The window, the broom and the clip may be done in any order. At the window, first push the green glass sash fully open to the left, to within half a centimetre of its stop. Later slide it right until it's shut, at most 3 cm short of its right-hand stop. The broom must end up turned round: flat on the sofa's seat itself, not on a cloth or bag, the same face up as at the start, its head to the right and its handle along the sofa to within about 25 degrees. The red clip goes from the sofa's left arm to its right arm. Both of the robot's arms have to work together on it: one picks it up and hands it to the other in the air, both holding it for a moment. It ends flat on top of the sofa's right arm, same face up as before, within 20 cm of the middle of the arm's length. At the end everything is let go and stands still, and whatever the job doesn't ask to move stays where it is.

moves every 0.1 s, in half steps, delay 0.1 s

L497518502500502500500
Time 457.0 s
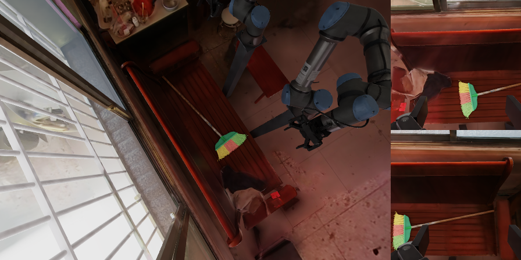C581 R508730429458587475447499585088 L602730274459588477450500587088

L492538506500506497500
L482590516501512494500
L474626522501518492500
L470654527500520490500
L469652525500522490500
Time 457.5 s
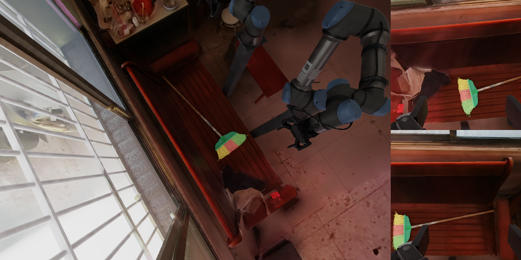C581 R508730429458587475447499585088 L599746277460590480457501590088

L470654527500522490500
L470654524503522490500
L472654526503520490500
L469654525502520489500
L470654527500522490500
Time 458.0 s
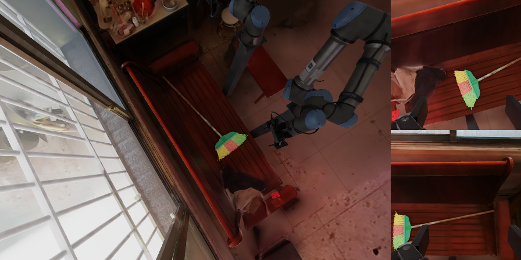C581 R508730429458587475447499585088 L592781283465593487473503596088

L470654527500522490500
L472654526501522492500
L470654527503520490500
L470654527502522489500
L470654527502522489500
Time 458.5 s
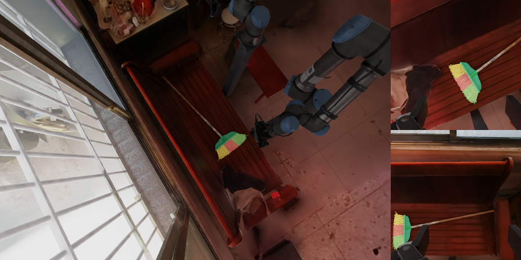C581 R508730429458587475447499585088 L585816288470595493489503599088

L470654527500522490500
L472654526503520490500
L471654528502520489500
L472654526502522489500
L470654527500522490500
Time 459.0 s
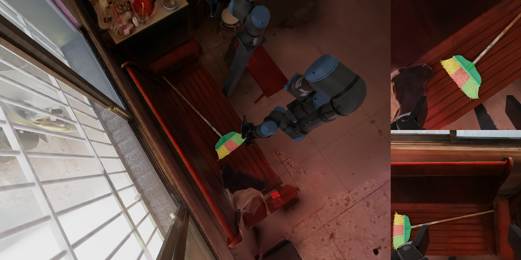C581 R508730429458587475447499585088 L579851294477597499506503600088

L470654524501522492500
L473654527501520492500
L476654528501520492500
L480654530499520491500
L481654529499522491500
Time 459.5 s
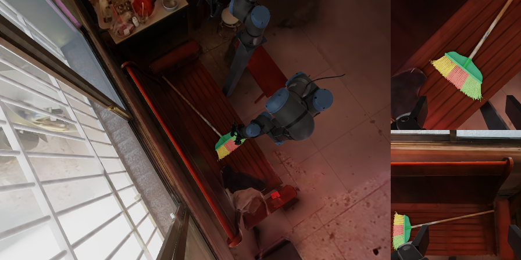C581 R508730429458587475447499585088 L572886300484599503522501597088

L487656529500522493500
L490656530498522494500
L495656534498520494500
L496656535496520495500
L498656534499520496500
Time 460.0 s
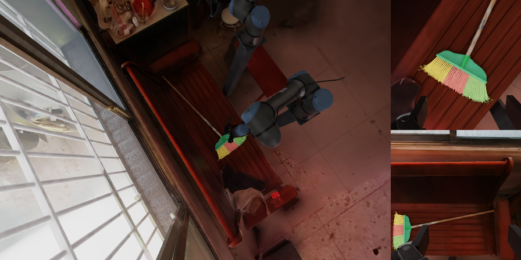C581 R508730429458587475447499585088 L569924307491599503540501592088

L499656533498522497500
L499654533496522495500
L498656534496522495500
L498656534496520495500
L500656534498520494500
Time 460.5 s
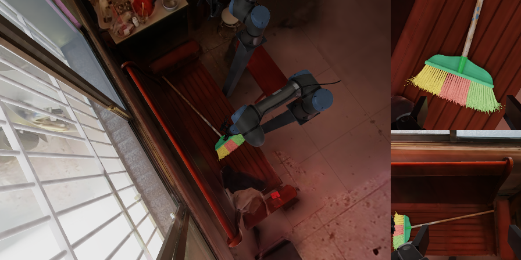C581 R508730429458587475447499585088 L569956313494600502553501585088

L500656534498520494500
L498656534498522494500
L498656534496520495500
L500654534496520495500
L502634530498518497500
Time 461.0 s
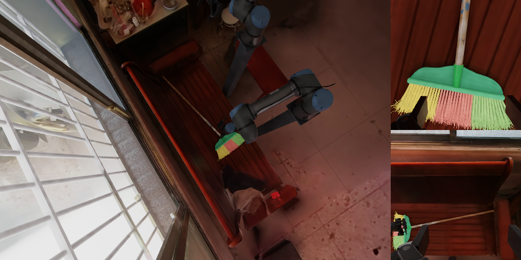C581 R508730429458587475447499585088 L568994321498600500567501574088

L500612524499516496500
L500572517500510497500
L501548512499506498500
L503520508
L502510503
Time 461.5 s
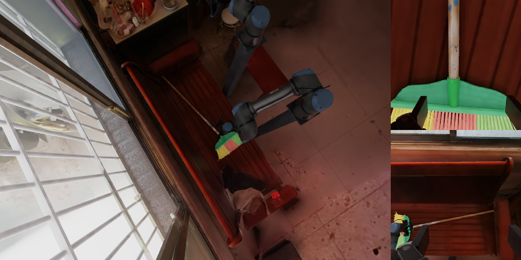C581 R508730429458587475447499585088 L567999325500600500573501569088

hold
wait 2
L501518502
L501534502
L502580503
L504612505502502499500
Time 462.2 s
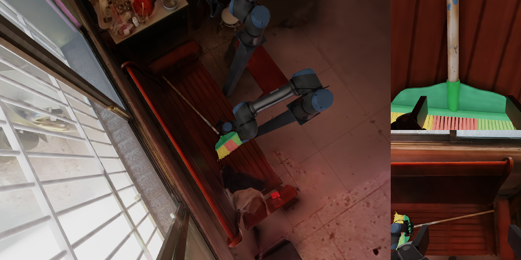C581 R508730429458587475447499585088 L567999325500600500573500569088

L504624505
L504608505
L502584503
L502566503
L501546502
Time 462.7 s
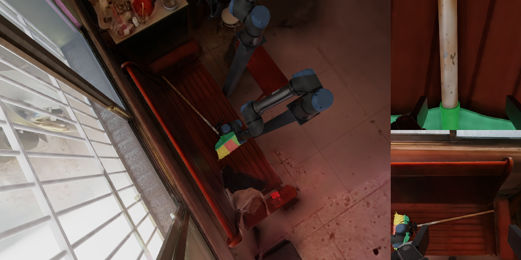C581 R508730429458587475447499585088 L568999326500600500573500568088

L504536502
L501522502
L501514502
L500506500
hold
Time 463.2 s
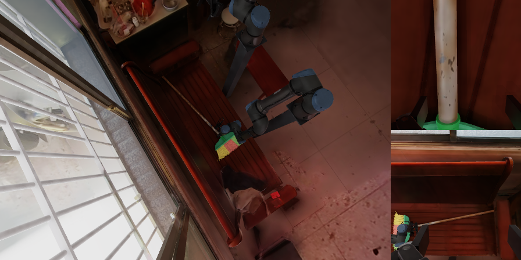C581 R508730429458587475447499585088 L568999326500600500573500568088

L501500502500500500460
L500500500500500500460
L500500500500500500460
L496498498500500500460
L501500502500500500460
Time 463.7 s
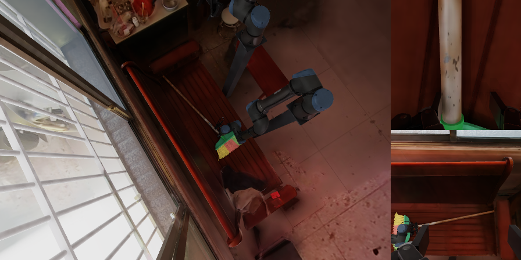C581 R508730429458587475447499585088 L568999326500600500573500568051

L501500502500500500460
L498500501500500500469
L500500500500500500477
L500500500500500500477
L503500500500500500477
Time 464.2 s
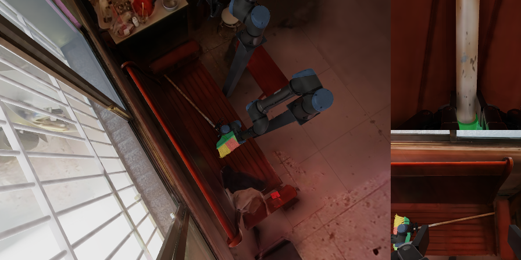C581 R508730429458587475447499585088 L568999326500600500573500568023

hold
hold
hold
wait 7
L504498495
L509498491
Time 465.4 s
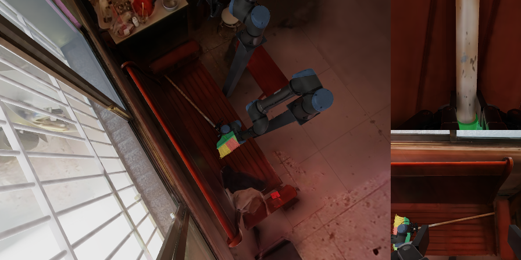C581 R508730429458587475447499585088 L568999326500600500573499568023

L523494481500504500490
L534492472
L546492474500506500490
L547494480498506501490
L552498494500510500490
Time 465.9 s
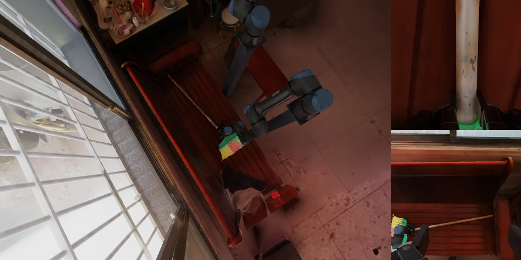C581 R508730429458587475447499585088 L576999322501600500575499566023

L554500500500510500490
L549502509500510500490
L543504511498508501490
L530504510
L524506510
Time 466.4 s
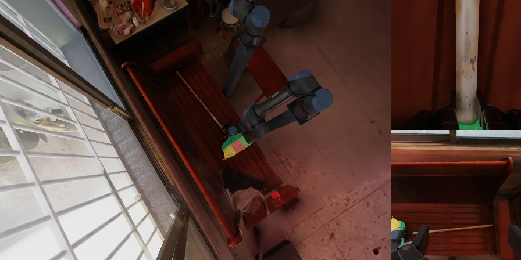C581 R508730429458587475447499585088 L586999322500600500580500561023

L512504506500502500539
L507502502500502500539
L503500500500502500539
L501500502500500500529
L500500500500500500517
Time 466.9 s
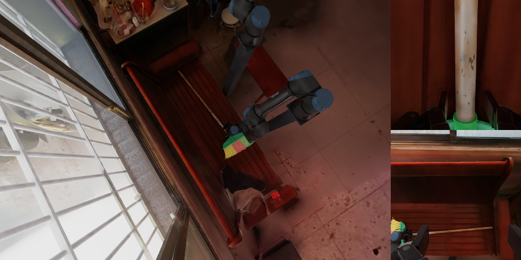C581 R508730429458587475447499585088 L588999323501600500580499560051

L499500498500500500505
L500500500
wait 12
R502518496502496499500 L500484500
R506536491502494499500 L502468499
R511588477505486496500 L502422496500500500506
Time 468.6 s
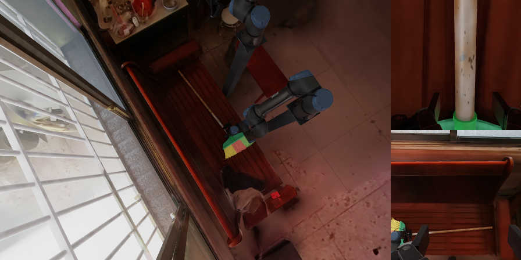C581 R509732428459588475446499584088 L589999323501600500580499559062

R517626465506480495500 L504388492501500502506
R521654460509474496500 L514370478500506500509
R521654460509474496500 L520380463498512501500
R521654460509474496500 L538398440497522500506
R521654460508474494500 L549408425496528501500
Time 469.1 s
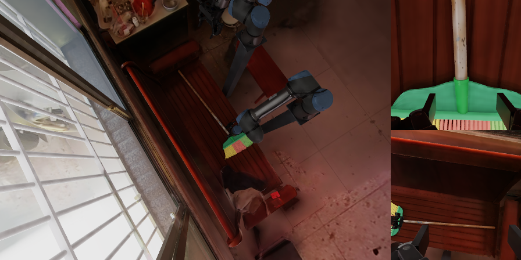C581 R513764420467591473432496573088 L592999318501600500584500554071

R522654462508474494500 L561418411494534499505
R520654463510474493500 L563422407494536499500
R522652462511474495500 L565424406494538499500
R521652460509474496500 L564422404496538501500
R522652462509474496500 L565422406496538501500
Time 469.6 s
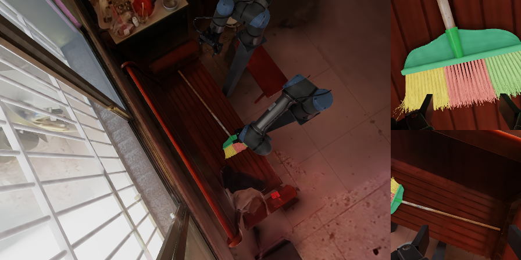C581 R517795412475593474419495559088 L605999299500600496595501531076

R520656463508474494500 L565422403497538500500
R522654462510474493500 L565424406494538499507
R522654462508474494500 L565422406494538499507
R522652462509474496500 L565424406494538499509
R521654465509474496500 L567424405496538501500
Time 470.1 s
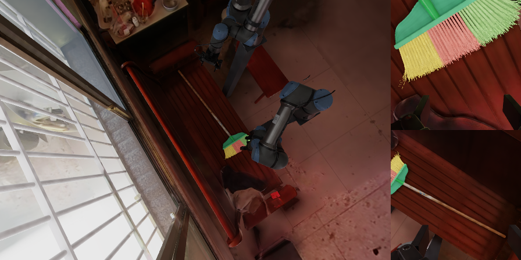C581 R521829403484596476409495541088 L620983278499600493600501501083

R523654464511474495500 L567434402496538501505
R523654464510474493500 L569444401496536501500
R522654462508474494500 L570458395494538502500
R520654463508474494500 L574466394494538502500
R520654463509474496500 L576480390494538505500
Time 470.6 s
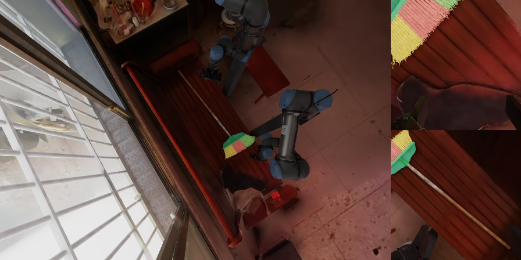C581 R526864395493598480402497521088 L635970256496599489596501472088

R521654465509474496500 L576488388494536505500
R522654469508474497500 L577496385495538506500
R524656472508474497500 L577498385494538505500
R524656475506474498500 L577498385494538505500
R525656477507474500500 L577498385492536506500
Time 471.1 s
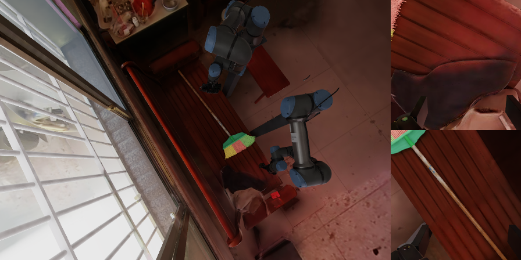C581 R531899388499599486400499501088 L652968230488599487583503445088

R526654481506474501495 L579496384492538506500
R525656484507474502495 L580498385494538505500
R525656487506474501493 L580498385494538505500
R525656487506474501500 L580498385494538505500
R528656487506474501500 L578498386492538506500
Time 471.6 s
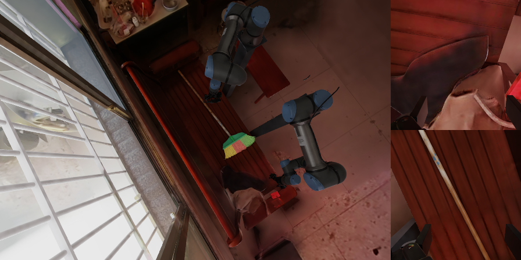C581 R536934383501600490402499481082 L670968205480597487563502422088

R529656489507474502500 L577498385494538505500
R528658487507474502495 L567498402494532505500
R526656488506474501495 L556496417495526504500
R526658488506474501493 L537498449497516502500
R526656488506474501500 L525502467500512503500
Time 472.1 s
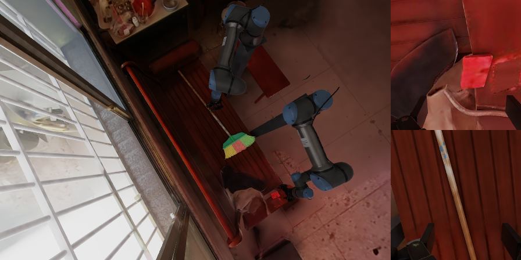C581 R542970380501600495408499461076 L685967182474596488541500409088

R526656488507474502500 L510504490
R526656488507474502500 L505502496
R523634491506478501500 L498502504
R520612493504482502500
R512570496503490500500
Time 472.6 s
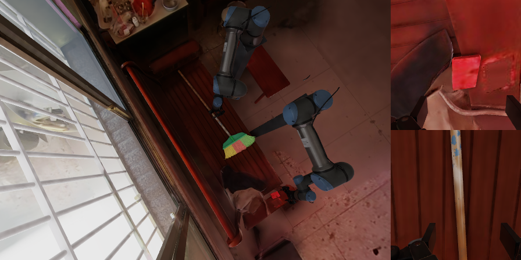C581 R548999376500600499417500444074 L687967179472596489538501407088

R509548499503492500500
R504520502
R502510503
hold
hold
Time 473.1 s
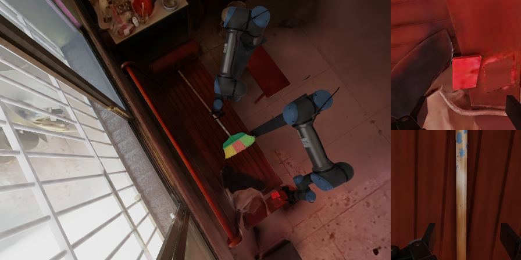C581 R549999376500600500420500441074 L687967179472596489538501407088

hold
R501518502 L499518498
R502536499 L498536494
R504582495498500501493 L495578489499504498500
R505614494498500501493 L492604486499506498500
R505626494498502501492 L493600490499506498500
R505612496 L496574495
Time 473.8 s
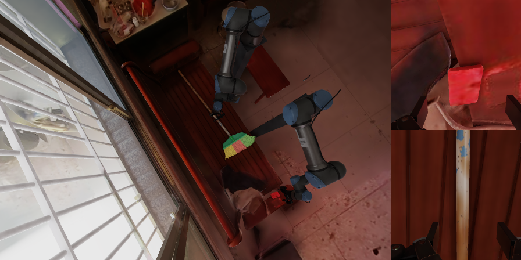C581 R550999375500600500420500441067 L686984177473596489536500407088

R503586498 L497544500
R502570499 L500534500
R500548500 L500520500
R500536500 L500514500
R500520500 L502506499
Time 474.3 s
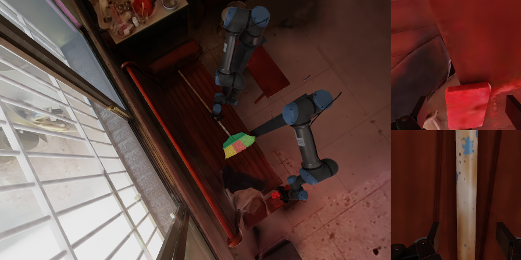C581 R550999375500600500419500441066 L686991177473596489535500406088

R499514498
R500506500 L500500500502500499460
L500500500500500500460
L500498500500500500460
R498498494 L502498499500500500460
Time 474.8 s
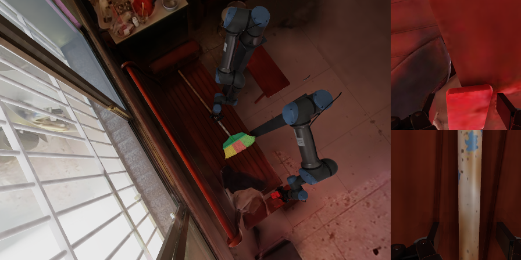C581 R551999375500600500419500441066 L685991177473596490535500406064

R498498494 L502500499500500500460
R499498496 L502500499500500500460
L502498499500500500460
L500500500500500500460
hold
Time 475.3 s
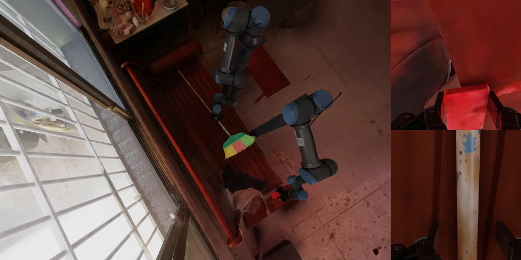C581 R550999375500600500419500441066 L685991178473596490535500406052

hold
hold
hold
R500500500500500500460
R500500500500500500460
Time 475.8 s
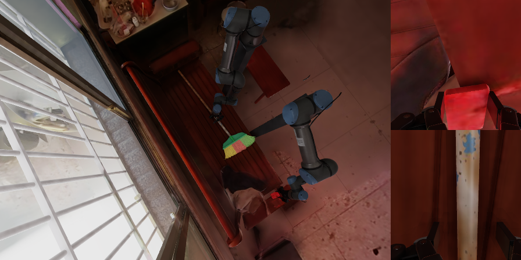C581 R550999375500600500419500441066 L686991177473596490535500406052

R500500500500500500460
R500500500500500500460
R500500500500500500466
R500500500500500500475
R500500500500500500477
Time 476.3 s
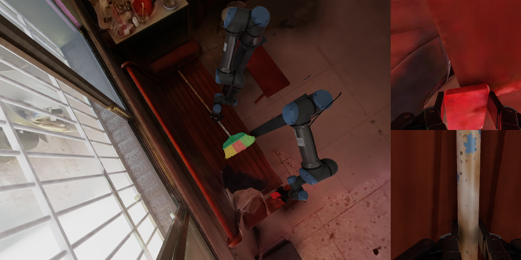C581 R550999375500600500419500441023 L686991177473596490535500406052

R500500500500500500477
R500500500500500500477
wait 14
R500490497503498500490 L500490503
R501480494506498501490 L500480503
R502450486512498506490 L498450504
R504430478513498511490 L499426498
R501392467520496517490 L498410501
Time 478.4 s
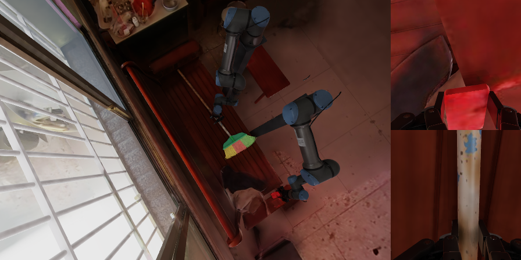C581 R551999374498600505420501440024 L685986178473596490535500406052

R496372461524494520490 L496412501
R491358454528492522490 L490418507500504500490
R489360451525490521490 L484426512500506500490
R481362454526488523490 L475434520500510500490
R473360460528486524490 L470440527499512498490
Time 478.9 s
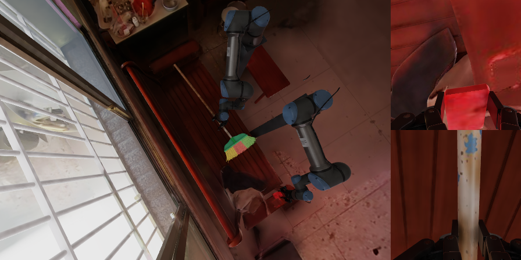C581 R549999365481596523423500436024 L683969181472596491533501406052

R464360464529484526490 L461450535499516498490
R462360468527482527490 L457456539499518498490
R457360472527478527490 L449464545500522500490
R454360474527474530490 L445466550498524501490
R442364488526468533490 L442470552498524501490
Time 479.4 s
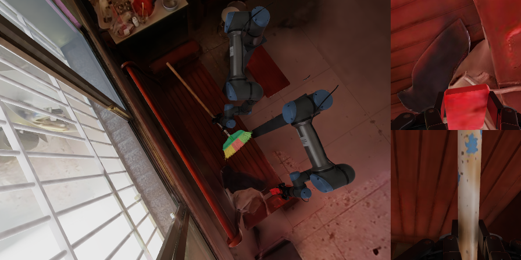C581 R541980357458582538433500426024 L673959190472596495520500402052

R436366500525462534490 L442470552498524501490
R419388534521454532490 L452474543500520500490
R411406558516450528490 L460478537500518500490
R401442585510450520490 L474484522500510500490
R399462593505454514490 L481488514500508500490
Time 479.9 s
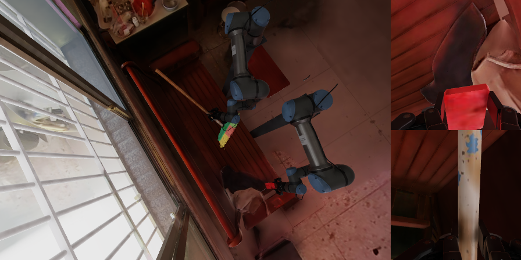C581 R522953364426561528465500406024 L662954202471596500503501400052

R395486604502458506490 L492492503
R396494608502460503490 L497496500
R397500610503462500490 L500496497
R401500612503462500490
R403500615503462500490
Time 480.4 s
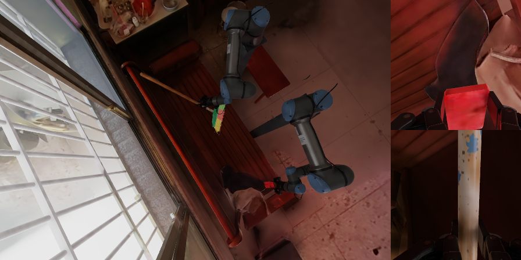C581 R501951385419559505493500400024 L661953203471596500502501400052

R408502614500462500490
R410502617500460500490
R413502618500460500490
R414502620503460500490
R418502622503462500490
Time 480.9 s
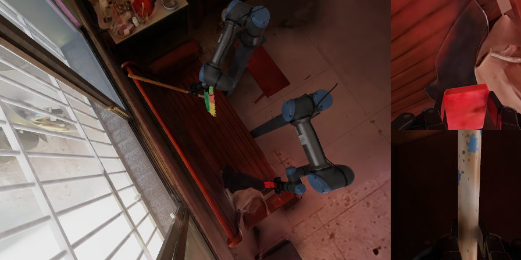C581 R478950413422559478527500404023 L661953202471596500502500400052

R422502624501462502490
R423500622500462500490
R439498594498470501490
R458498565500480500490
R483500525500492500490
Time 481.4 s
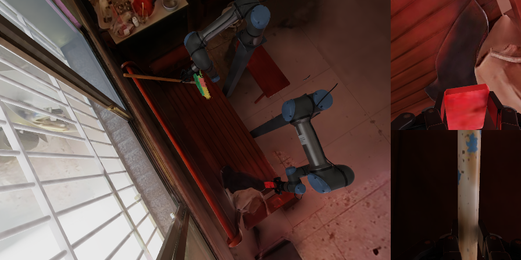C581 R464951435430559460550500413023 L661953202471596500502500400052

R491500511
hold
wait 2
R508500494500490500490
R515502489500482500490
R530500470500460500490
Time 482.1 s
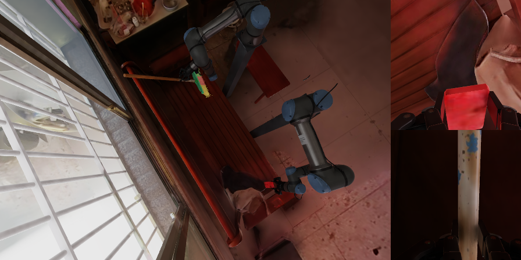C581 R463951437433559455556500417023 L661953202471596500502500400052

R541500455500446500490
R554498448500434500490
R559498452498434501490
R563498461498434501490
R567500466500434500490
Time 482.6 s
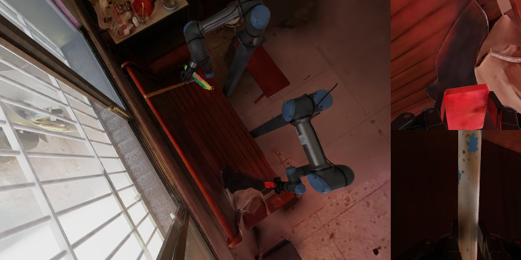C581 R474951427458559431585500448023 L661953202471596500502500400052

R570500474500434500490
R572500477500432500490
R576508475503434500490
R578516468507434500490
R588534461514436502490
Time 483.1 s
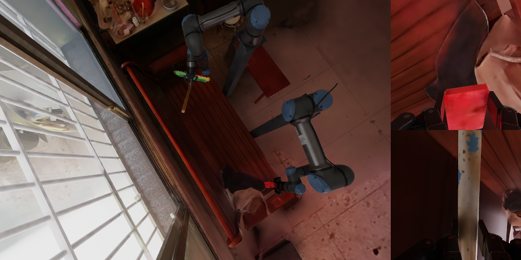C581 R490952421498560420600500497023 L661953202471596500502500400052

R594542456517434503490
R605560454520440507490
R609568453523444508490
R610582454524454512490
R608590458527460513490
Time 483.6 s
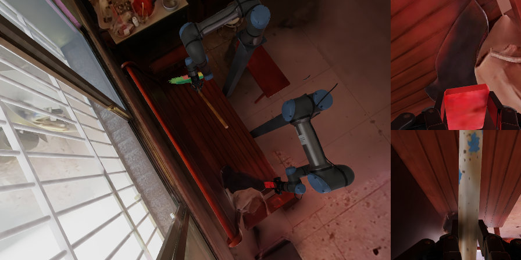C581 R512964411530572437590500543023 L661953202471596500502500400052

R597600457526472516490
R587604454527478517490
R572614450526488518490
R564618449527492520490
R550624449527498520490
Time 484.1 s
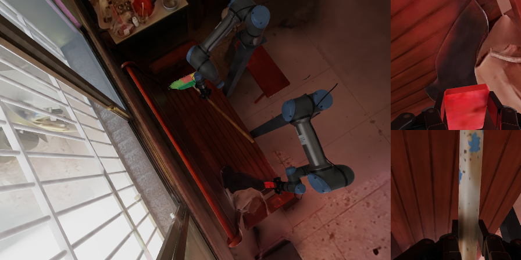C581 R532987400530587460580500560023 L661953202471596500502500400052

R545628453527498520490
R533634461527500520490
R531636468528500522490
R522630479527500520490
R518624484524500520490
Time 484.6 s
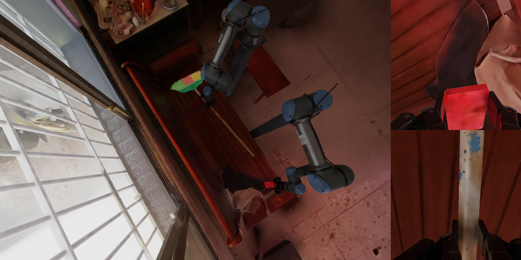C581 R540999390516597480580500561023 L661953202471596500502500400052

R511602492521500515490
R509586496517500513490
R506554501511500509490
R504538502506500505490
R502516503
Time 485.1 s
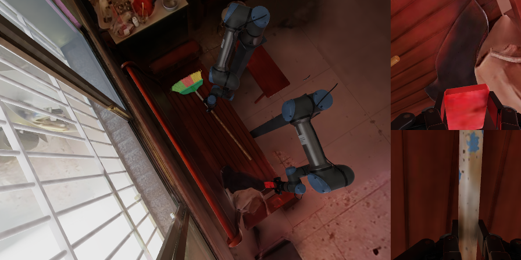C581 R542999387505600494580500561023 L661953202471596500502500400052

R500508503
R501502504
R501502504
R501502504
R501502504
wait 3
R500512500504500502490 L491502509500502500490
R500522500505500504490 L484502519500504500490
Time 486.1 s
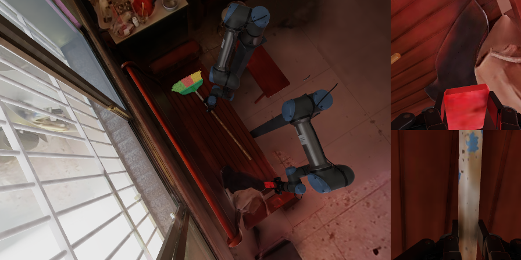C581 R542999388505600494580500561023 L661953202471596500502500400052

R500532500508500507490 L463502544500510500490
R500532500506500505490 L448504565500514500490
R500526500505500504490 L435504577500518500490
R500516500 L436506579500518500490
R500506500501500502539 L434504580500520500490
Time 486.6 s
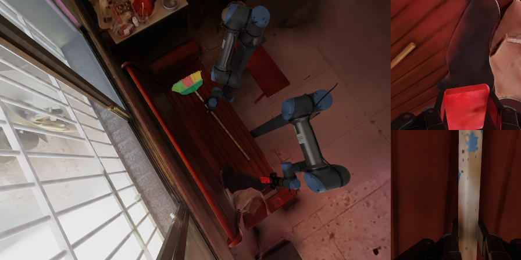C581 R542999388501600499580500561023 L651953213471596502493500400052

R500502500501500502539 L436506581500518500490
R500500500501500502539 L436504579500518500490
R502500499500500500529 L436506579500518500490
R500482497500500500520 L436504579500520500490
R500464497500500500507 L434506580500518500490
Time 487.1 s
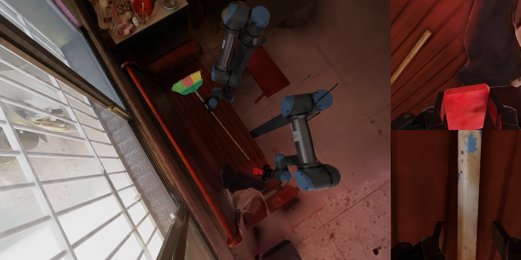C581 R542999388501600499580500560060 L636953231471596506478500402052

R500414497500500500513 L436504581502518499490
R499380496500500500510 L436504581502518499490
R500356490497498500520 L437504580502518499490
R503360480497498500511 L436506579500518500490
R510368466495498496513 L436506579500518500490
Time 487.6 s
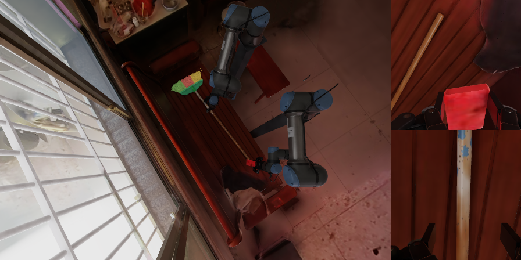C581 R542999387501600499579500561084 L620954250473596511463500407052

R514374451494500495500 L436504579500518500490
R520384426489498491500 L437504580501518502490
R522388412486498491500 L436504581501518502490
R527394401483498487500 L437504580500518500490
R527396398483498487500 L436504579500518500490
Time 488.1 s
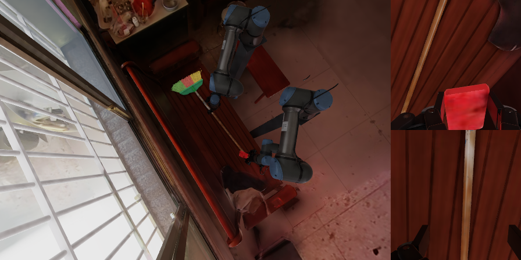C581 R547993372508599491578500562088 L605954267475596514450500413052

R529396397483496487500 L437504580500518500490
R529396397485496489500 L437504580502518499490
R529396397485498486500 L436504579502518499490
R531396396485498486500 L438504577500518500490
R529396397485498486500 L436504576500518500490
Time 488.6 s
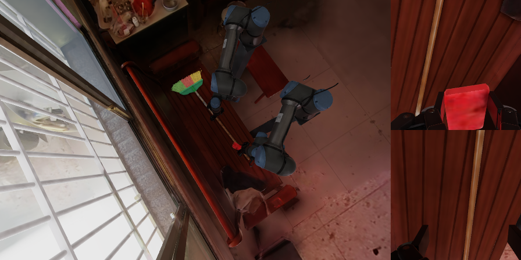C581 R553972351517596480577499564088 L593955283477596518439500421052

R530396399485496489500 L436504579500518500490
R529396397483498487500 L436504579500518500490
R530396399483496487500 L436502576500518500490
R525410412487498489500 L444502563500514500490
R521426428490498493500 L454502553500512500490
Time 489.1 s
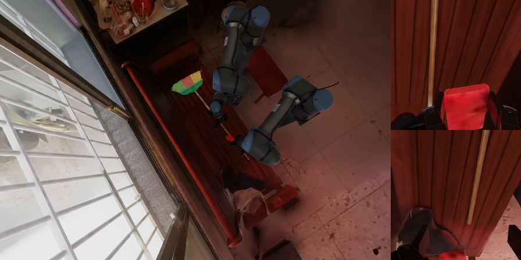C581 R559949328527591469576500565088 L578956300480596521428500430052

R513452453494500495500 L470502534500508500490
R509468469495498496500 L479500523500506500490
R505486486 L490500507
R502492493 L495500504
hold
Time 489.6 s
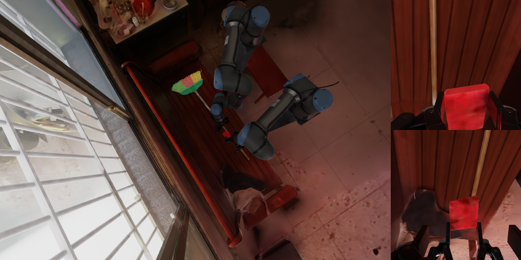C581 R562940320531589465575500566088 L573956306481596522425500434052

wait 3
R502506496
R505514494
R511536487499500498495
R517552485500500497495
R519562481500498497491
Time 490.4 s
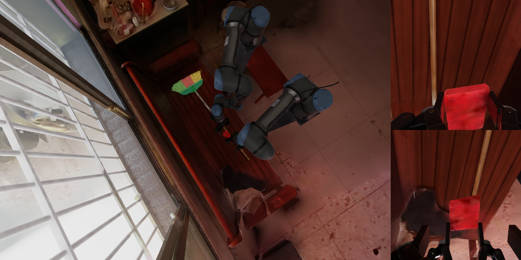C581 R563943318531588465575500566085 L573956306481596521425500434052

R520562483502498499495
R517554485500498500493
R515546489
R509530496
R506522498
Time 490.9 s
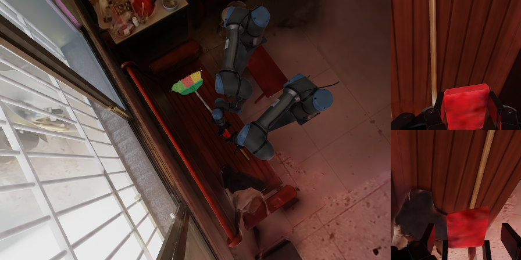C581 R567955314532588465574500567076 L573956306481596521425500434052

R503512500
R501508502
R501504504500500500460
R501504504500500500460
R500504503500500500460
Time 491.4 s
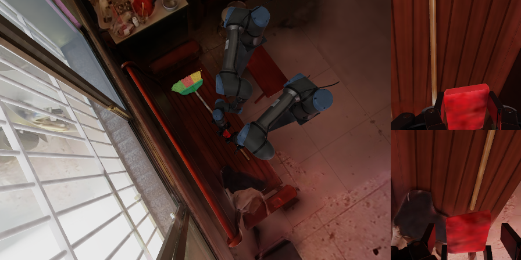C581 R567956313532588465574500567067 L573956306481596522425500434052

R501504504503500500460
R500504503503500500460
R500502503502500499460
R500502503500500500460
hold
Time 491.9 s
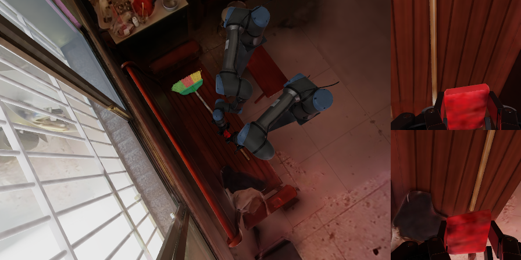C581 R567957314532588465574500567049 L573956307481596522425500434052

hold
hold
hold
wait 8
L500500497500500500528
L500500497500500500528
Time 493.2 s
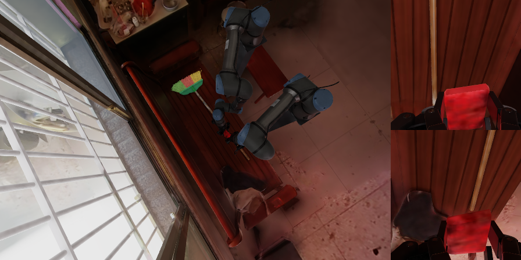C581 R567956314532588465574500567049 L573956307481596522425500434052

L500500497500500500528
L500500500500500500521
L500500500500500500509
hold
hold
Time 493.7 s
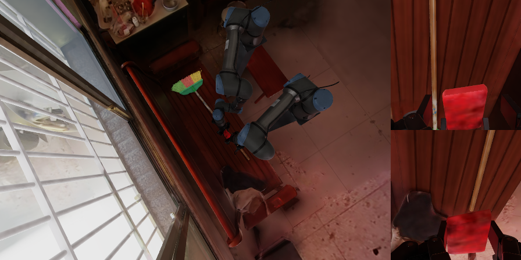C581 R567957314532588465574500567049 L573956306481596522425500434079

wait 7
L505480496
L507462492
R488500514 L516412478
R477500526 L522378469501498502500
R444500566 L525358452501484504500
R421498592500502500490 L519366441500472507500
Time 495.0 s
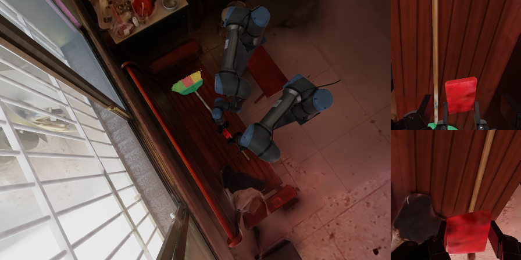C581 R564957319532588466574500567049 L577936301480596522426500432079

R411496619500510500490 L512378425501452512492
R422498621500516500490 L507382418503442515492
R433500628499524498490 L504388410503434518487
R437502635499526498490 L504388410502434516494
R440504638500528500490 L506388409502434516489
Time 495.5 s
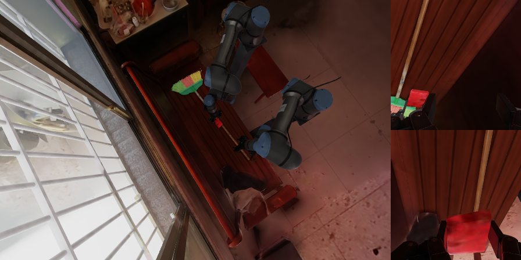C581 R546957347528588461582500557049 L578910283462592510463495407066

R440504638500526500490 L506388409505434516494
R438506636500526500490 L506388409503434518489
R440504638500526500490 L505388408503434518495
R440504638500526500490 L501388410502436516490
R441504640500528500490 L499388410503438518495
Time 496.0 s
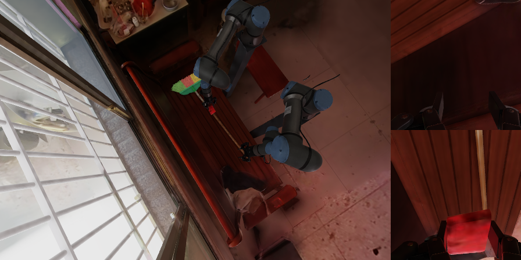C581 R534958375520588457591500541049 L580887264451587491510495401055

R440504638500528500490 L485390415500446517490
R440504638500526500490 L474392417499452518494
R440504638500526500490 L454394423495464521493
R441504640500526500490 L440396428494470522500
R442506638500528500490 L419398433489480523500
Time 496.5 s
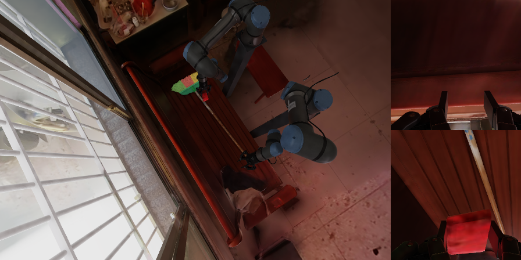C581 R520959407510588454598500521049 L574862245446579470547499412043

R440506638500526500490 L407398437488486524500
R440504638500526500490 L395400440485494523500
R440504638500526500490 L392400440485496523500
R436502636500528500490 L389402442485498523495
R436502636500528500490 L390402441485496523495
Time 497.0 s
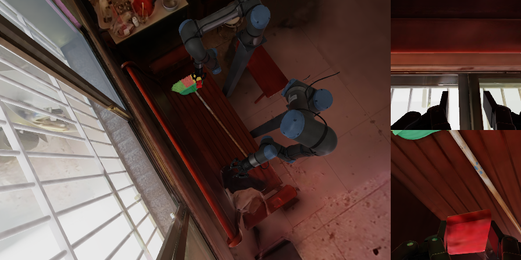C581 R506961442499588453600500498049 L550837229435563457555499416042

R434502637500526500490 L389402442483496525493
R437502637500526500490 L389400442483496525500
R435502639500526500490 L389402442483498525500
R435502639498528501490 L390404444485498523500
R434504637498526501490 L389406442485498523500
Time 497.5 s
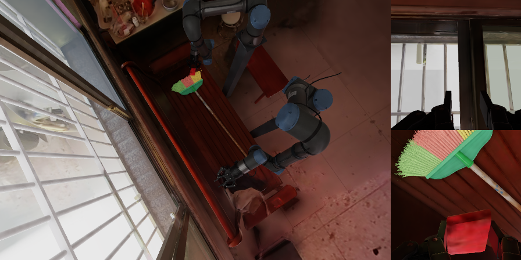C581 R493962470491589454598499479049 L527816217427545449557499418035

R436506636498526501490 L390406444485496523500
R434514634500522500490 L389408442485496523495
R433522633500518500490 L390406444485496523495
R431536627500512500490 L390406441485498523493
R436548623500510500490 L390408444485498523500
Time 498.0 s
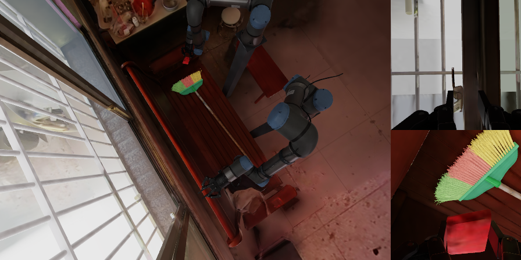C581 R479965500483588456593500463049 L502794203422523442559500419030

R437562617500506500490 L406424452487498519500
R435568614 L422438460489498515500
R443562596 L450462475494498509500
R452552580 L465474483496498505500
R470534551 L485494496
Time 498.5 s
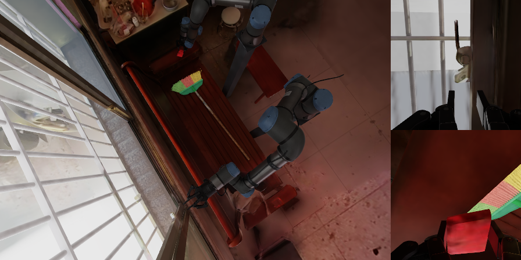C581 R464980526481588457592500460049 L484777193421507439561500421028

R480524537 L493500498
R493508515 L498506501
R496504508 L498506501
L498506501
L498506501
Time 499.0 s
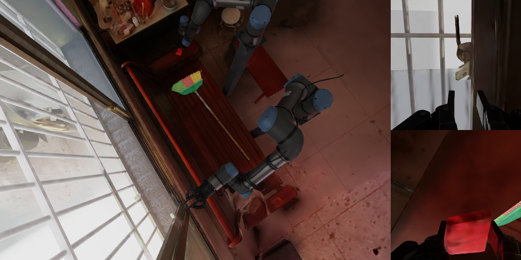C581 R461983531482588457592500460049 L483777193421507439561500421028

L498504501
hold
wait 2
R500508500 L490498497492504496500
R499518498 L480494497486506491500
R499526498 L463490493473510483509
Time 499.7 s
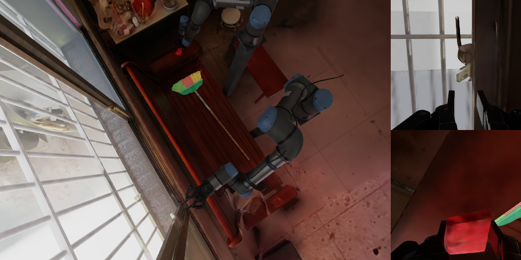C581 R461983531481588457592500460049 L482777193420507440560497420028

R500526497 L455488489466510478509
R500524497 L446488487462512475516
R499522496 L449488488465512476508
R498516497 L455492486477508485507
R500512497 L461496484486506491500
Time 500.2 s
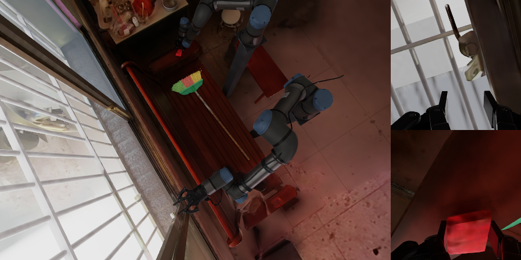C581 R461989531481588457591500460049 L470774190416506446549465420044

R502506499 L467502485
L470502482
R499500498500500500526 L478502486
R499500498500500500526 L485502489
R499500498500500500526 L495502494
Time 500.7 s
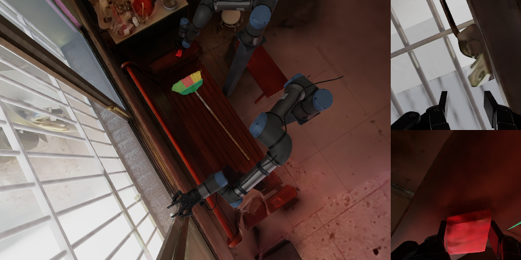C581 R461990531481588457591500460054 L464774187416506447548463420044

R500500500500500500520 L500502493
R502486496500500500509 L507502490
R504472495 L511502482
R506432488500500500506 L513502481
R505402484 L513504481
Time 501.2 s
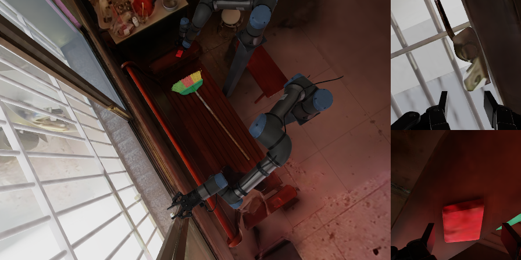C581 R462987530482588457591499460076 L465775185416506447548463420044

R509382479501500502508 L513504481
R507382480501500502505 L516504474
R507398483501500502506 L512504479
R505414486 L509504486
R502444493 L507502492
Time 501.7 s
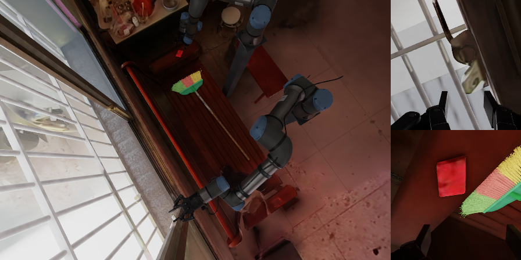C581 R464963525481588457591500460085 L467775181416506447548463420044

R502462496 L505502494
R499484498 L504500495
R497492500 L504500495
R497498502 L504500495
R497498502 L504500495
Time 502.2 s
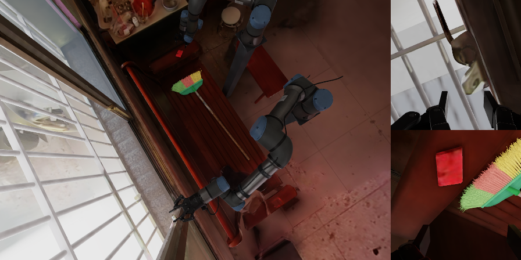C581 R465957524481588457591500460086 L467775181416506447548463420044

R497498502 L504500495
L504500495
L502500496
L502500496
L502500496
L504500495
L504500492500498497500
L506500491
L506500491
L505496494
L505494494
L507494492
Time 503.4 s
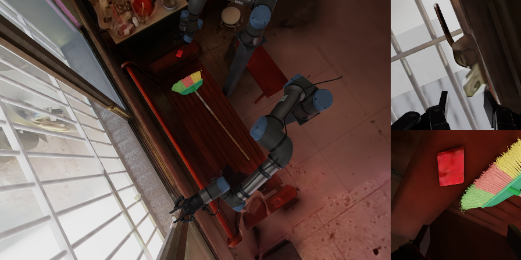C581 R465957524481588457591500460086 L468776180416507446548463420044

L507494492
L507494492
L505494494
L504494492
L504494492
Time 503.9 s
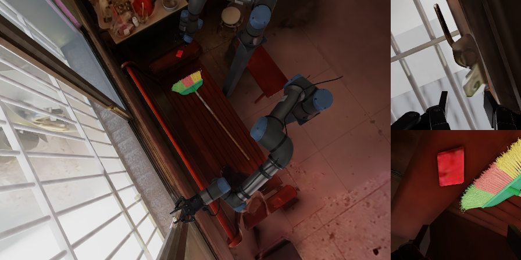C581 R465957524481588457591500460086 L468776179416507446548463420044

L504494492
L506498491
L507498490
L500500500
hold
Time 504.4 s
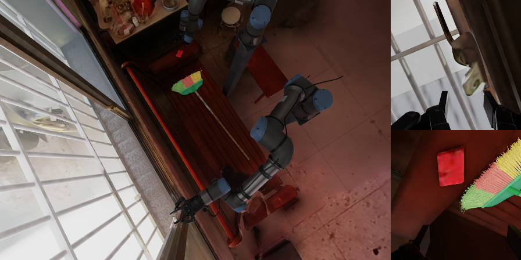C581 R465957524481588457591500460086 L468776179416507447547463420044

hold
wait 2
L501508502
L500518503
L500516503
L498510501
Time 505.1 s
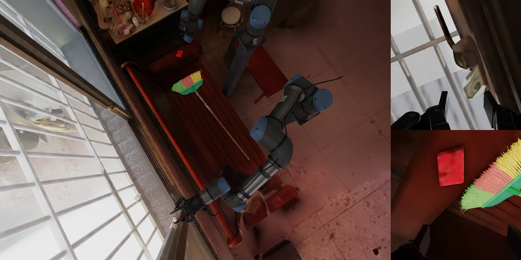C581 R465957524481588457591500460086 L469777179416507446548462421044

L498506501
L498506501
L498506501
L498506501
L498506501
L498506501
L498506501
L498506501
L495506506
L493508510501502502500
L492508513
L492508513
L489508513
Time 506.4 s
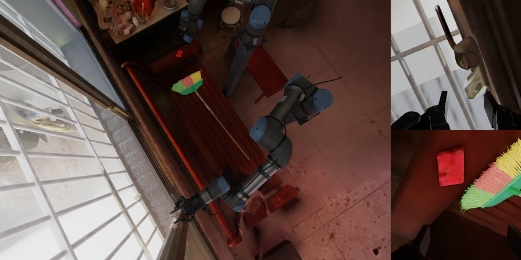C581 R465957524481588457591500460086 L468777180416506446548463421044

L491508511
L489508513
L491508514
L492508513
L492508513
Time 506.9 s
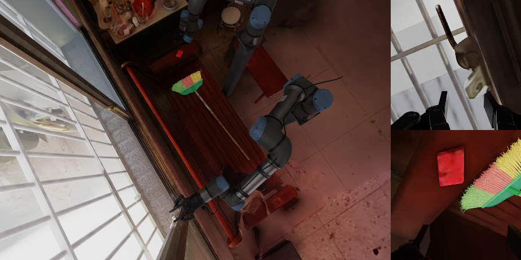C581 R465957524481588457591500460086 L467777181416505446548463421045

L493508510
L493508508
L494508509
L493508510
L491508511
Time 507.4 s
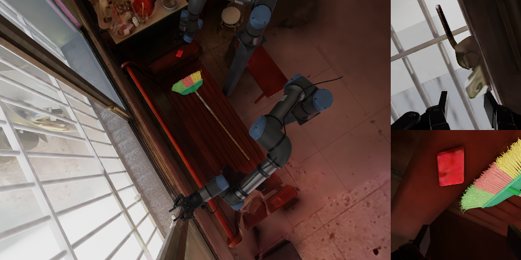C581 R465957524481588457591500460086 L467777182416505446548463421045

L493508510
L491508511
L491508511
L491508511
L493508510
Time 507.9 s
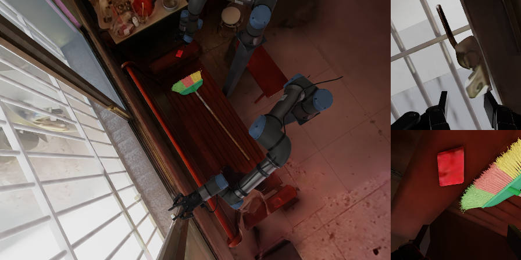C581 R465957524481588457591500460086 L466777183416505446548463421045

L493508510
L493508508
L496508505
L496508505
L500500500500500500500
hold
L499498498
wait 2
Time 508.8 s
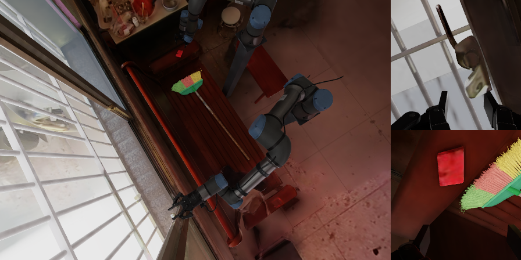C581 R465957524481588457591500460086 L466777184416505446548463421044

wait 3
L502498503
L506494505
L518498514502500499500
L528500522
L532520521508498504500
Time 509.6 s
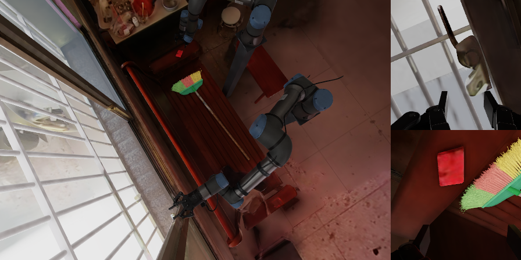C581 R465957524481588457591500460086 L467777185416506446548463421044

L529534516513496511500
L521564505526492518490
L515586497534488522490
L507596490538488525483
L504588492535488524492
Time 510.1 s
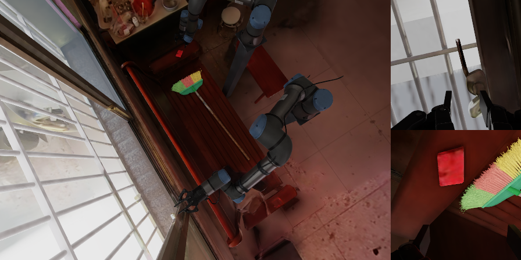C581 R465957524481588457591500460086 L473790187418506443556482419034

L493560488525492517493
L482534486514496509500
L470508482
L467504482
L468500484
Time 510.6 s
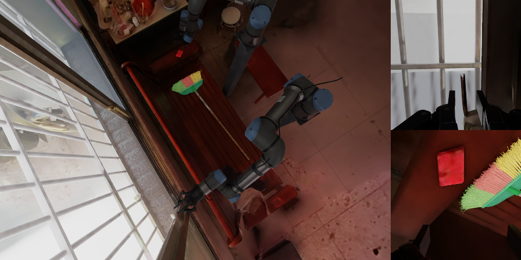C581 R465957524481588457591500460086 L469800183420507440560500420027

L471500484
L480500490
L485500493
L494500499
hold
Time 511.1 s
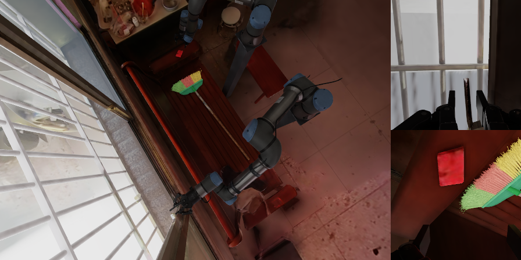C581 R465957524481588457591500460086 L465800181420507440560500420027

hold
hold
hold
R502484489497502500500 L497496502
R504468478 L496494505
R504422445495508504495 L493492510
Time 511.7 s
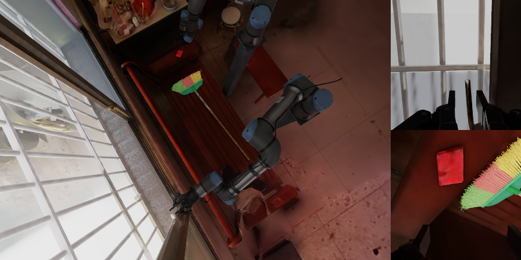C581 R465956523481588457591500459086 L464800181420507440560500420027

R505390422494512505495 L491494511500498500500
R508366405492514506490 L485494521
R507368408491514504494 L481494529
R509368407492512506490 L473494542
R509368407492514506494 L471494546
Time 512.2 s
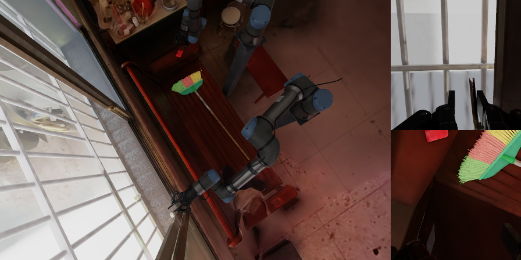C581 R467931506474585454587500451076 L462800185421507439561500421027

R508366405492512506490 L467494554500504500500
R508366405491514504494 L461494563
R508368405491514504490 L457494571500508500500
R509368407492514506494 L456494572502508499500
R502372404492512506490 L457494571502508499500
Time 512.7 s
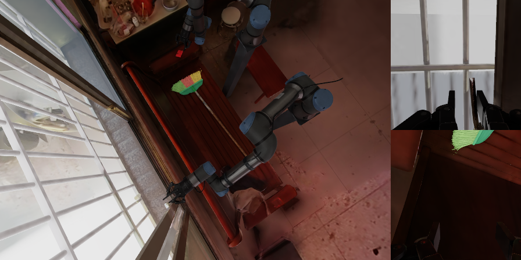C581 R469900484465581452581500442064 L454800197420508441559500419027

R497374404492512506494 L457494571502508499500
R485384397490510507491 L457494571500508500500
R476388396490510510495 L457494571499508498500
R462398389487508512494 L457494571500508497500
R455402387487508512500 L459494572500508497500
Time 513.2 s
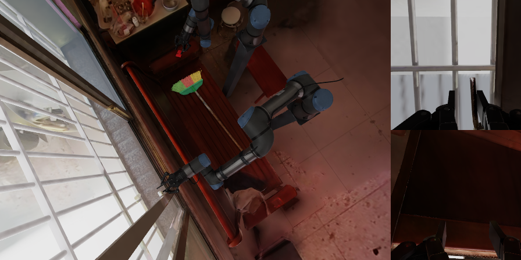C581 R465871459455573449576500434052 L444800214416510446554500416027

R443410381485506513495 L457494571502508499500
R437412380485504513500 L459494572500508500500
R430416380485504516494 L456494572500508500500
R429414379485504516500 L457498571502508499500
R431416377485504516495 L457500571502506499500
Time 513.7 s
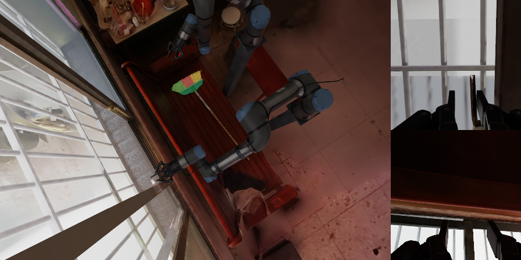C581 R451851432446561443573501431044 L435799229413511451549500413027

R431416377483504515500 L460502571502506499500
R432416379485504516495 L459502572500508497500
R431416377485504516500 L457502571500508497500
R431414377485504516495 L457502571500508497500
R431414377483504515500 L459502572502508499500
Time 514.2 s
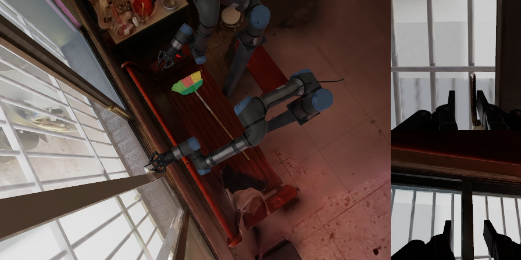C581 R437834407438548438571501429039 L427799242412513455545500411027

R432414379483504515495 L459502572502508499500
R431416377485504516500 L459502572502508499500
R432418379485504516495 L459502569500508497500
R432420379485504516500 L463504564500506497500
R432422379485504513495 L467504556499506498500
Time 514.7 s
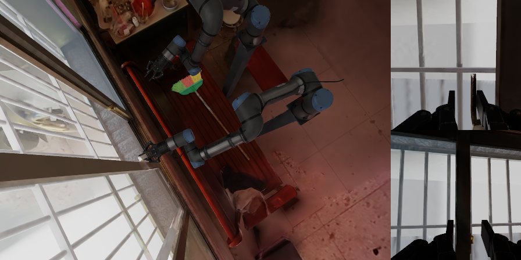C581 R421814380431532435568501427033 L418799257409515460540500408027

R432420379485504513500 L470504551500506500500
R442434396487504512500 L477504539
R452446414488504511500 L480504534
R470468445493502508500 L488504524502502499500
R479478461 L492504516
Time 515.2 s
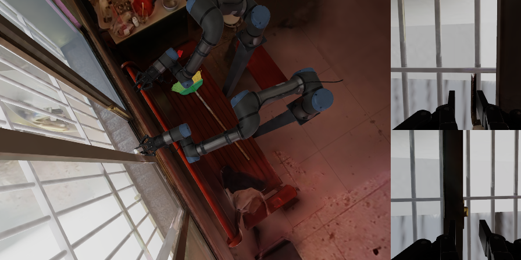C581 R407797355426516435566500425029 L413799267408515463538500407027

R492496486 L497504510
R497500492 L498502507
R500506500 L499502506
R500506500 L498500504
R500504500 L498500504
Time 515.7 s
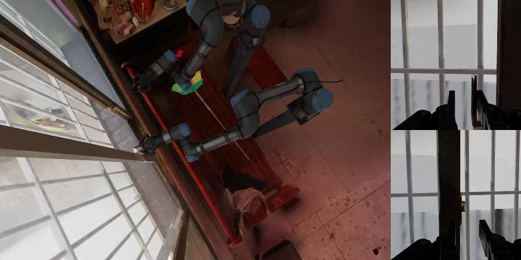C581 R406796353426516435566500425029 L412799268408515463537501407027

L498500504
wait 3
L506502505
L513502508
R504502482 L532504516
R510504463 L545500521
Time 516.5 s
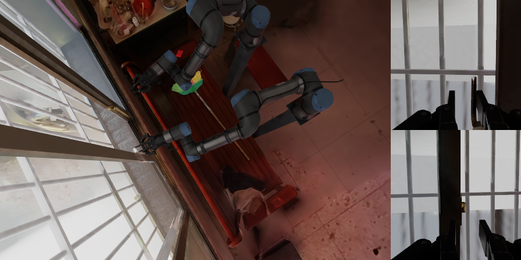C581 R406796353426516435566500425029 L414800269408516463537501407027

R521508413 L562502517
R531510379 L569500507499500498500
R538510351 L591500479501496494511
R539510353 L611496456502494493511
R538510351 L624492439502492493519
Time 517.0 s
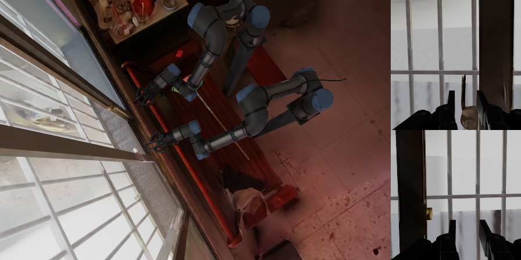C581 R411798330426516435566500425029 L430801270409518463538500407032

R538512351 L629494439502492493509
R538512351 L627496437502492493517
R538512351 L629496436504492492508
R536512353498502501500 L627496437504494492517
R536510355 L629496439504492492509
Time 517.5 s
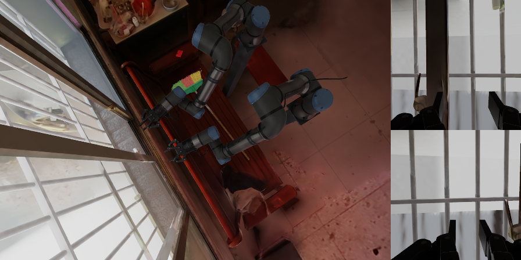C581 R420801296426516435566500425029 L458801256412524458543500410055

R519508380 L629496439502492493517
R503506402 L627496437502492493509
R476504436 L627496437504494492517
R461502454 L629496439504492492509
R457500475 L610496447502494493514
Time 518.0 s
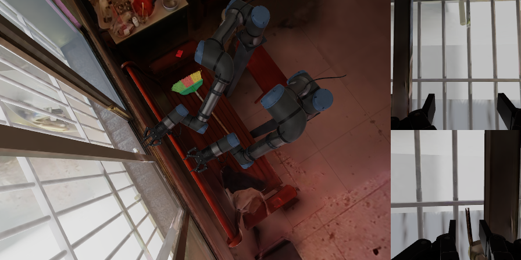C581 R421803273425515435566500425029 L487800243417531454548500412077

R461500481 L591498456501494494505
R476500488 L558498470500496497507
R484500492 L542498479
R493500498 L517498490
R496498501 L510498493
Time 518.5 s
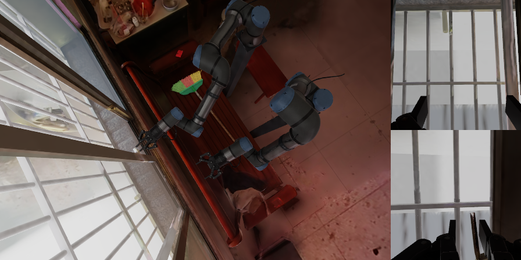C581 R415803269425515435566500424029 L504800235419534452551500414088

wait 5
R500492497
R502486493
R503480490
R506478488
R503478488
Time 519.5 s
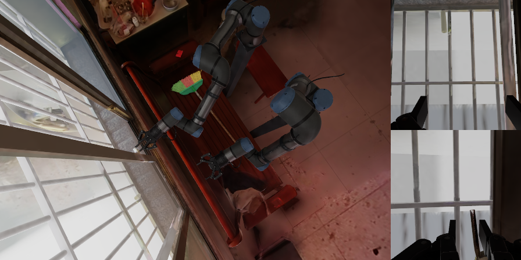C581 R415801268425516435566500424029 L504800235419534451551500414088

R501480487
R493484488
R489492488
R489500491
R489498495
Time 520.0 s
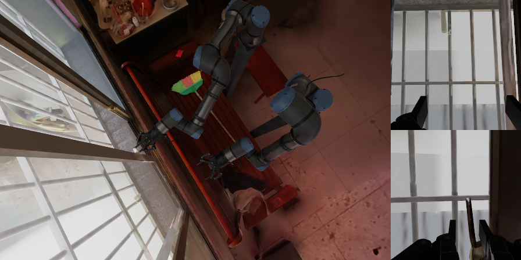C581 R414797266425515435566500424029 L504800235419534451551500414088

R494498499
R497496502
R494496509
R492496513
R485496521
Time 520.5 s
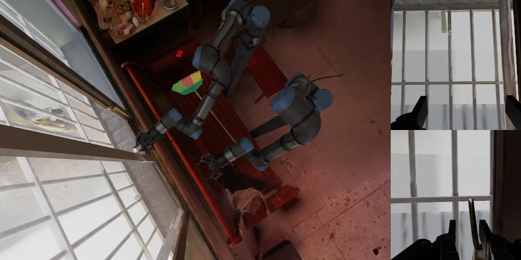C581 R413797266426516435566500425029 L504800235419534451551500414088

R480496530
R475496538
R472496543
R468496551498504501495
R465496557498506501495
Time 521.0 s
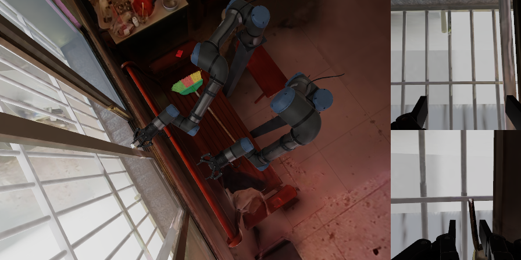C581 R408798273426516435566500425029 L504800235419534451551500414088

R459496569498510501492
R454496576500510503500
R454496576498512504493
R453496579498512504495
R454496576497512502495
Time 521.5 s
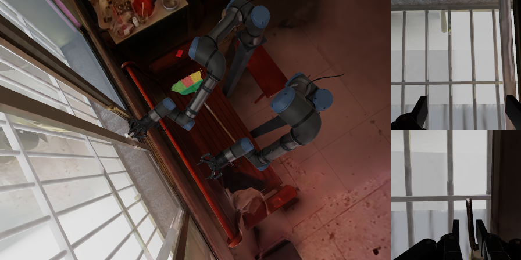C581 R400797287421514440561500421020 L504800235419534451551500414088

R454496576497510502500
R455496575497510502500
R454496576498510501500
R455496575498510501500
R457496571498510501500
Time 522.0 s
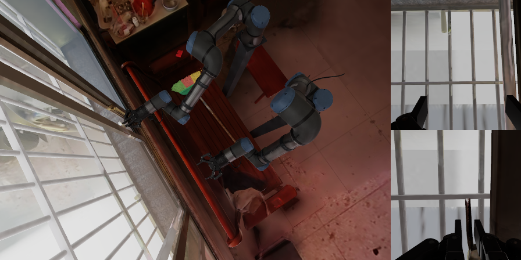C581 R391798303417512446555500416017 L504800235419534451551500414088

R463496564498510501500
R465496557500508500500
R471496548500508500500
R473496544498506501500
R479496532
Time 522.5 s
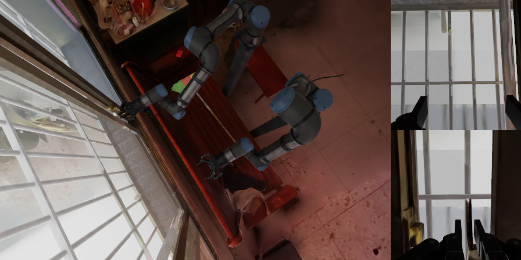C581 R383798315414512451550500413017 L504800235419534451551500414088

R481496529500504503500
R487496519
R492496516
R494496509
R498496507
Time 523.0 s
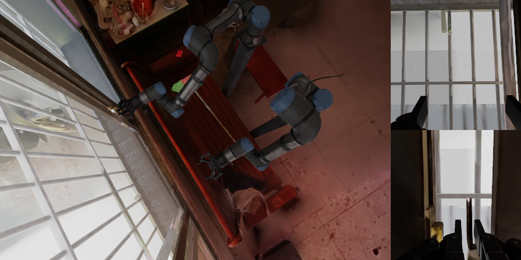C581 R381797320413511452548500412017 L504800235419534451551500414088

R498496504
R498498504
R497496502
R497496502
R497496502
R498496504
R505498506
R511498509
R529498516
R544498520
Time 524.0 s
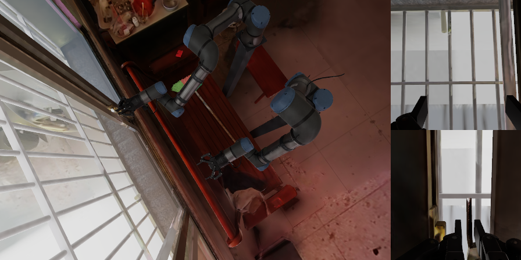C581 R382798321413511453548500412017 L504800235419534451551500414088

R556478526498496501515
R558460525498492501515
R558430529497486502540
R557416535495482504534
R551416532495482504540
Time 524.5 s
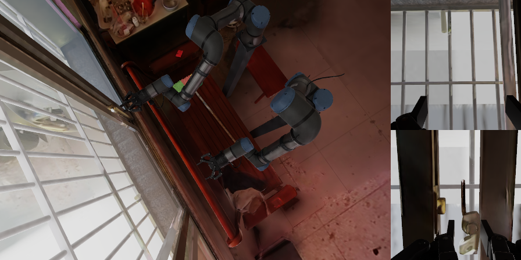C581 R394790327415510448553500415038 L504800235419534451551500414088

R542428527498486504537
R527454517500492503530
R518468511500494503517
R508486504498498501507
R504492502
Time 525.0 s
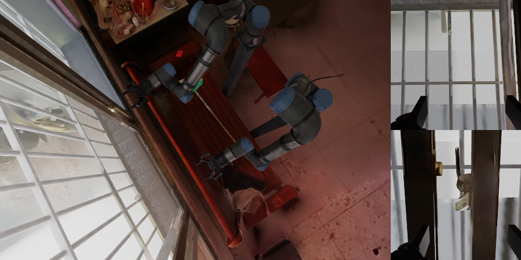C581 R401778332420507440560500420087 L504800235419534451551500414088

hold
hold
hold
hold
hold
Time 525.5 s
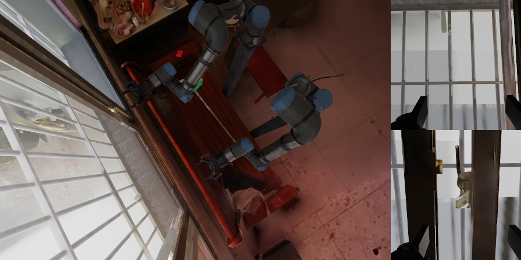C581 R402777332420506440560500420088 L504800235419534451551500414088

hold
hold
hold
hold
hold
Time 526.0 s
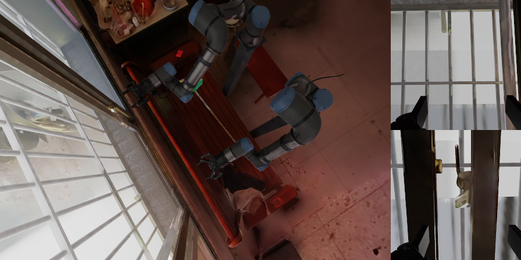C581 R402777332420506440560500420088 L504800235419534451551500414088

hold
hold
hold
hold
hold
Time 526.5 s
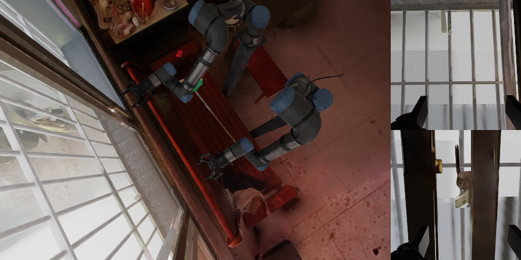C581 R402777332420506440560500420088 L504800235419534451551500414088

done
